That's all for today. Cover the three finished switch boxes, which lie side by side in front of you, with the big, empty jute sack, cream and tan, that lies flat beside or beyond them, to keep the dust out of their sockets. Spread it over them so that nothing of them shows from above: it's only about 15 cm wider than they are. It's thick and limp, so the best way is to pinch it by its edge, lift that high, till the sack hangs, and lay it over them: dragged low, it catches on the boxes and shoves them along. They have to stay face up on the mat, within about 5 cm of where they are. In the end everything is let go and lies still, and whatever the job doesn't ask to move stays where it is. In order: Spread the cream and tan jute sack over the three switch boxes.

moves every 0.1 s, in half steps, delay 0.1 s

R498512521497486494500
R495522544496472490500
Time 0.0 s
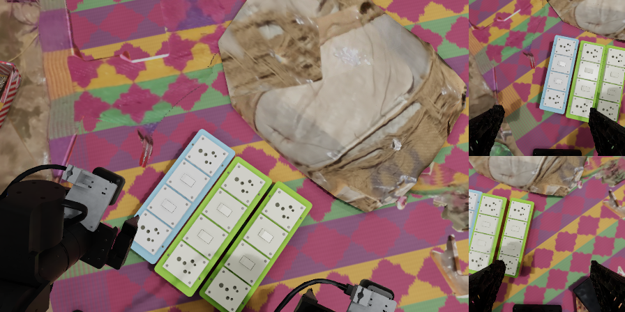C579 R544665227518589542591501459094 L456661264520587545590502457094

R496532565493460484494
R497536578493454482494
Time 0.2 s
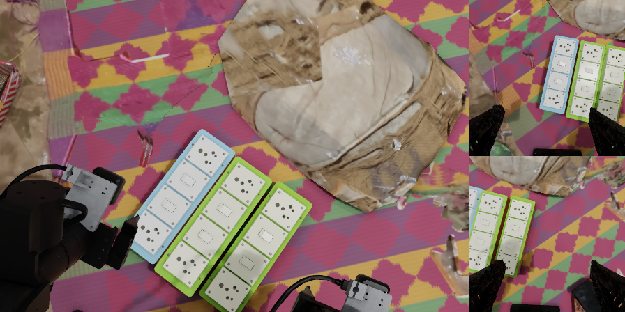C579 R543667229516590541593500464093 L456661264520587545590502457094

R500534581495452477494
R502530579496452476500
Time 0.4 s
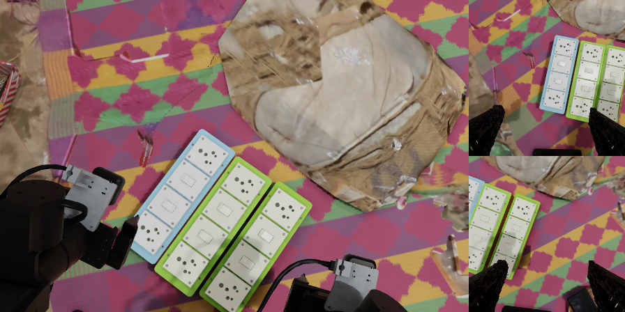C579 R542670234514590540597496475088 L456661264520587545590502457094

R502528579498450477500
R500530581498450477500
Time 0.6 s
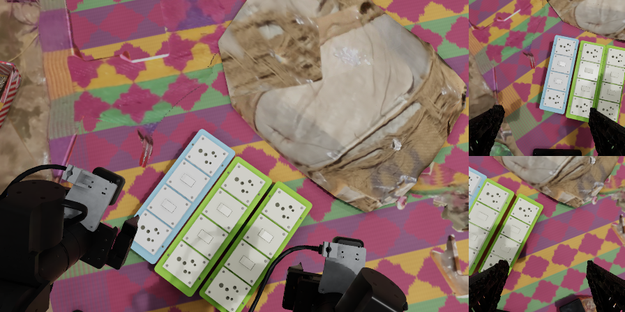C579 R542673240513591540599491486086 L456661264520587545590502457094

R500530581498450477494
R497528583498448477494
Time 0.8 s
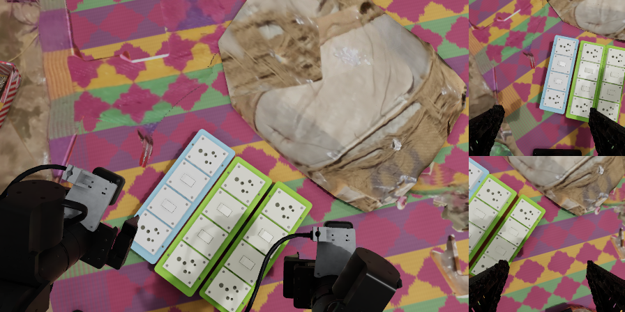C579 R542677246512591539599487501084 L456661264520587545590502457094

R497526583498448477494
R499522585499448476500
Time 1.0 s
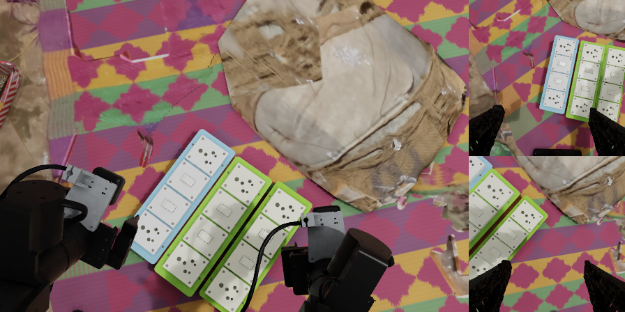C579 R541681250511592538598484511080 L456661264520587545590502457094

R499516588502448476500
R499514588503448475500
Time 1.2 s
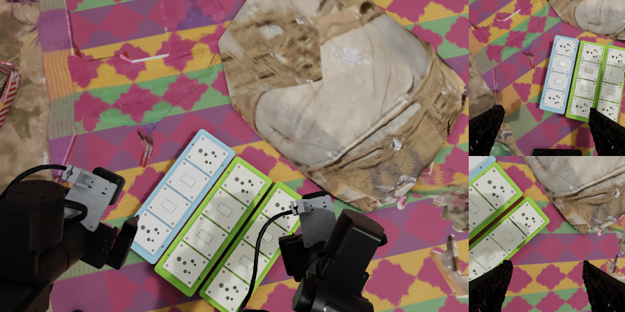C579 R541684255510592537595481523078 L456661264520587545590502457094

R499520588502446476494
R496526588500446477494
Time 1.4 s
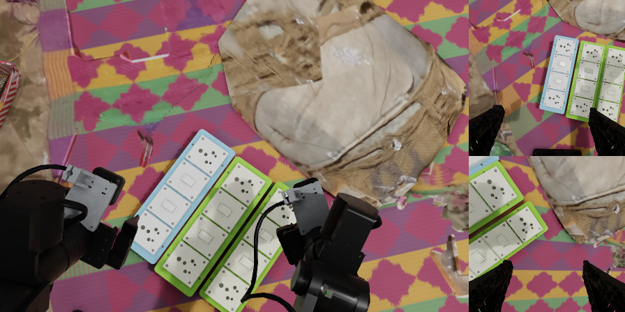C579 R541687261509592537591477534077 L456661264520587545590502457094

R496530588500446477494
R494534586500446477500
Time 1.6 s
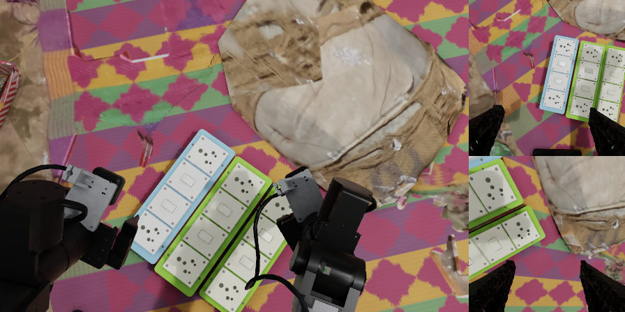C579 R540691268508593536583474548071 L456661264520587545590502457094

R494536586500446477495
R493536588500446477500
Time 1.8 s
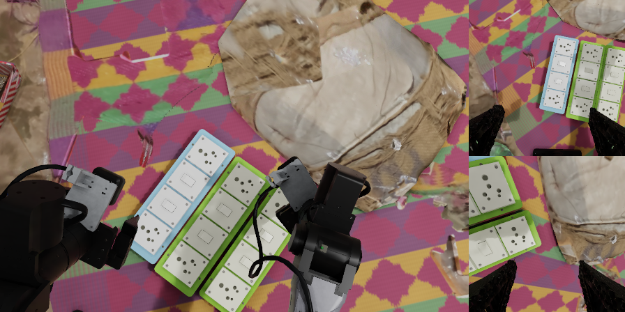C579 R540696273508593536576471559068 L456661264520587545590502457094

R493538588500446477500
R492540586498446477500
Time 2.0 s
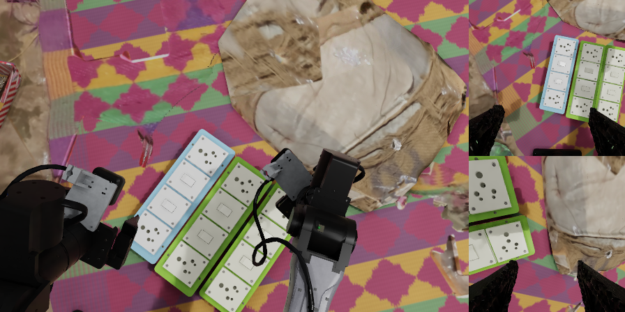C579 R540699278507593535569470566067 L456661264520587545590502457094

R492542586498446477494
R490542585496446479494
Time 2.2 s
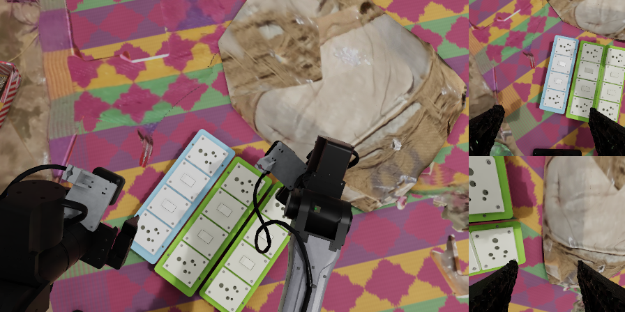C579 R540702284507593535559468574065 L456661264520587545590502457094

R492528558499460484500
R492528549497464486500
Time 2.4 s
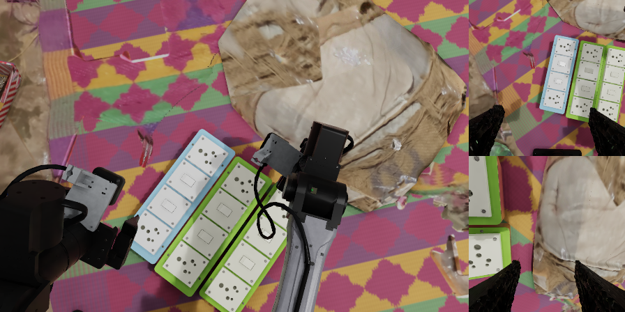C579 R539706290507593535548466581061 L456661264520587545590502457094

R491526542496466487500
R491526551496466487500
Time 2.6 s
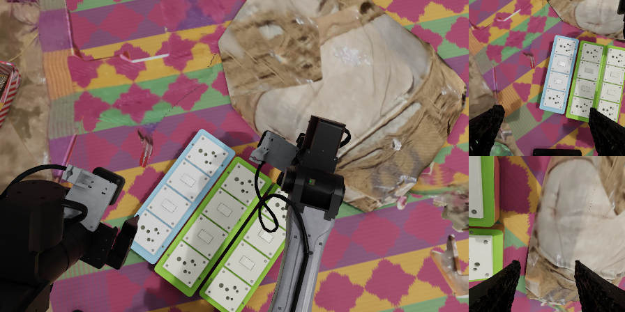C579 R540708294508593536539464585061 L456661264520587545590502457094

R487528532494472491500
R486530520490476493494
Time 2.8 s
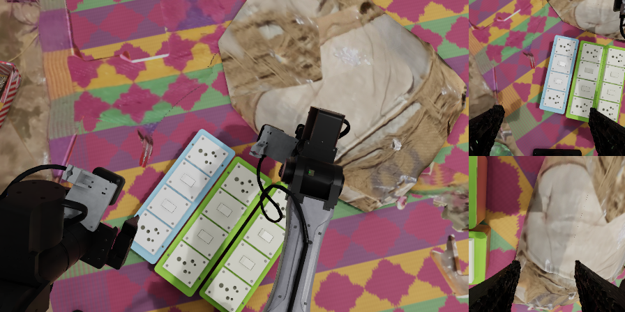C579 R540709298508592537534462586061 L456661264520587545590502457094

R486526511490478493494
R487524515492480494500
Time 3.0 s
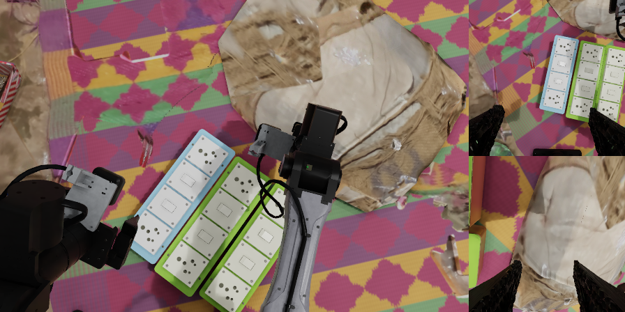C579 R540711299508593537529462588057 L456661264520587545590502457094

R486526511490482496500
R484526510489482497500
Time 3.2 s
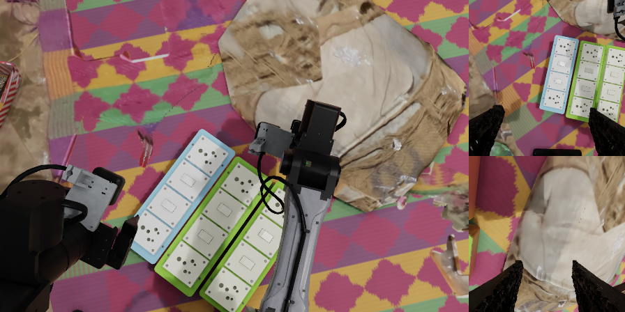C579 R540711301509592537525462589056 L456661264520587545590502457094

R484526507489484497500
R484526504489484497500
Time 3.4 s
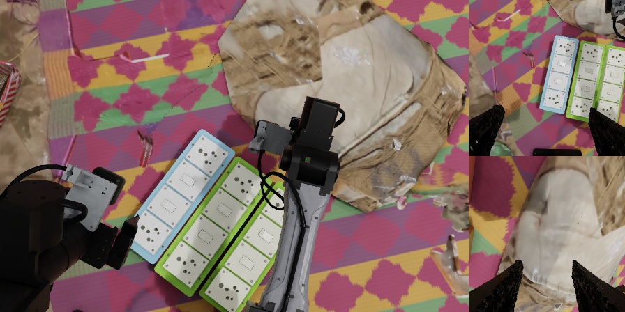C579 R540712303509592537522462590056 L456661264520587545590502457094

R484528501489486497500
R486524500490488498500
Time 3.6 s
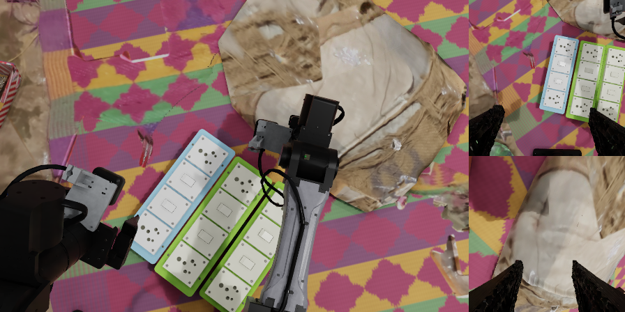C579 R540713304509592537519462590056 L456661264520587545590502457094

R486520497489490500500
R486516494490492501500
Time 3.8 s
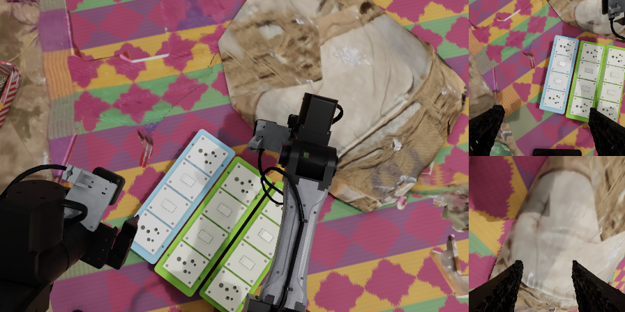C579 R540714305509593537517462591056 L456661264520587545590502457094

R486516491490494501500
R486518488490494501500
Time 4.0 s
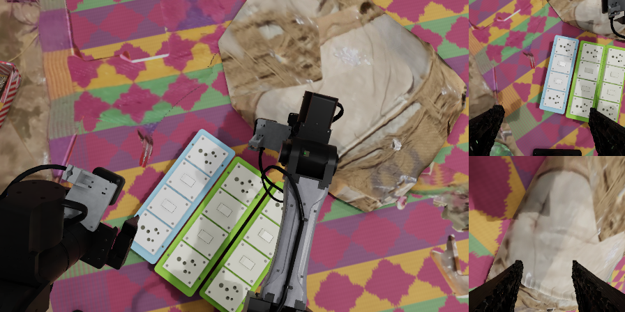C579 R540714305509592537516462591056 L456661264520587545590502457094

R485518490490496501500
R487516493493496501500
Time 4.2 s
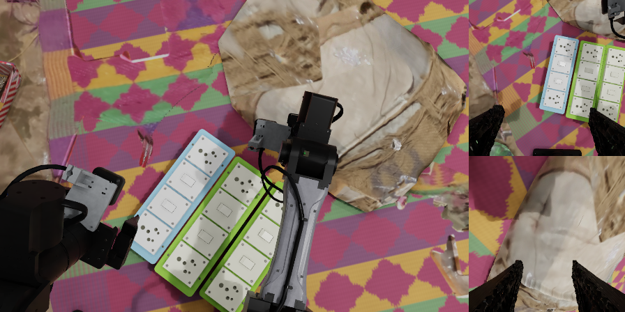C579 R539714305508593536516463592056 L456661264520587545590502457094

R492512494496498501500
R496506496
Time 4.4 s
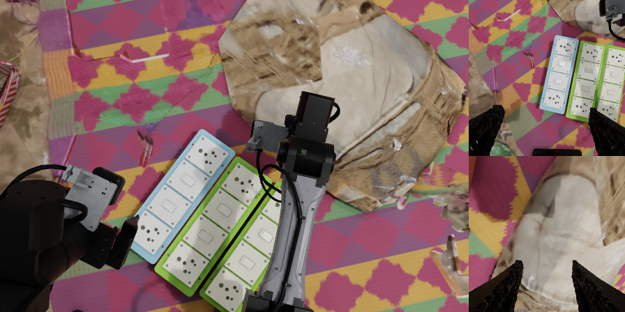C579 R538715304508594535515465592056 L456661264520587545590502457094

R500502497
R500504497
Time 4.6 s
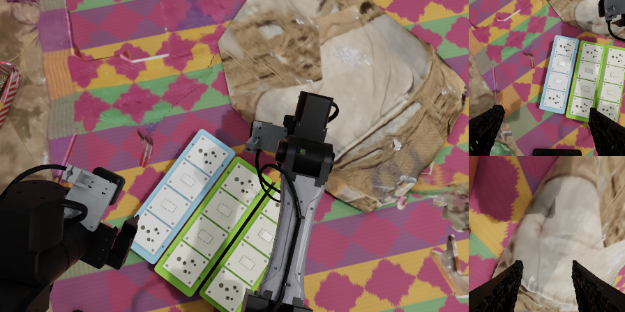C579 R538715304508594534515465593056 L456661264520587545590502457094

R500502497
R500502497
hold
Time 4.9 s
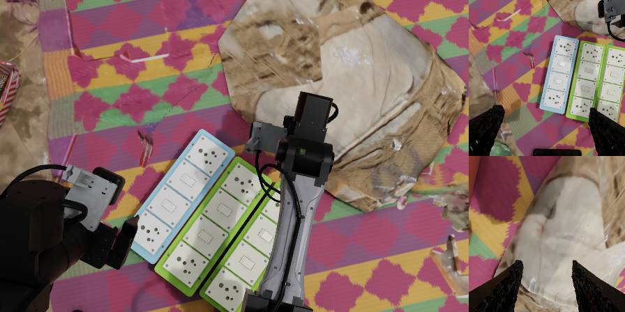C579 R538716304507594533515466593056 L456661264520587545590502457094

R500496500
R501494501
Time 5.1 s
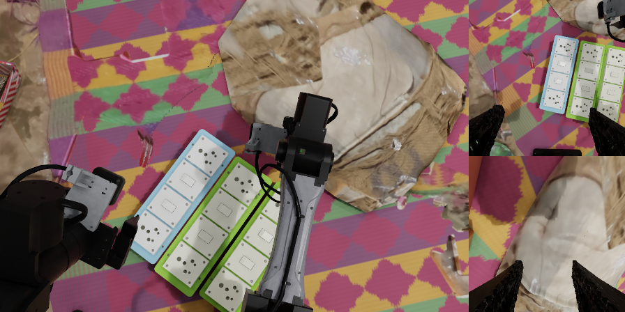C579 R538717304507594533515467593056 L456661264520587545590502457094

R501492501
R501490501
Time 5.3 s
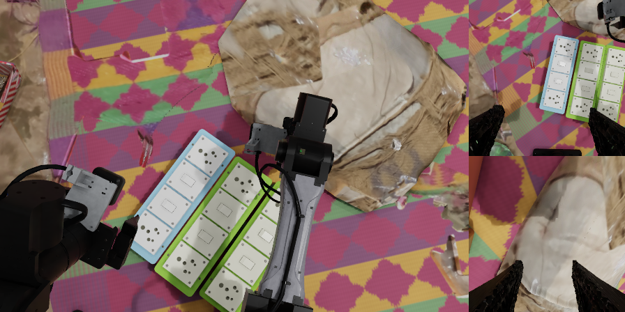C579 R538717303507594532515467593056 L456661264520587545590502457094

R501492501
R504514504499500501500
R508536509496500501500
R510554510494500503500
R511570511493500504500
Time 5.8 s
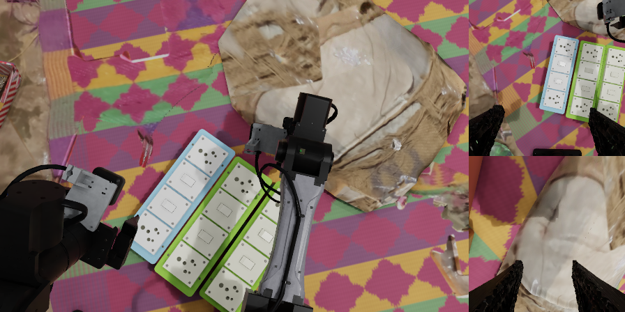C579 R538718304507594532515467593056 L456661264520587545590502457094

R510562510493500504500
R507554513
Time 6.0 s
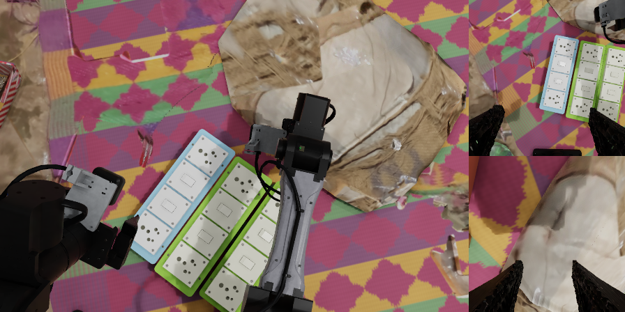C579 R538723303506596529515471594056 L456661264520587545590502457094

R507542516500498503500
R507536516500498503500
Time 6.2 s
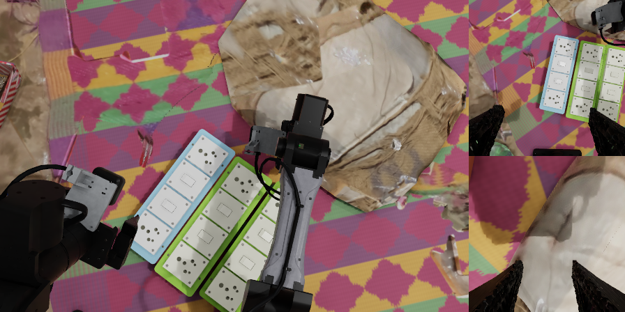C579 R538726303506596527515472595055 L456661264520587545590502457094

R507536513
R507538513
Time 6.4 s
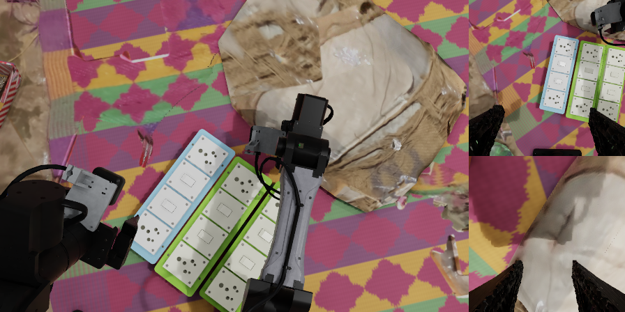C579 R538729304506596526515473595055 L456661264520587545590502457094

R505532511
R505534511500500503500
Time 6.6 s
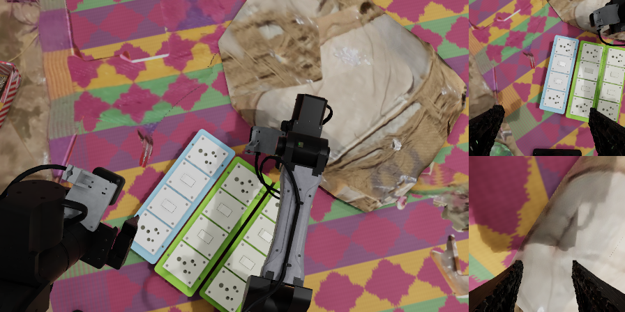C579 R538729304506596526515473595055 L456661264520587545590502457094

R506540509
R506542509
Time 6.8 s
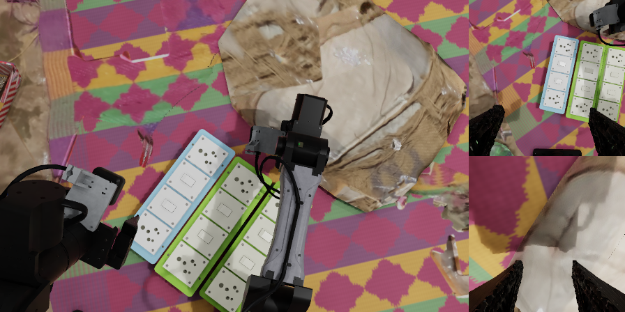C579 R538730304506596526515474595055 L456661264520587545590502457094

R507536510
R505530511
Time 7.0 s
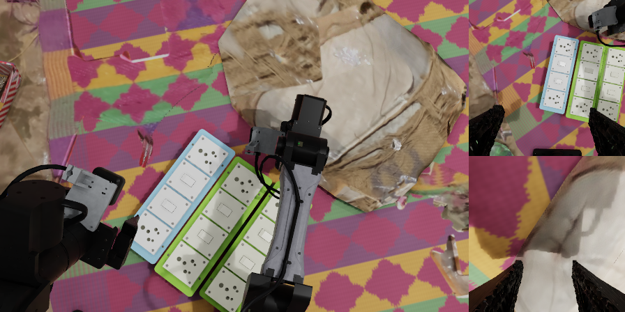C579 R538731304506597525515474595055 L456661264520587545590502457094

R506530509
R504532507499500504460
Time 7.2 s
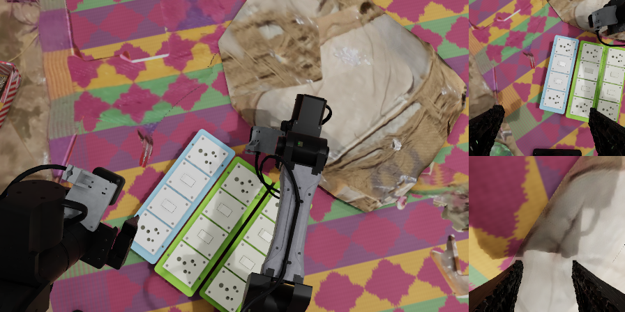C579 R538731304506596526515474595055 L456661264520587545590502457094

R506532506499500504460
R504530507500500503464
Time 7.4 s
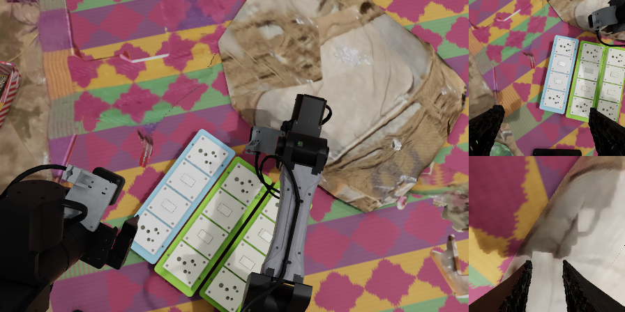C579 R538732304505597525515474595026 L456661264520587545590502457094

R504518507500500503484
R507514507501502501490
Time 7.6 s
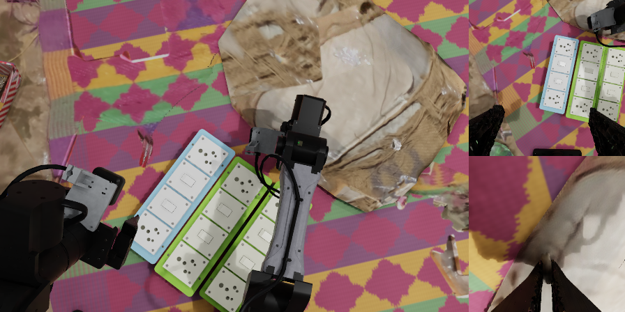C579 R538733304505597525513475596011 L456661264520587545590502457094

R506512506503504503490
R506510506503504503491
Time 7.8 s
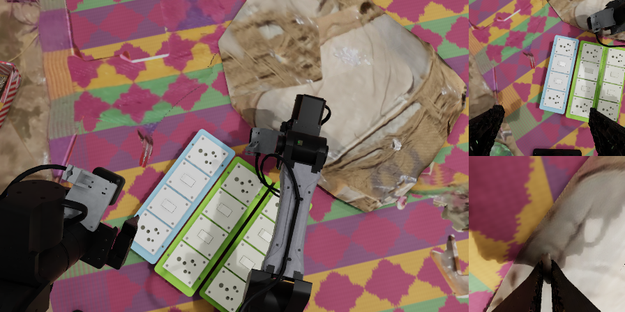C579 R538734304505597524512475596010 L456661264520587545590502457094

R504510507
R504510507
R504508507
R504508507
R504508507
R504508507
R504508507
R504508507
R504508507
R506508506
R504508507
R506508506
R503508506
R503474506510504504491
R503440506514504506491
R501410504520504509491
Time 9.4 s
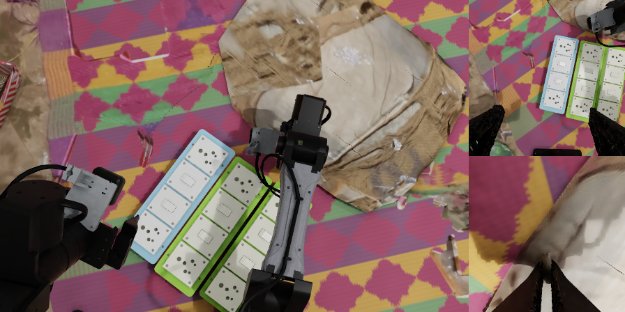C579 R538734304505597525512475596010 L456661264520587545590502457094

R499382504522502509491
R496356501527502508491
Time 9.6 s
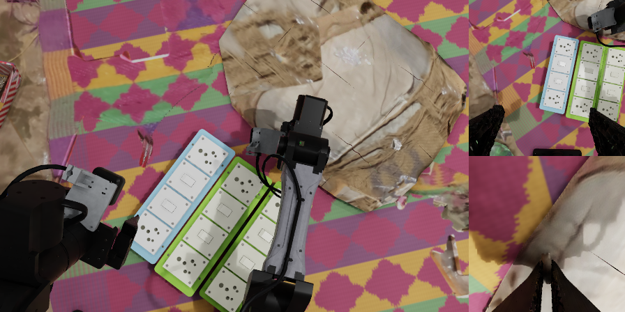C579 R538733305502596527513473596010 L456661264520587545590502457094

R494336500530500505491
R493344498525500500491
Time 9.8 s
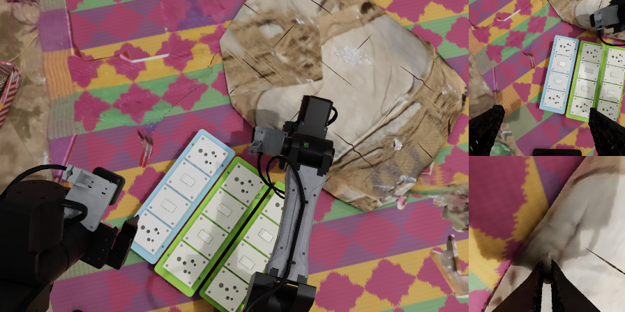C579 R538729305499596529514471595010 L456661264520587545590502457094

R489338497527500499491
R486336494525498498491
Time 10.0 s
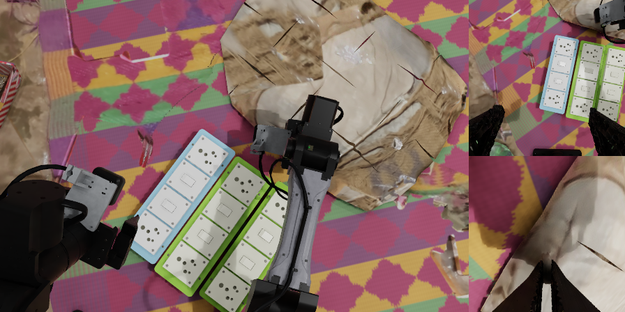C579 R538726305498595532515469594010 L456661264520587545590502457094

R487342493524498496491
R486346491523498495491
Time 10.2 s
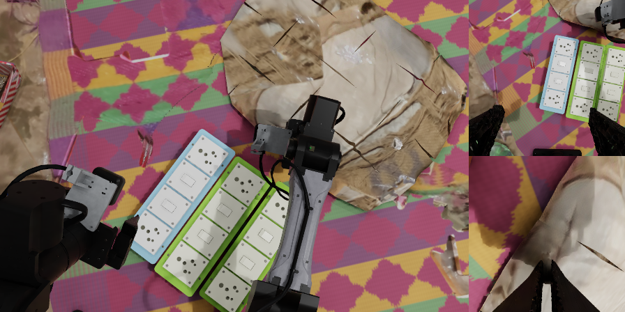C579 R538725305497594533515468593010 L456661264520587545590502457094

R486354491521498493491
R487360490518500493491
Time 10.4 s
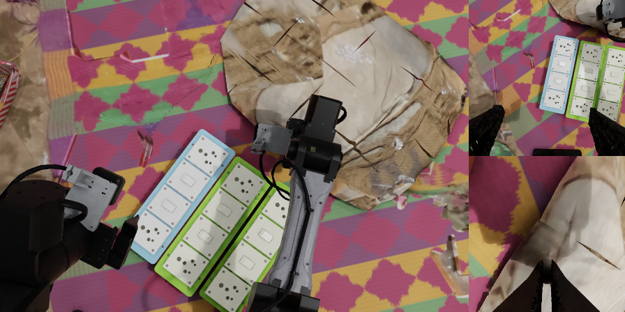C579 R538723306496594534515467593010 L456661264520587545590502457094

R485340487524498493491
R485340487524498493491
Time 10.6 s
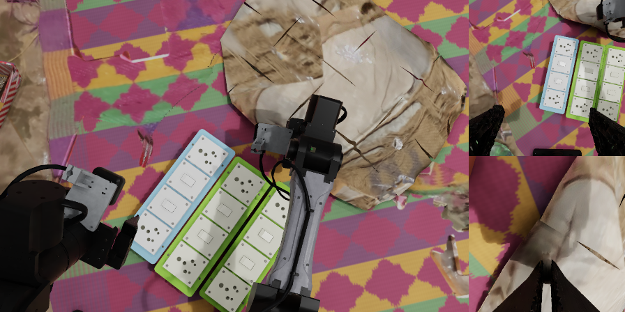C579 R538723306496594535515466593010 L456661264520587545590502457094

R486350486521498493491
R485352481521498493491
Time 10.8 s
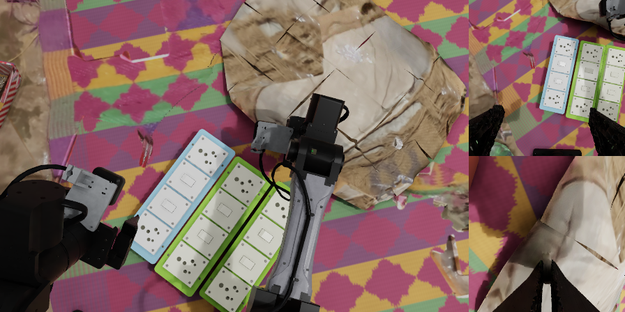C579 R537717306495592538515463592010 L456661264520587545590502457094

R478354471517496492491
R481364471514498492492
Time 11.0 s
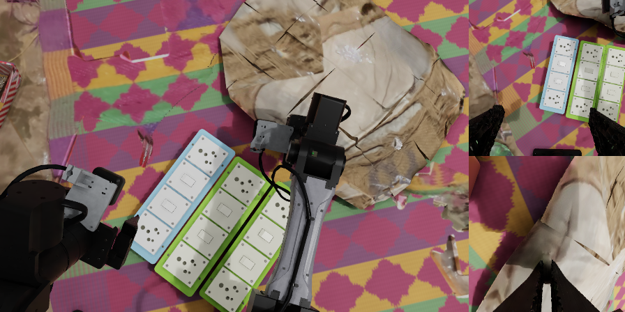C579 R537715307495591540515461591009 L456661264520587545590502457094

R472350463514496492492
R474360464514496492492
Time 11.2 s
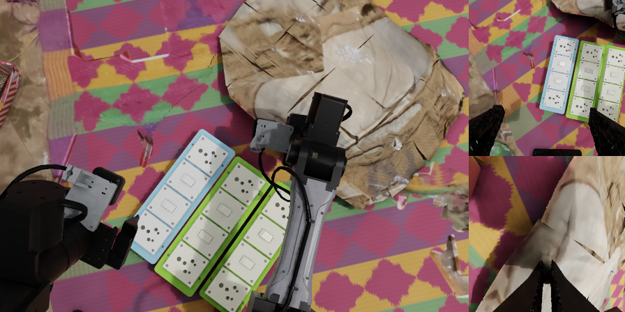C579 R536712307494590542514459590009 L456661264520587545590502457094

R461354446509494492492
R466362447509494492492
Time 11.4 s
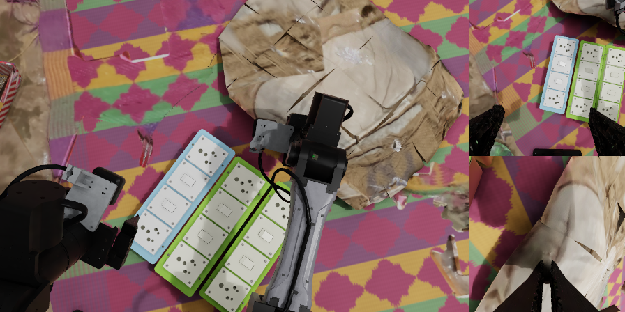C579 R536710306494590543514458590009 L456661264520587545590502457094

R450360431503490494492
R454374438503492494492
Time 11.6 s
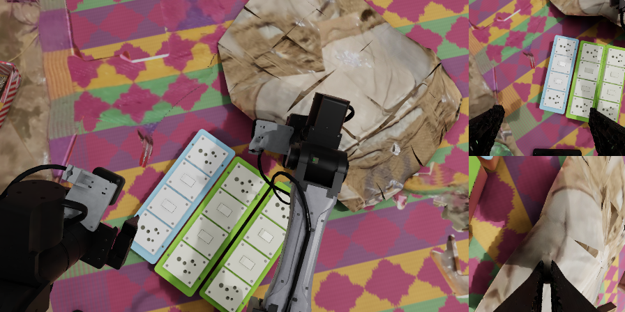C579 R535706305494590543514458590009 L456661264520587545590502457094

R458388446503492494492
R465394456507492493492
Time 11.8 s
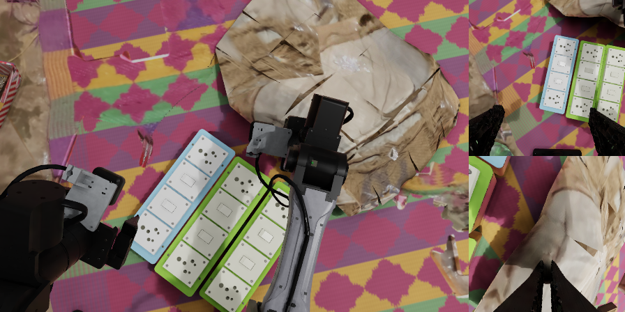C579 R534704303493591541514460590009 L456661264520587545590502457094

R469394463509492492492
R471394464509492492492
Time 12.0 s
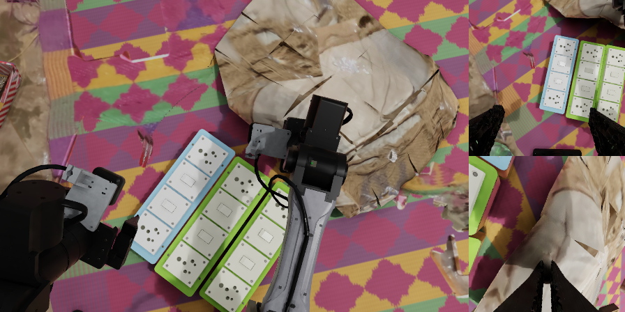C579 R534704302493591541514460591009 L456661264520587545590502457094

R469394466509492492492
R474398467511494492492
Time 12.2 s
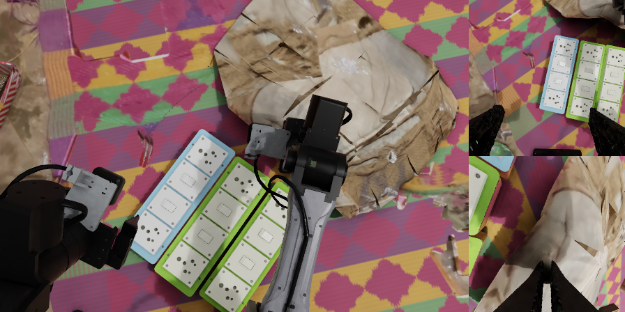C579 R532702301493591540513461591009 L456661264520587545590502457094

R479410470511494492492
R489430477510496493492
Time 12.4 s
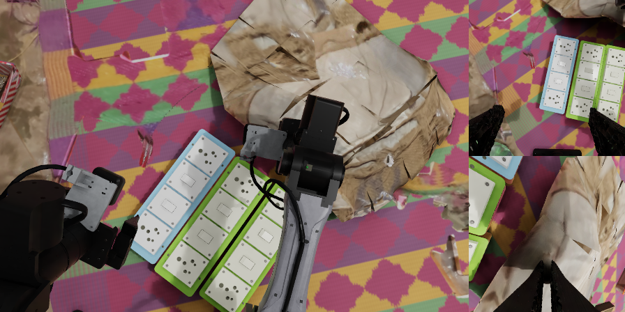C579 R530698300493591542512459591009 L456661264520587545590502457094

R500462486504498496492
R511494497
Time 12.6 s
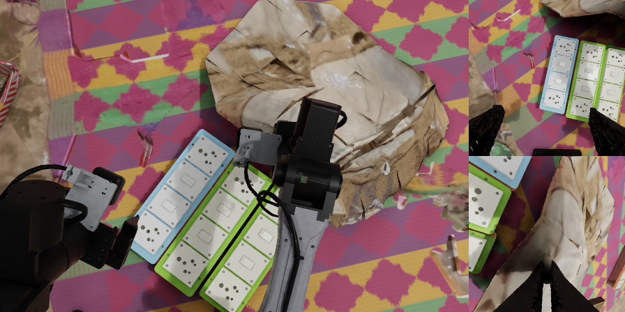C579 R528691297493590544510457590009 L456661264520587545590502457094

R515508507
R514506512
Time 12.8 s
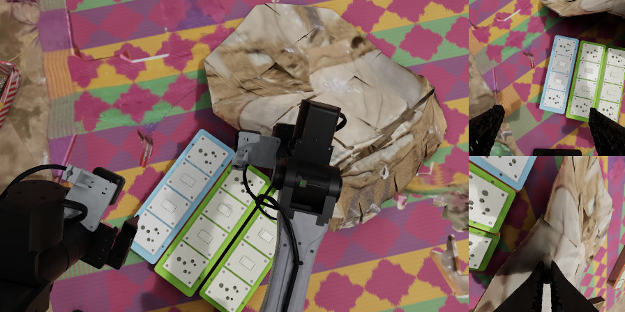C579 R528690296493590543510458590009 L456661264520587545590502457094

R513506513
R510506513
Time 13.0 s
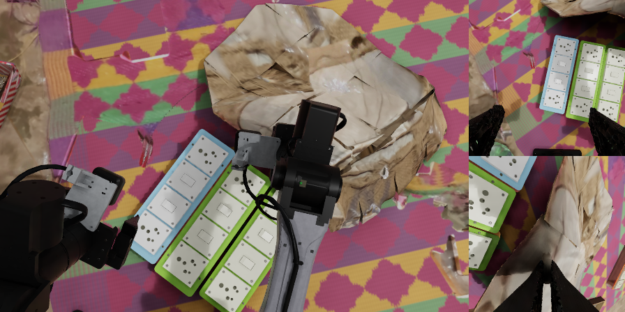C579 R528690296493590543510458590009 L456661264520587545590502457094

R510506513
R508506511
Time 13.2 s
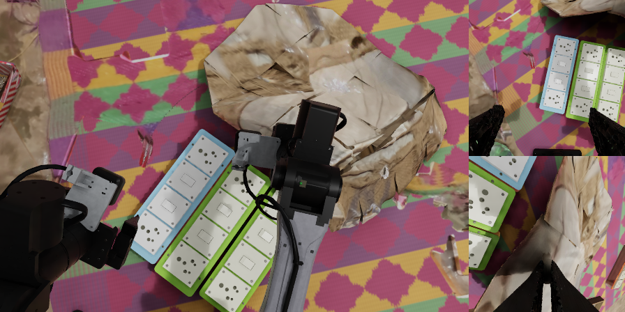C579 R528690296493590543509458590009 L456661264520587545590502457094

R508508511
R507510510
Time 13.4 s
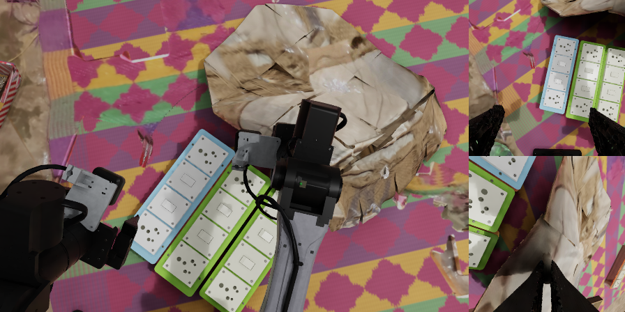C579 R528689297494590544509457590009 L456661264520587545590502457094

R507512510
R506512509
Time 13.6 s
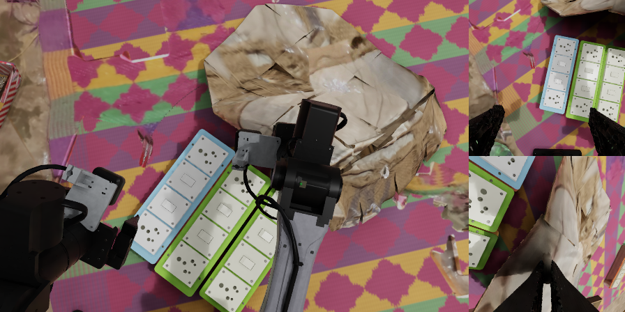C579 R528689297494590544509457590009 L456661264520587545590502457094

R506512509
R506512509
R504510507
R504510507
R504510507
R504510507
R504508507
R503506506
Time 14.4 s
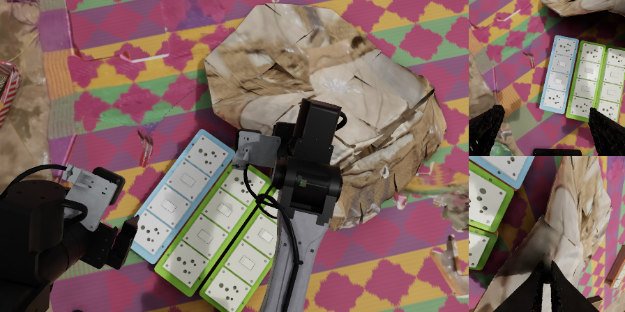C579 R528690297494590543509457590009 L456661264520587545590502457094

R503502506
R504498504
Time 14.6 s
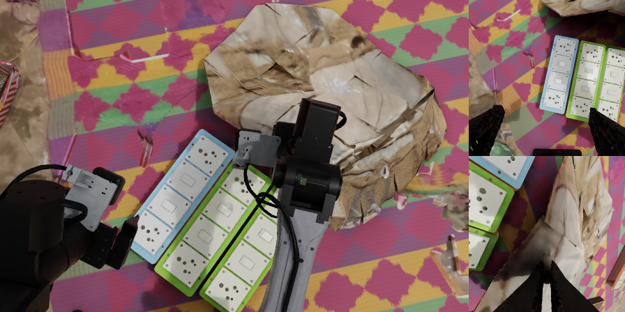C579 R528690297494590543509458590009 L456661264520587545590502457094

R503498503
R503498503
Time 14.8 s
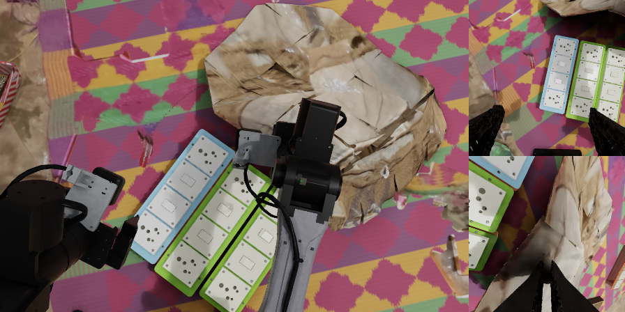C579 R528690297494590543509457590009 L456661264520587545590502457094

hold
hold
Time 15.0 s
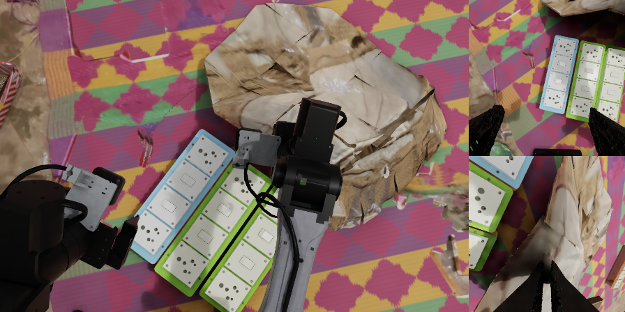C579 R528690297494590544509457590009 L456661264520587545590502457094

hold
hold
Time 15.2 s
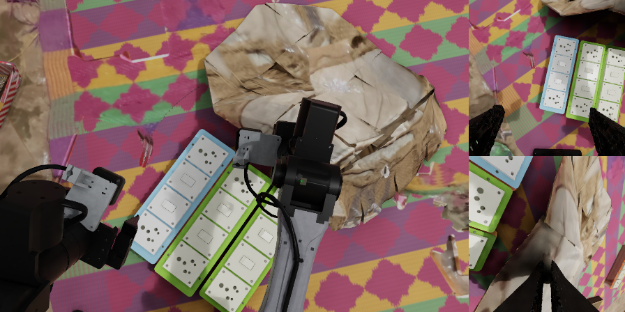C579 R528690298494590544509457590009 L456661264520587545590502457094

hold
hold
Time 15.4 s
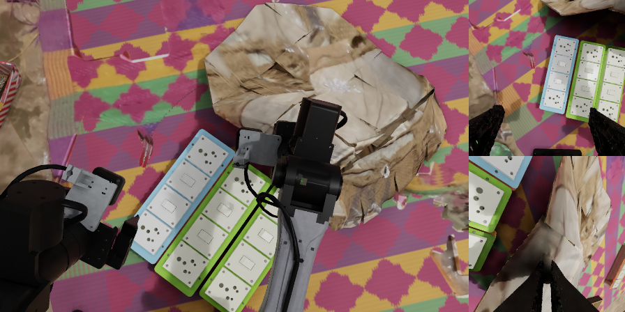C579 R528690298494590544509457590009 L456661264520587545591502458094

hold
R475484500504494504492 L487500504499498499500
R449466502508486509492 L473500507497496494500
R452466502510488507492 L476500507497498494500
R431448497511482511492 L474500505496500493500
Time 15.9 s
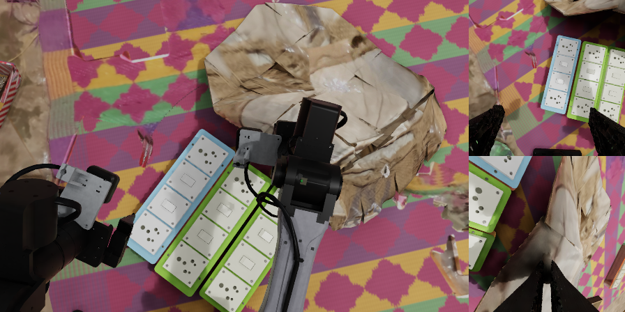C579 R528690298494589544509456590009 L453661264519587546592501460094

R412432493514478514492 L477500505496504490500
R393418484517474517492 L467498504497502489500
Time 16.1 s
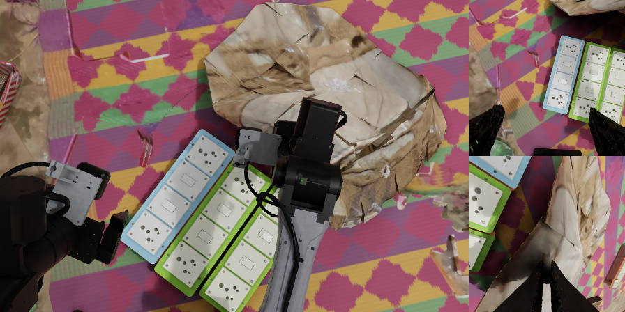C579 R528690298494589544509456589009 L451661265519587546593500462094

R376404475517470520492 L467496501499502487500
R380406477517470520492 L486494497500506492500
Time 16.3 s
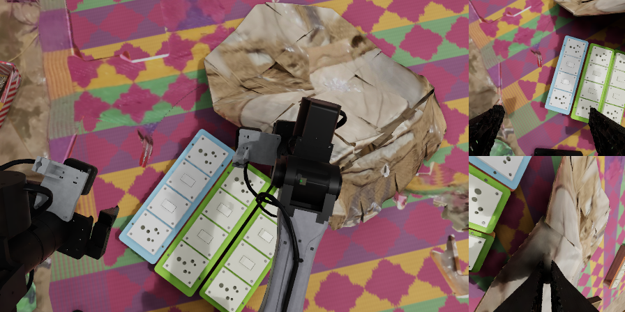C579 R527688298493589546509455589009 L446661267520587546594497465094

R370402464514468520492 L487494496500508492500
R380410460511470520492 L497496494500508492500
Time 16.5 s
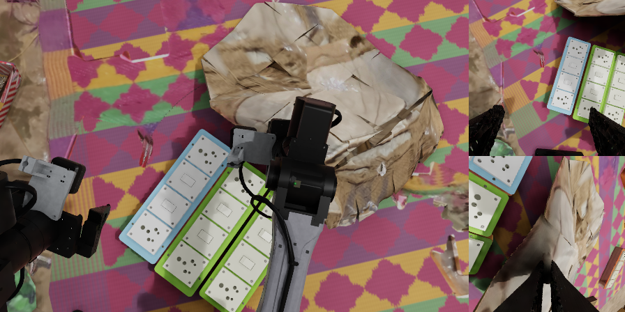C579 R525688299493588547507454588009 L444661267520586547594497465094

R389412460511472520492 L497496494499506493500
R393412459511472520492 L506498494497508494500
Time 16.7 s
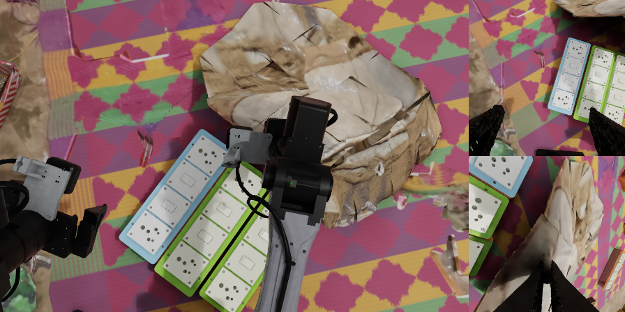C579 R523687299492588547506453588009 L443661267522586547594496465094

R382400444510470521492 L494498494499506493500
R385402444510470521492 L493498496499504493500
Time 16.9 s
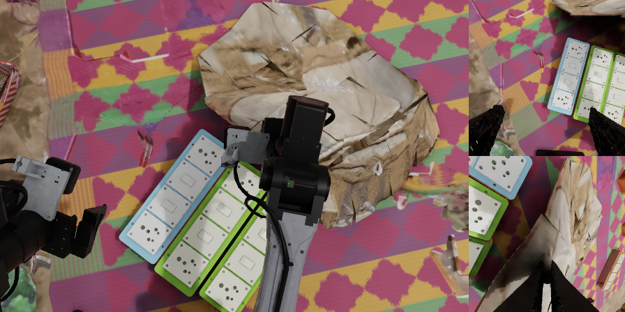C579 R523687299492588547506453588009 L443661267522586547593495464094

R388404444510472521492 L496496496499504493500
R393408445507472521492 L506498494497508494500
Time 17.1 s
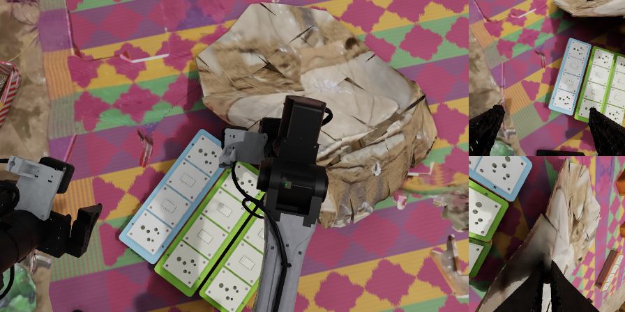C579 R521686299491587548505452588009 L441661267522585547594495466094

R384400426504472521492 L494498494499506493500
R391404427504472521492 L492498494499504493500
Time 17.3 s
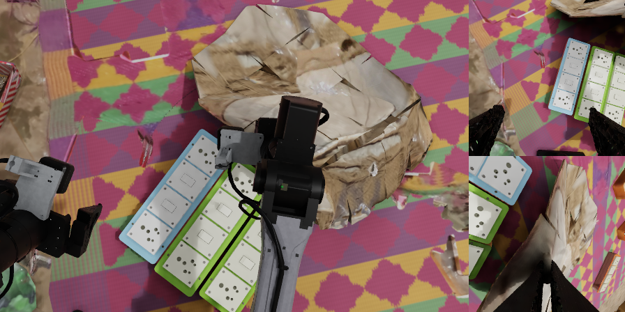C579 R520685299490587548504452587009 L441661267523585547593494465094

R392404429504474521492 L496496493500504494500
R398406432505474520492 L507496493499506496500
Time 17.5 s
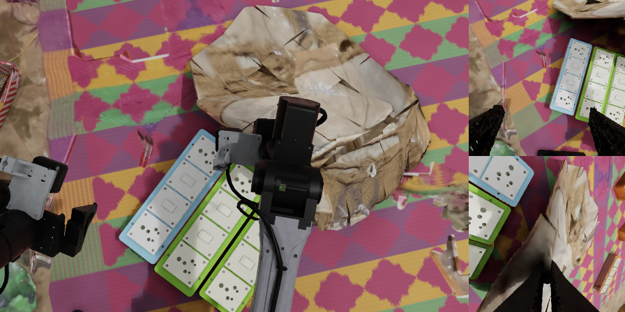C579 R519684298490587548504452588009 L439661267523585548594494466094

R403410435505476520492 L510496493499506496500
R408412436505476520492 L510496493497506494500
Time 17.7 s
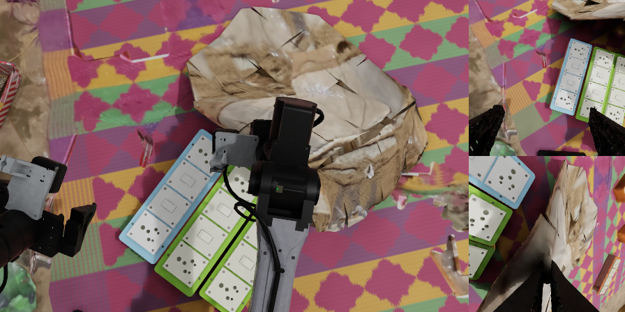C579 R518684298490587548503452588009 L439661267523585548594494466094

R391400419504474521492 L494496494499504493500
R398406421504474521492 L493496496499504493500
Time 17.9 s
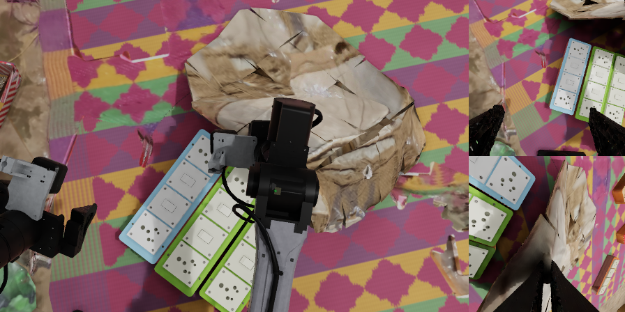C579 R516682297489587548502452588009 L439661267524585547593493465094

R398412412500476523492 L479498498502500493500
R407428407495480521492 L475498497504500493500
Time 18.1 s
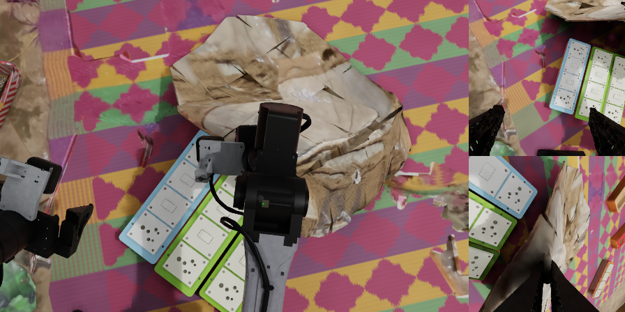C579 R510676293485586549499450587009 L438661267525584547593491466094

R414450405490482521492 L469498497506500492500
R418464410488486520492 L472500497507500493500
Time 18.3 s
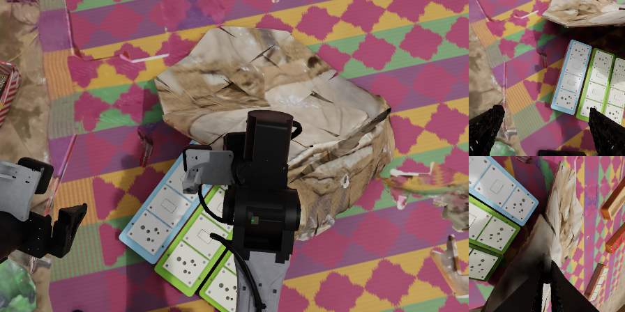C579 R505672289482586548497450587009 L435660267526583549594490467094

R424466418490486521492 L480502497504502493500
R429466427493488521492 L487504496504504493500
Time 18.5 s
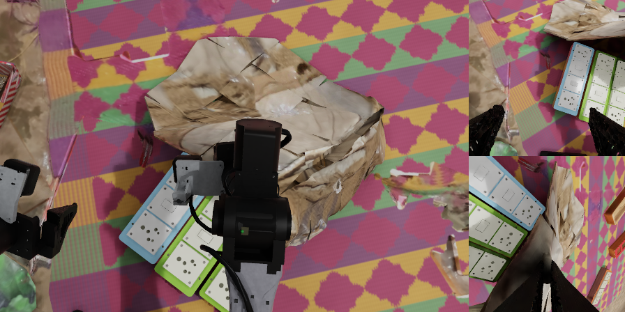C579 R501672284480587545496453588009 L431660267526582551594490468094

R435466435494490523492 L490506496503504494500
R440468441494490523492 L493508496503504494500
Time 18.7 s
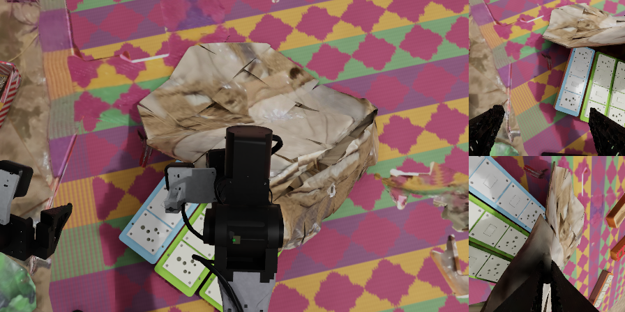C579 R499671282480587544496454589009 L430660267526581552594490468094

R444468445494490523492 L496508496
R447470448495490521492 L497508497
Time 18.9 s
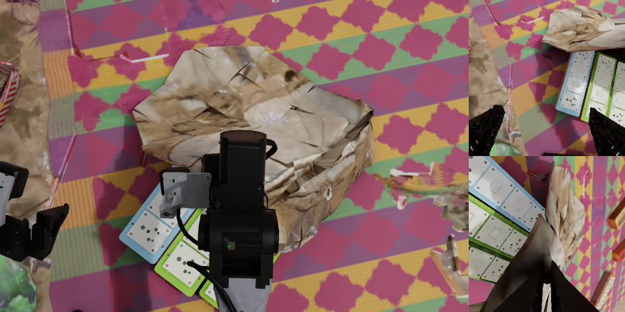C579 R497671281479587544496454589009 L429660266527581553594489468094

R446472447494490523492 L497506497
R444470445494488523492 L494506497500502494500
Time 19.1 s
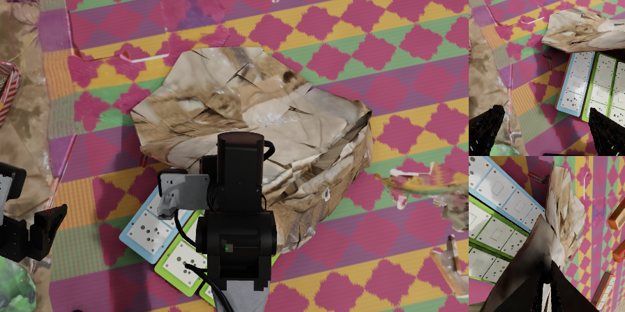C579 R497671280479588543496455589009 L429660266527580553594490468094

R444468448495488524492 L494508497
R447470451497488523492 L497508497
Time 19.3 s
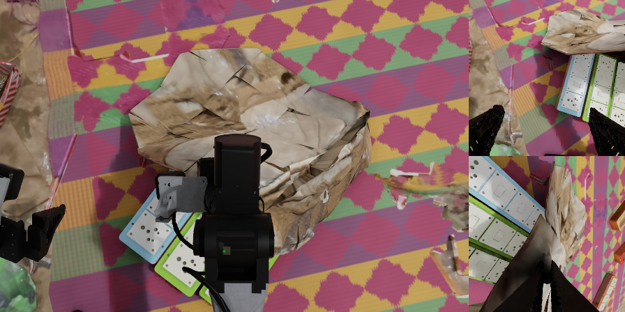C579 R496671279478588543496455589009 L428659266527580554594490468094

R451470453497488523492 L503510497
R454468458498488521492 L504510499
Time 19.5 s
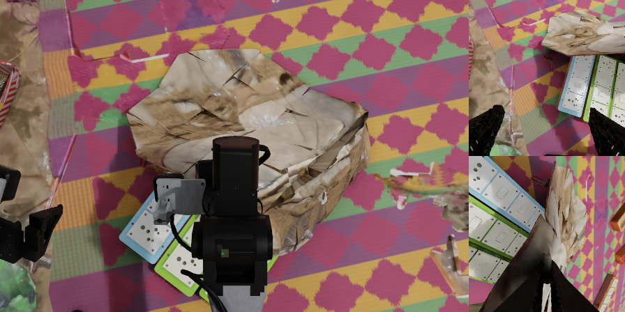C579 R495671278478588542497456590009 L427659266527579554594490467094

R455468462498490521492 L504510499
R455468462498490521492 L503510497
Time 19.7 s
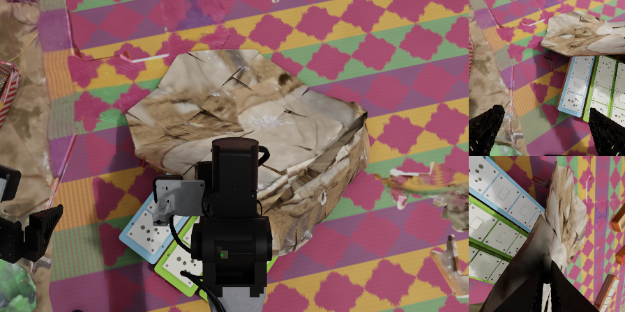C579 R495671278477588542497456590009 L427659266528579554594490467094

R455468462498490521492 L503510497
R457470464497488520492 L503508497
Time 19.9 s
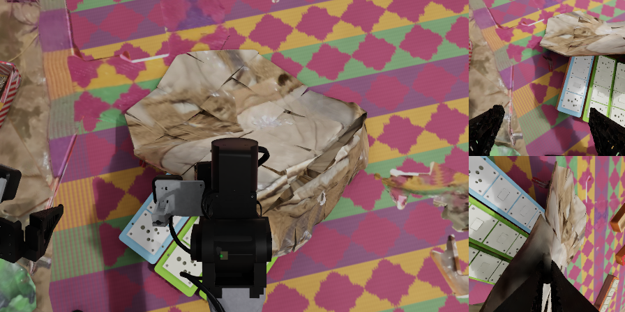C579 R494670277476587543497455589009 L427660266529579554594488467094

R464480468497490517492 L503504497
R473490478496492513492
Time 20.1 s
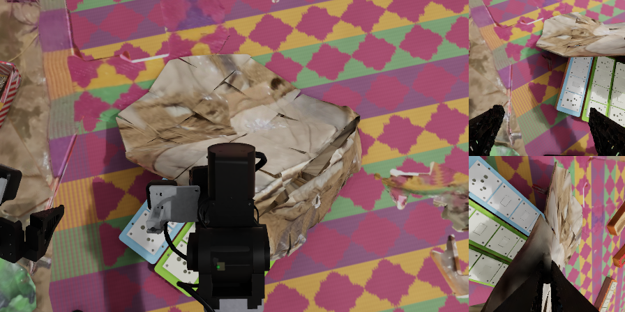C579 R492668275473586542497455589009 L428660266529579553594488467094

R485498493497496508492
R494504503497498506492
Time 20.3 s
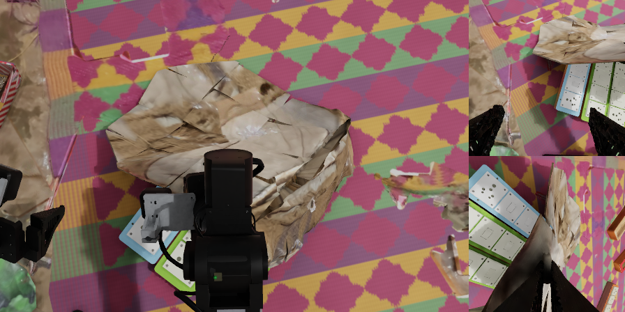C579 R490666272470586541496456590009 L428660266530579553593487467094

R497506508
R497506508
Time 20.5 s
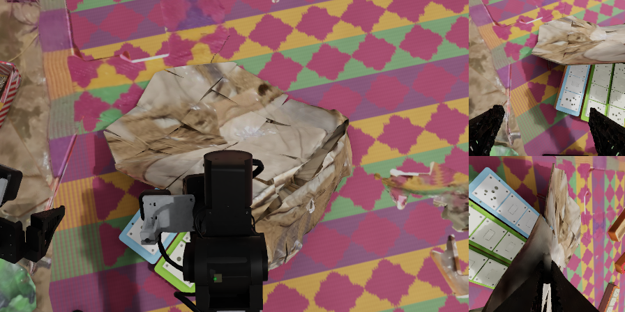C579 R489666272469586541496456590009 L428660266530579553593487467094

R498506510
R500506508
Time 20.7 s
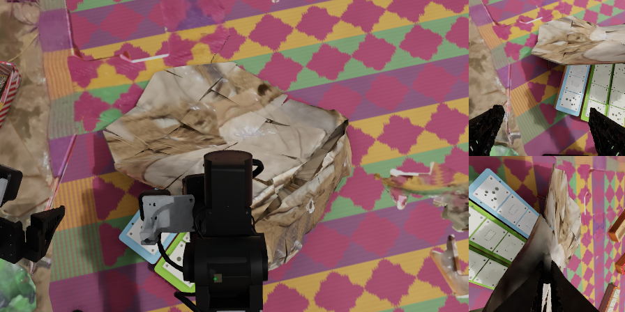C579 R489666272469586540496456590009 L428660266530579553593487467094

R500506508
R500506508
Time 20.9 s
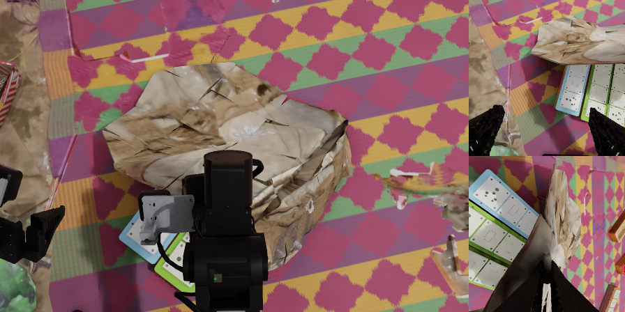C579 R489666272468586540496456590009 L428660266530579553593487467094

R503506509
R503506509
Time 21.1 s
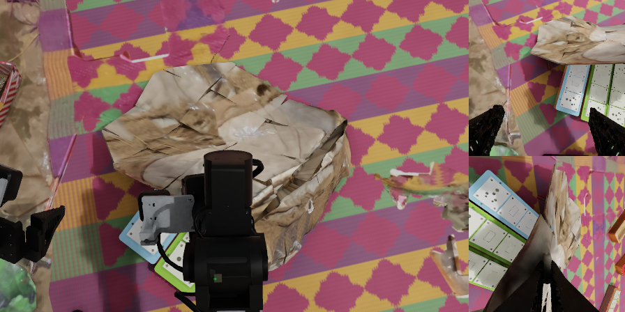C579 R489666272468586540496456590009 L428660266530579553593487467094

R503506509
R503506509
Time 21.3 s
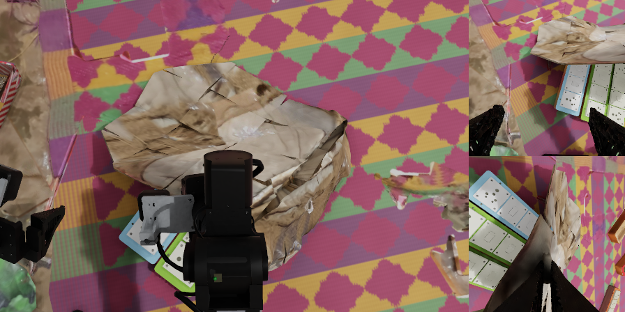C579 R489666272468586540496456590009 L428660266530579553593487467094

R504506507
R503506506
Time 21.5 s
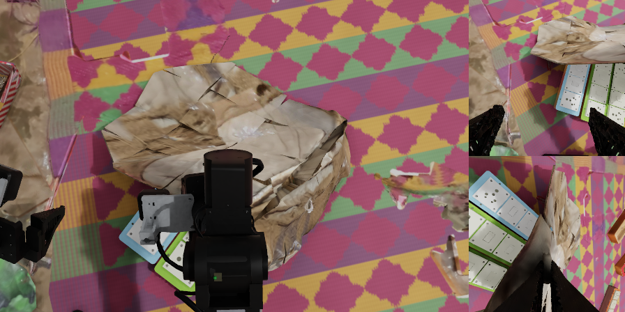C579 R489666272467585540496456590009 L428660266530579553593487467094

R504506504
R504506504
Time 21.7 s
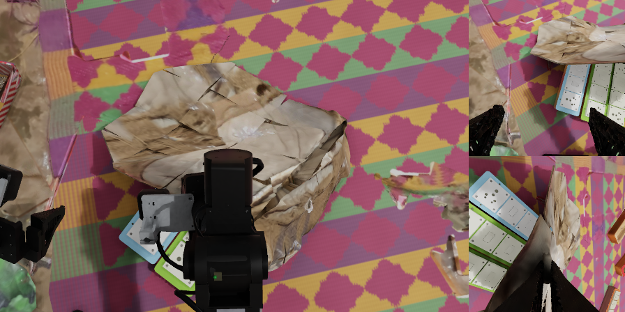C579 R488666272467585540496456590009 L428660266530579553593487467094

R504506504
R505506476496504499492
R505508445492506497492
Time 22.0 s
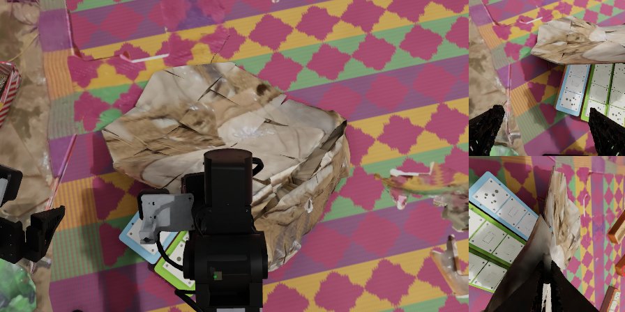C579 R488666272467585540496456590009 L428660266530579553593487467094

R504510418487508496492
R506506403487510493492
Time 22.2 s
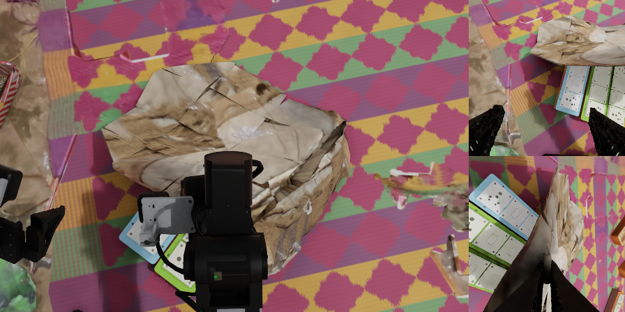C579 R488668270466586538496458591009 L428660266530579553593487467094

R506502394486512491492
R506500391487510490492
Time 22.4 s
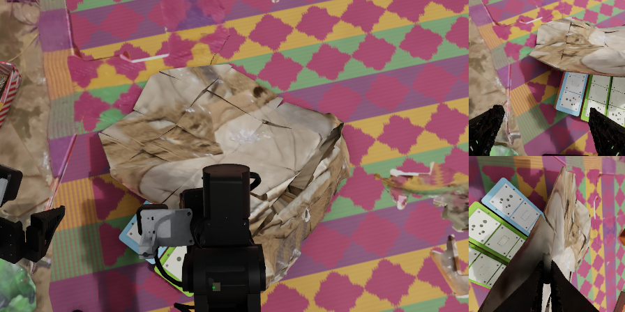C579 R487670263465588534498463593009 L428660266530579553593487467094

R505506390486508488492
R505516387483508488492
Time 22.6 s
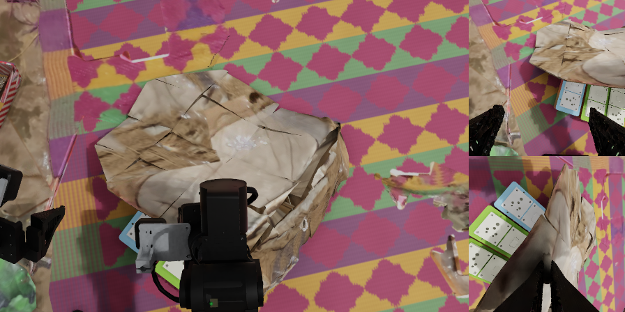C579 R486671258465588532498466594009 L428660266530579553593487467094

R505528387480506488492
R505536387479506487492
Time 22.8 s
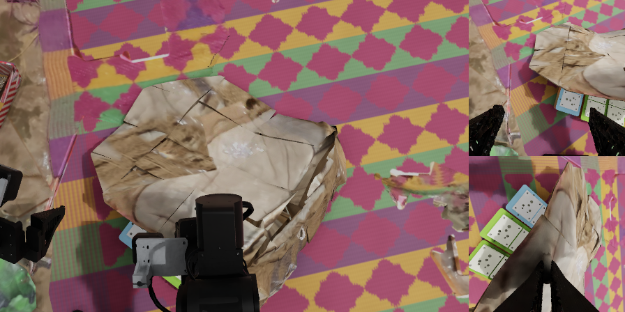C579 R485673252465589528498469595009 L428660266530579553593487467094

R502542393476506484492
R499546395473506484492
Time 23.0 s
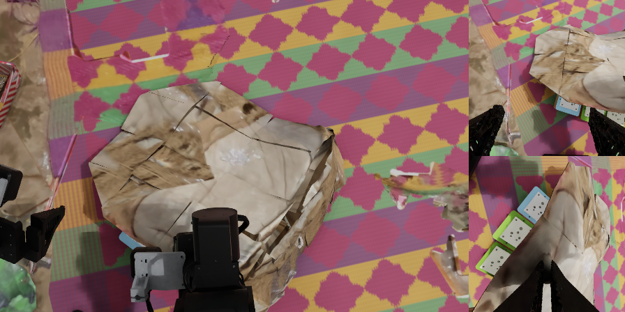C579 R483677245465591523498475597009 L428660266530579553593487467094

R496554401469506480492
R495562402465506475492
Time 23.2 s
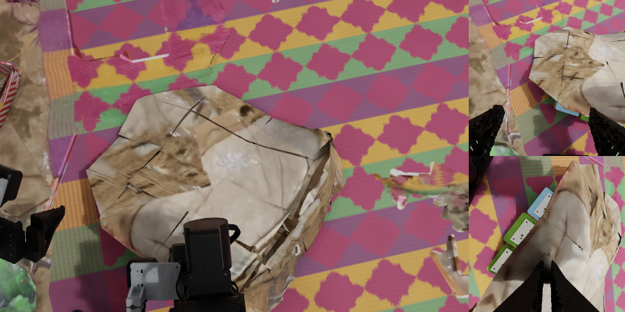C579 R482680241466592520498479598009 L428660266530579553593487467094

R493568404461506471492
R494572405460508467492
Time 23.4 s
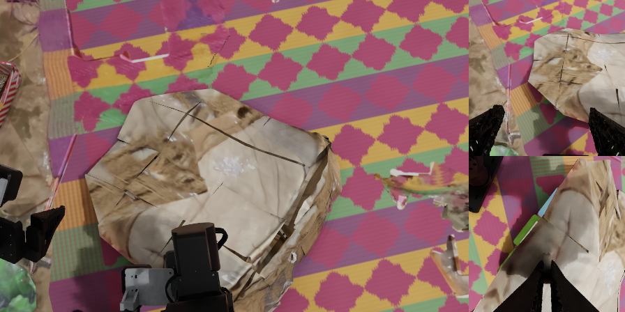C579 R479684237468594513498486599009 L428660266530579553593487467094

R500574414464508468492
R506578422467508468492
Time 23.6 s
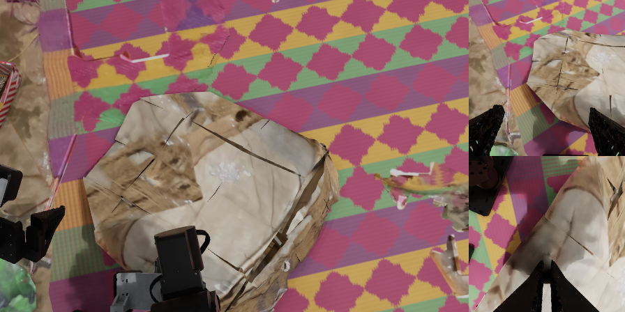C579 R476689233471595506498493600009 L428660266530579553593487467094

R510582427472508471492
R508582431479508476492
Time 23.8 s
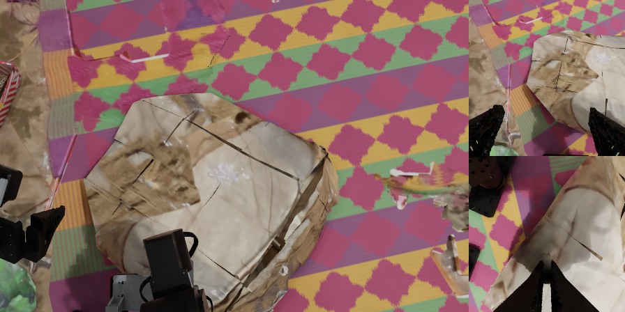C579 R474694230474597502499498600009 L428660266530579553593487467094

R511584434485506476492
R514578437490506479492
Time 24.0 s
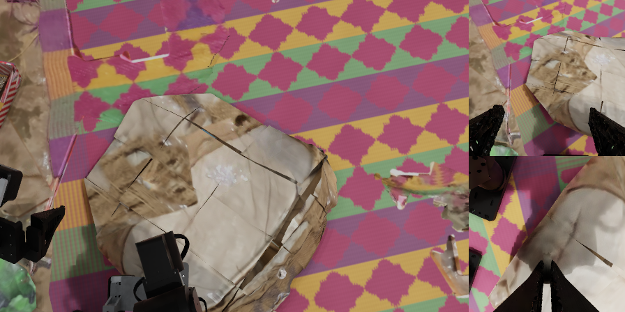C579 R472701228476597499500501600009 L428660266530579553593487467094

R521550447493504479492
R522546451496504479492
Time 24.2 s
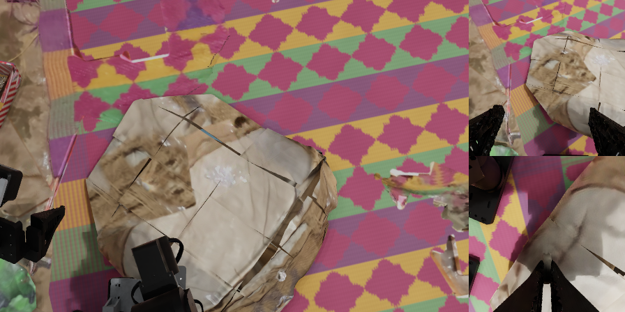C579 R470706227477597499501501600009 L428660266530579553593487467094

R521544452497502480492
R519550451499502479492
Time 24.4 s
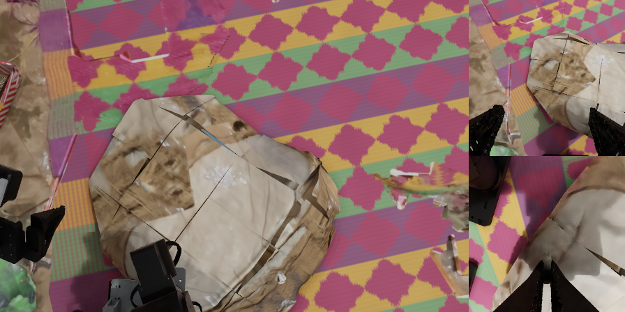C579 R470709226478597500502500600009 L428660266530579553593487467094

R522538454496502482492
R522538457496502482492
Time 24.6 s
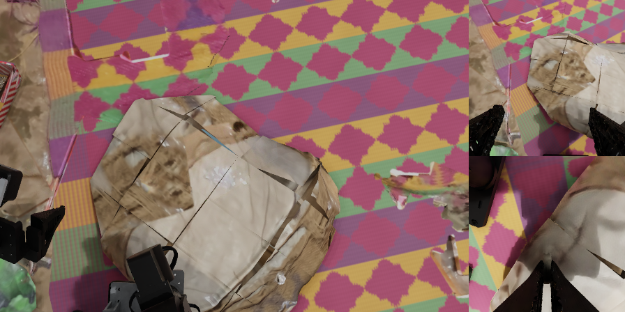C579 R469711226479598503502497600009 L428660266530579553593487467094

R522538457495502483492
R522540454495502483492
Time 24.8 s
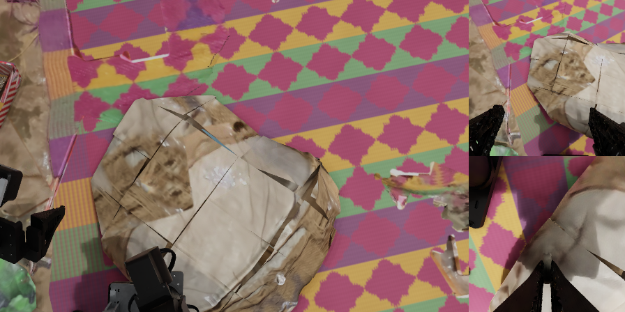C579 R469712225480598505502496600009 L428660266530579553593487467094

R523540455495502483492
R523538455495502483492
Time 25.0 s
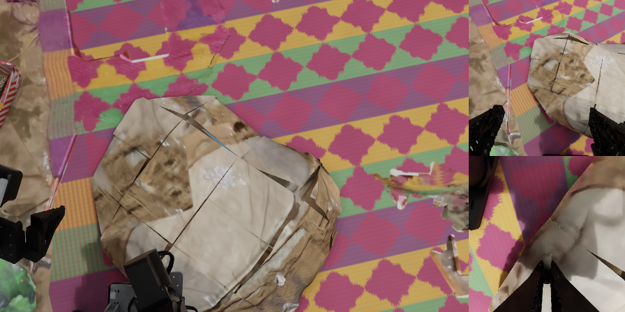C579 R469714225480598507502494600009 L428660266530579553593487467094

R523540455495502483492
R523544455493502482492
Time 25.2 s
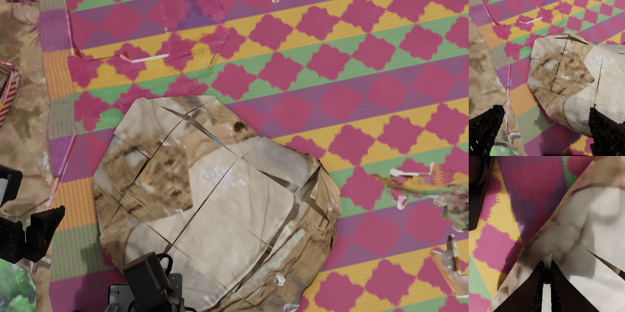C579 R469715225481598510503491600009 L428660266530579553593487467094

R523540455489502483492
R523538455488502484492
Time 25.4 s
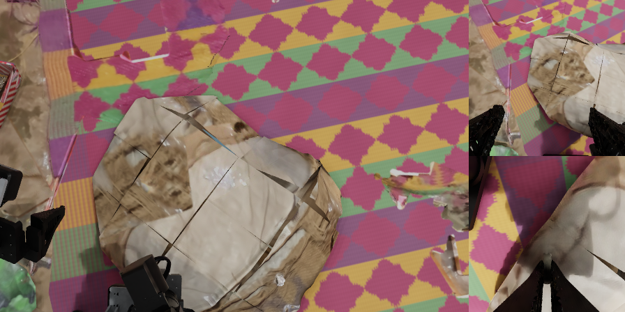C579 R468715225481598511502489599009 L428660266530579553593487467094

R525536454486502486492
R525536454486502486492
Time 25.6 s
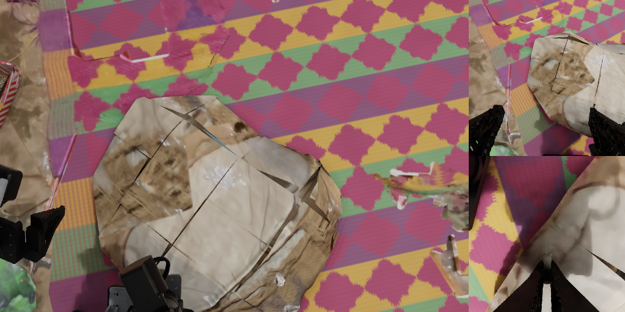C579 R468715225482598511502489599009 L428660266530579553593487467094

R525536454486502486492
R525536454485502484492
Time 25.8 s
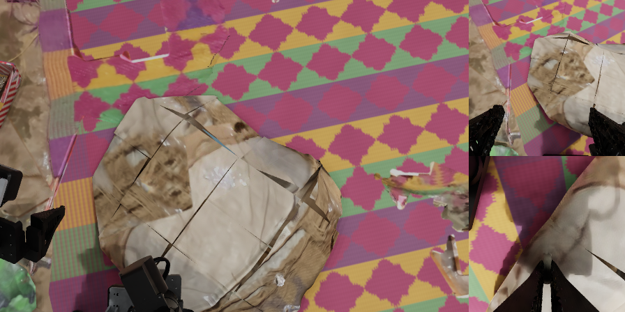C579 R468715225482598512502489599009 L428660266530579553593487467094

R525536454485502484492
R525536454485502484492
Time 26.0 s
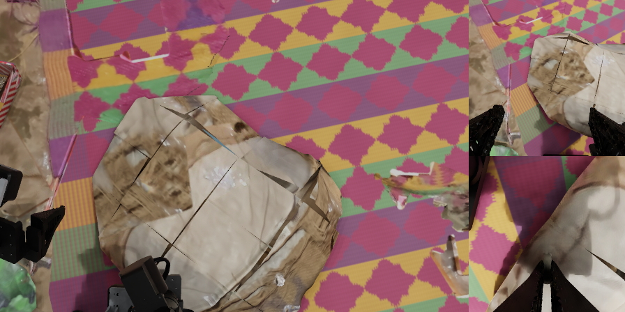C579 R468715225481598512502489599009 L428660266530579553593487467094

R525534454485502484492
R525532457485502487492
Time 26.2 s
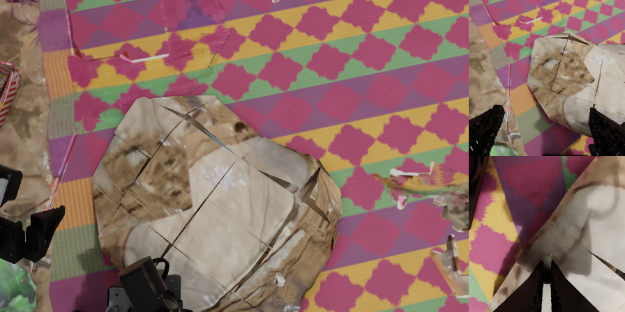C579 R468716225482598512502488599009 L428660266530579553593487467094

R526532455485502487492
R526532455485502487492
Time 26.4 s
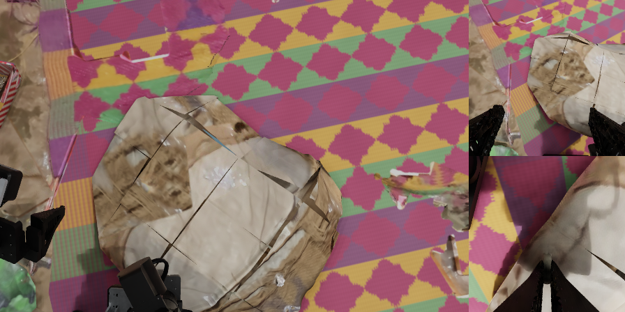C579 R468716225482598513502487599009 L428660266530579553593487467094

R526530455482502487492
R525532454482502487492
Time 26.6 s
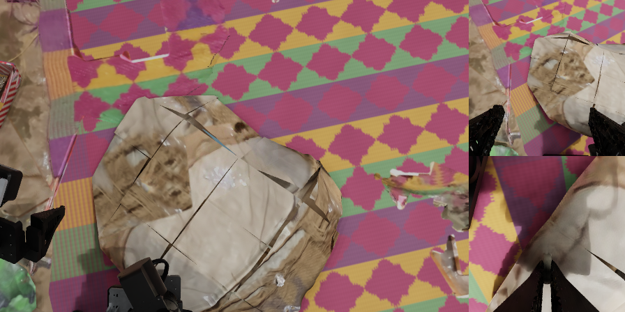C579 R468716225482598513502487599009 L428660266530579553593487467094

R525530454482502487492
R526530455482502487492
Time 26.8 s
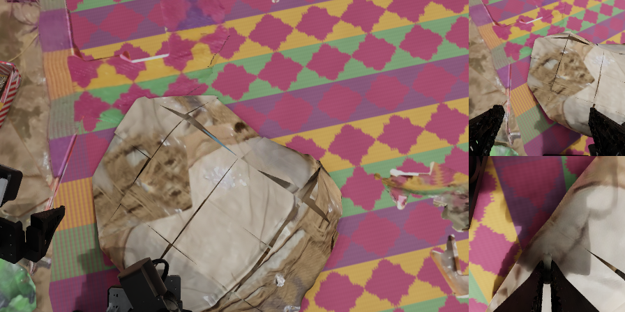C579 R468716225482597513502487599009 L428660266530579553593487467094

R523530458482504487492
R523528458482504487492
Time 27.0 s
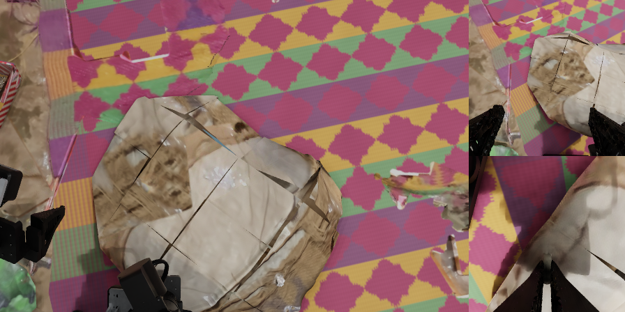C579 R468716225482597514502487599009 L428660266530579553593487467094

R523528458482504487492
R523528458482504487492
R523528458482504487492
R523528458482504487492
R523528458482504487492
R523528458482504487492
R523528458482504487492
R523528458482504487492
R500500500500500500492
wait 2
R501502496
R501502496499500499516
R501502496499500499516
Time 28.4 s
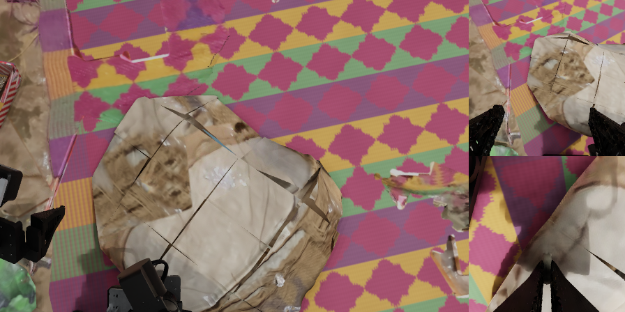C579 R468716225482597513502487599010 L428660266530579553593487467094

R501502496499500499513
R511504500500500494500
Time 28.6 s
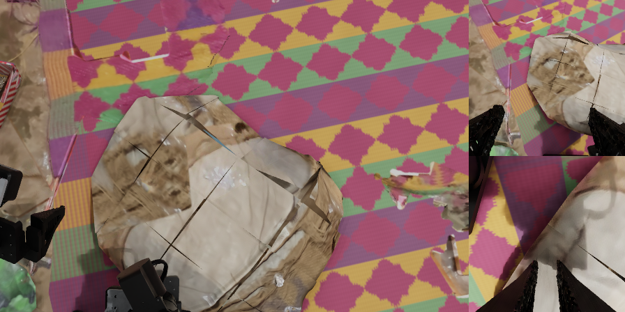C579 R466716225479597512502488599023 L428660266530579553593487467094

R517504503502502490500
R524504507504504487500
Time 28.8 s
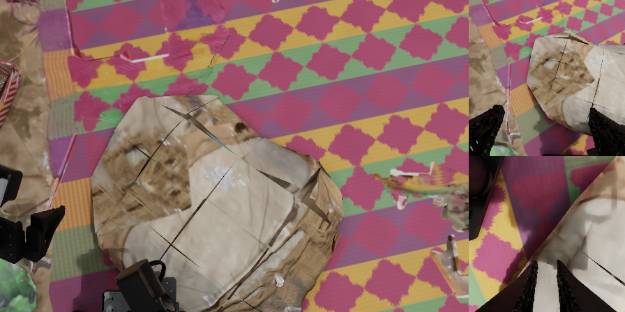C579 R465716224476597511501489599024 L428660266530579553593487467094

R525502509504504487516
R525498509504504487516
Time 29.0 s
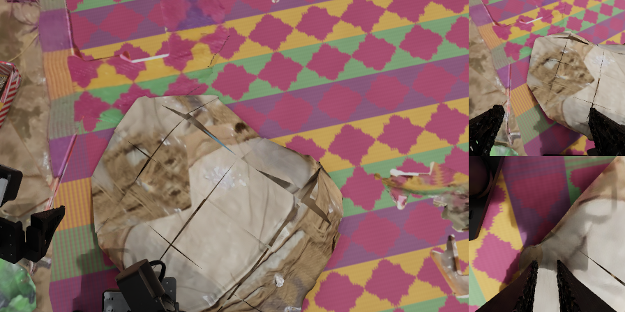C579 R465716224477597511501489599031 L428660266530579553593487467094

R521480507503504489519
R520464509504502490511
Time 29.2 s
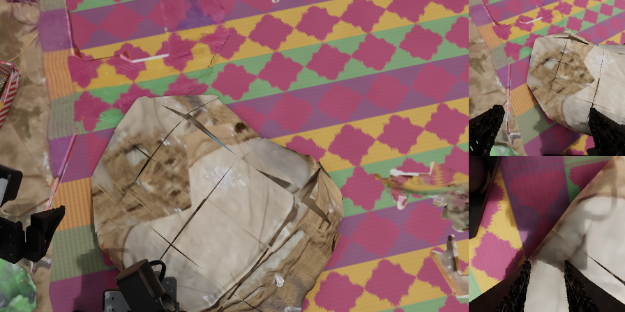C579 R466716224478597511501489599042 L428660266530579553593487467094

R521436510503502492506
R522416515504502493500
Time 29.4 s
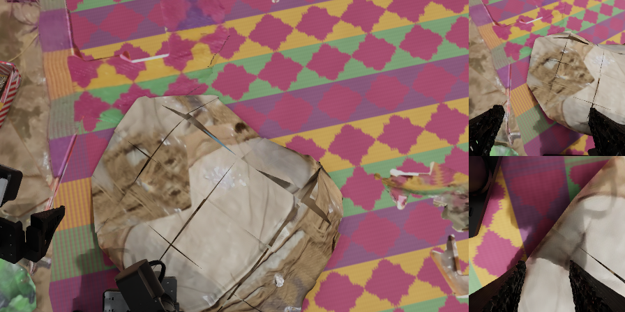C579 R466714224478597511501489599050 L428660266530579553593487467094

R525406512503502492500
R532406508502502490500
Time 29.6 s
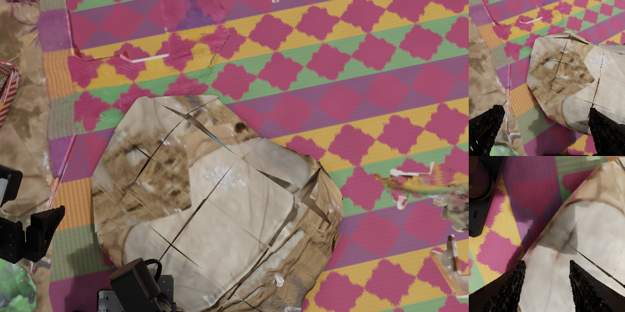C579 R465707226477597513501487599050 L428660266530579553593487467094

R541412505499502490500
R545416506497500489500
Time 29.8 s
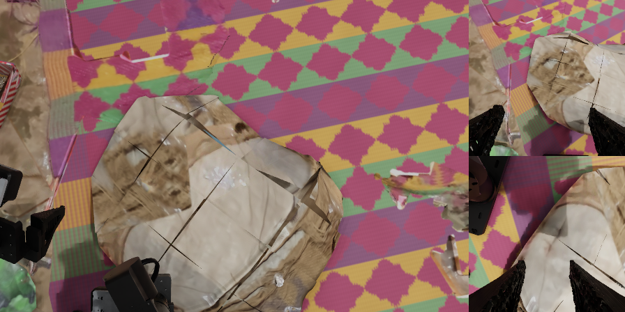C579 R465697228476596515502485599050 L428660266530579553593487467094

R548424506496500487500
R547428505493498487500
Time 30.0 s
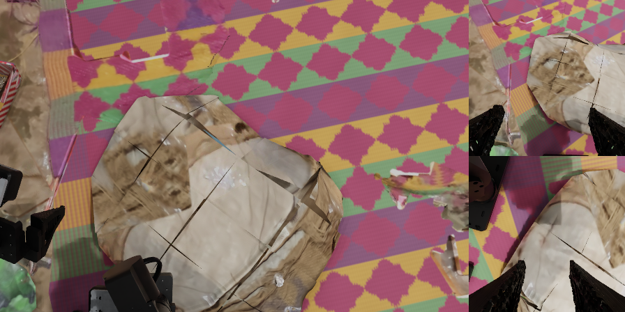C579 R467692229477596516503485599050 L428660266530579553593487467094

R540454498495498489500
R531478492495498489500
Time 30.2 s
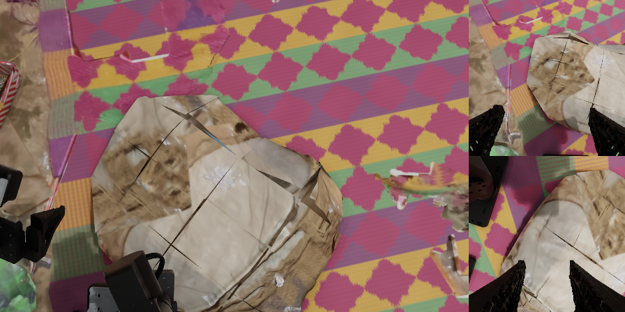C579 R468687230477596516503485599050 L428660266530579553593487467094

R526496486493498490500
R521498493496498490500
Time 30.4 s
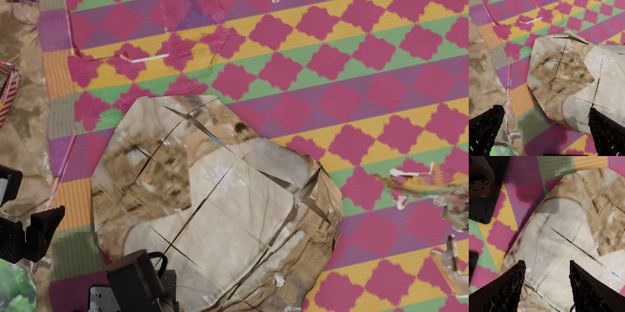C579 R470685230478597514503486599050 L428660266530579553593487467094

R520496497499498493500
R518494502500498492500
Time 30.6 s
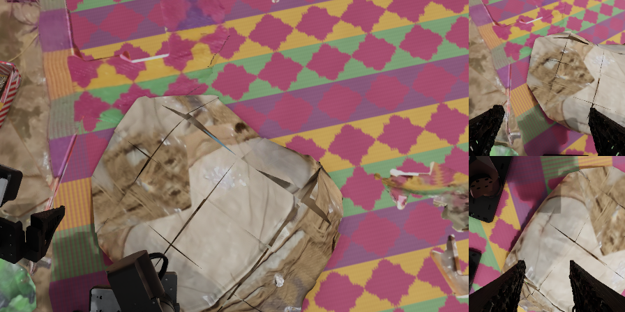C579 R470686229479597512502488599050 L428660266530579553593487467094

R517494503502500493500
R513496504
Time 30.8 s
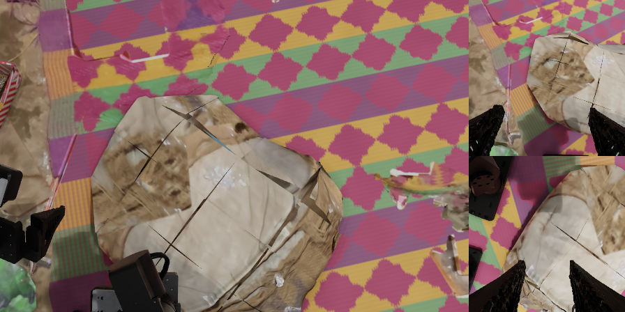C579 R471685229480597512501488599050 L428660266530579553593487467094

R508500503
R506500503
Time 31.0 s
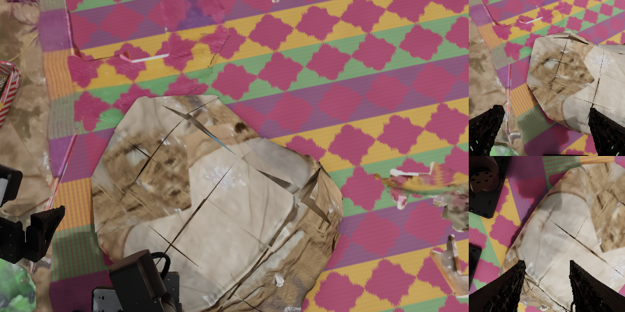C579 R472685229481597513501487599050 L428660266530579553593487467094

hold
hold
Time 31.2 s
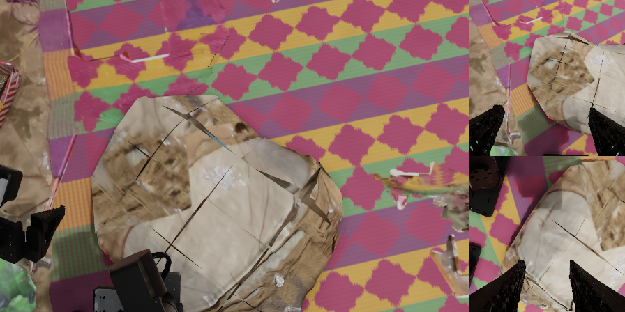C579 R472685229482598513501487599050 L428660266530579553593487467094

hold
hold
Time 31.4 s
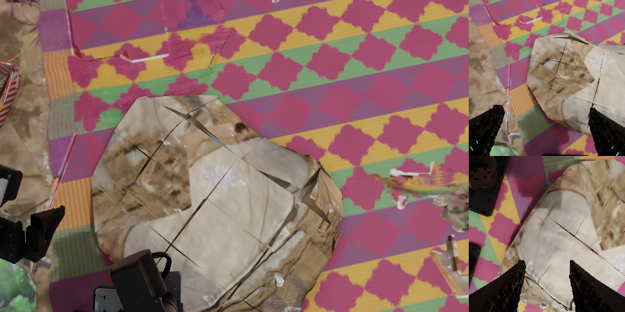C579 R472685229482598513501487599050 L428660266530579553593487467094

hold
hold
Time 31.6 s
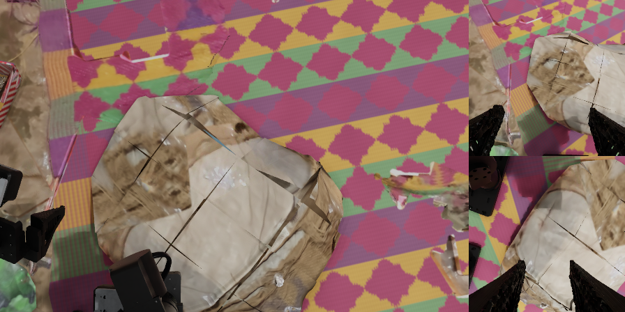C579 R472685229482598513501487599050 L428660266530579553593487467094

hold
hold
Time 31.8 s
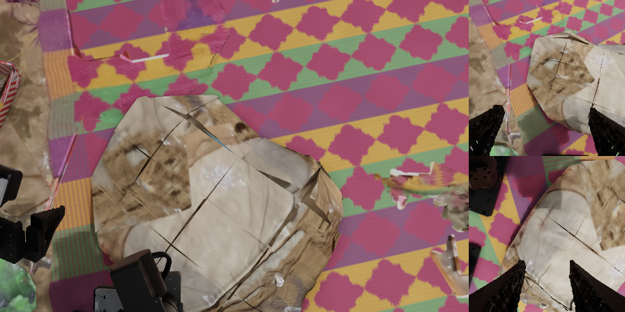C579 R472685229482598513501487599050 L428660266530579553593487467094

hold
hold
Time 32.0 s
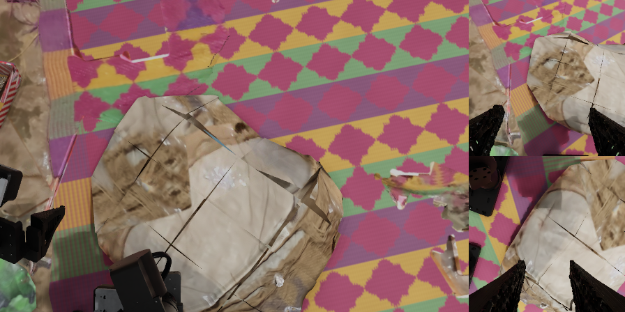C579 R472685229482598513501487599050 L428660266530579553593487467094

hold
hold
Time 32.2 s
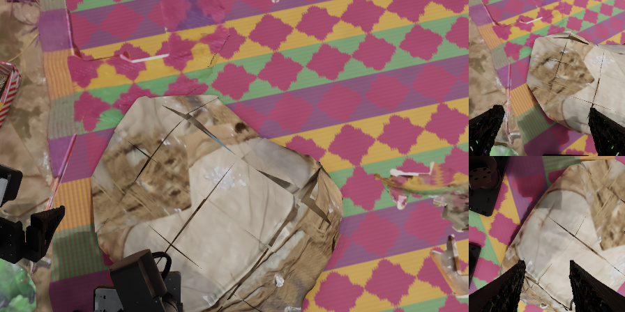C579 R472685229482598513501487599050 L428660266530579553593487467094

hold
hold
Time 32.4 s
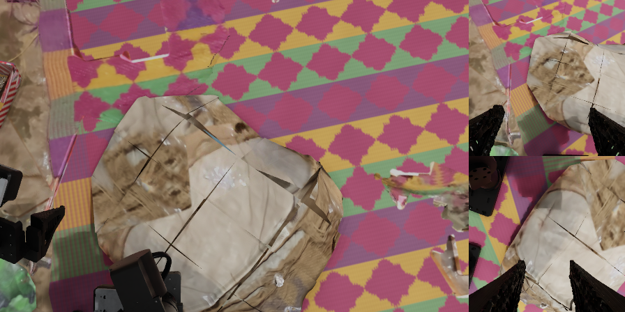C579 R472685229482598513501487599050 L428660266530579553593487467094

done
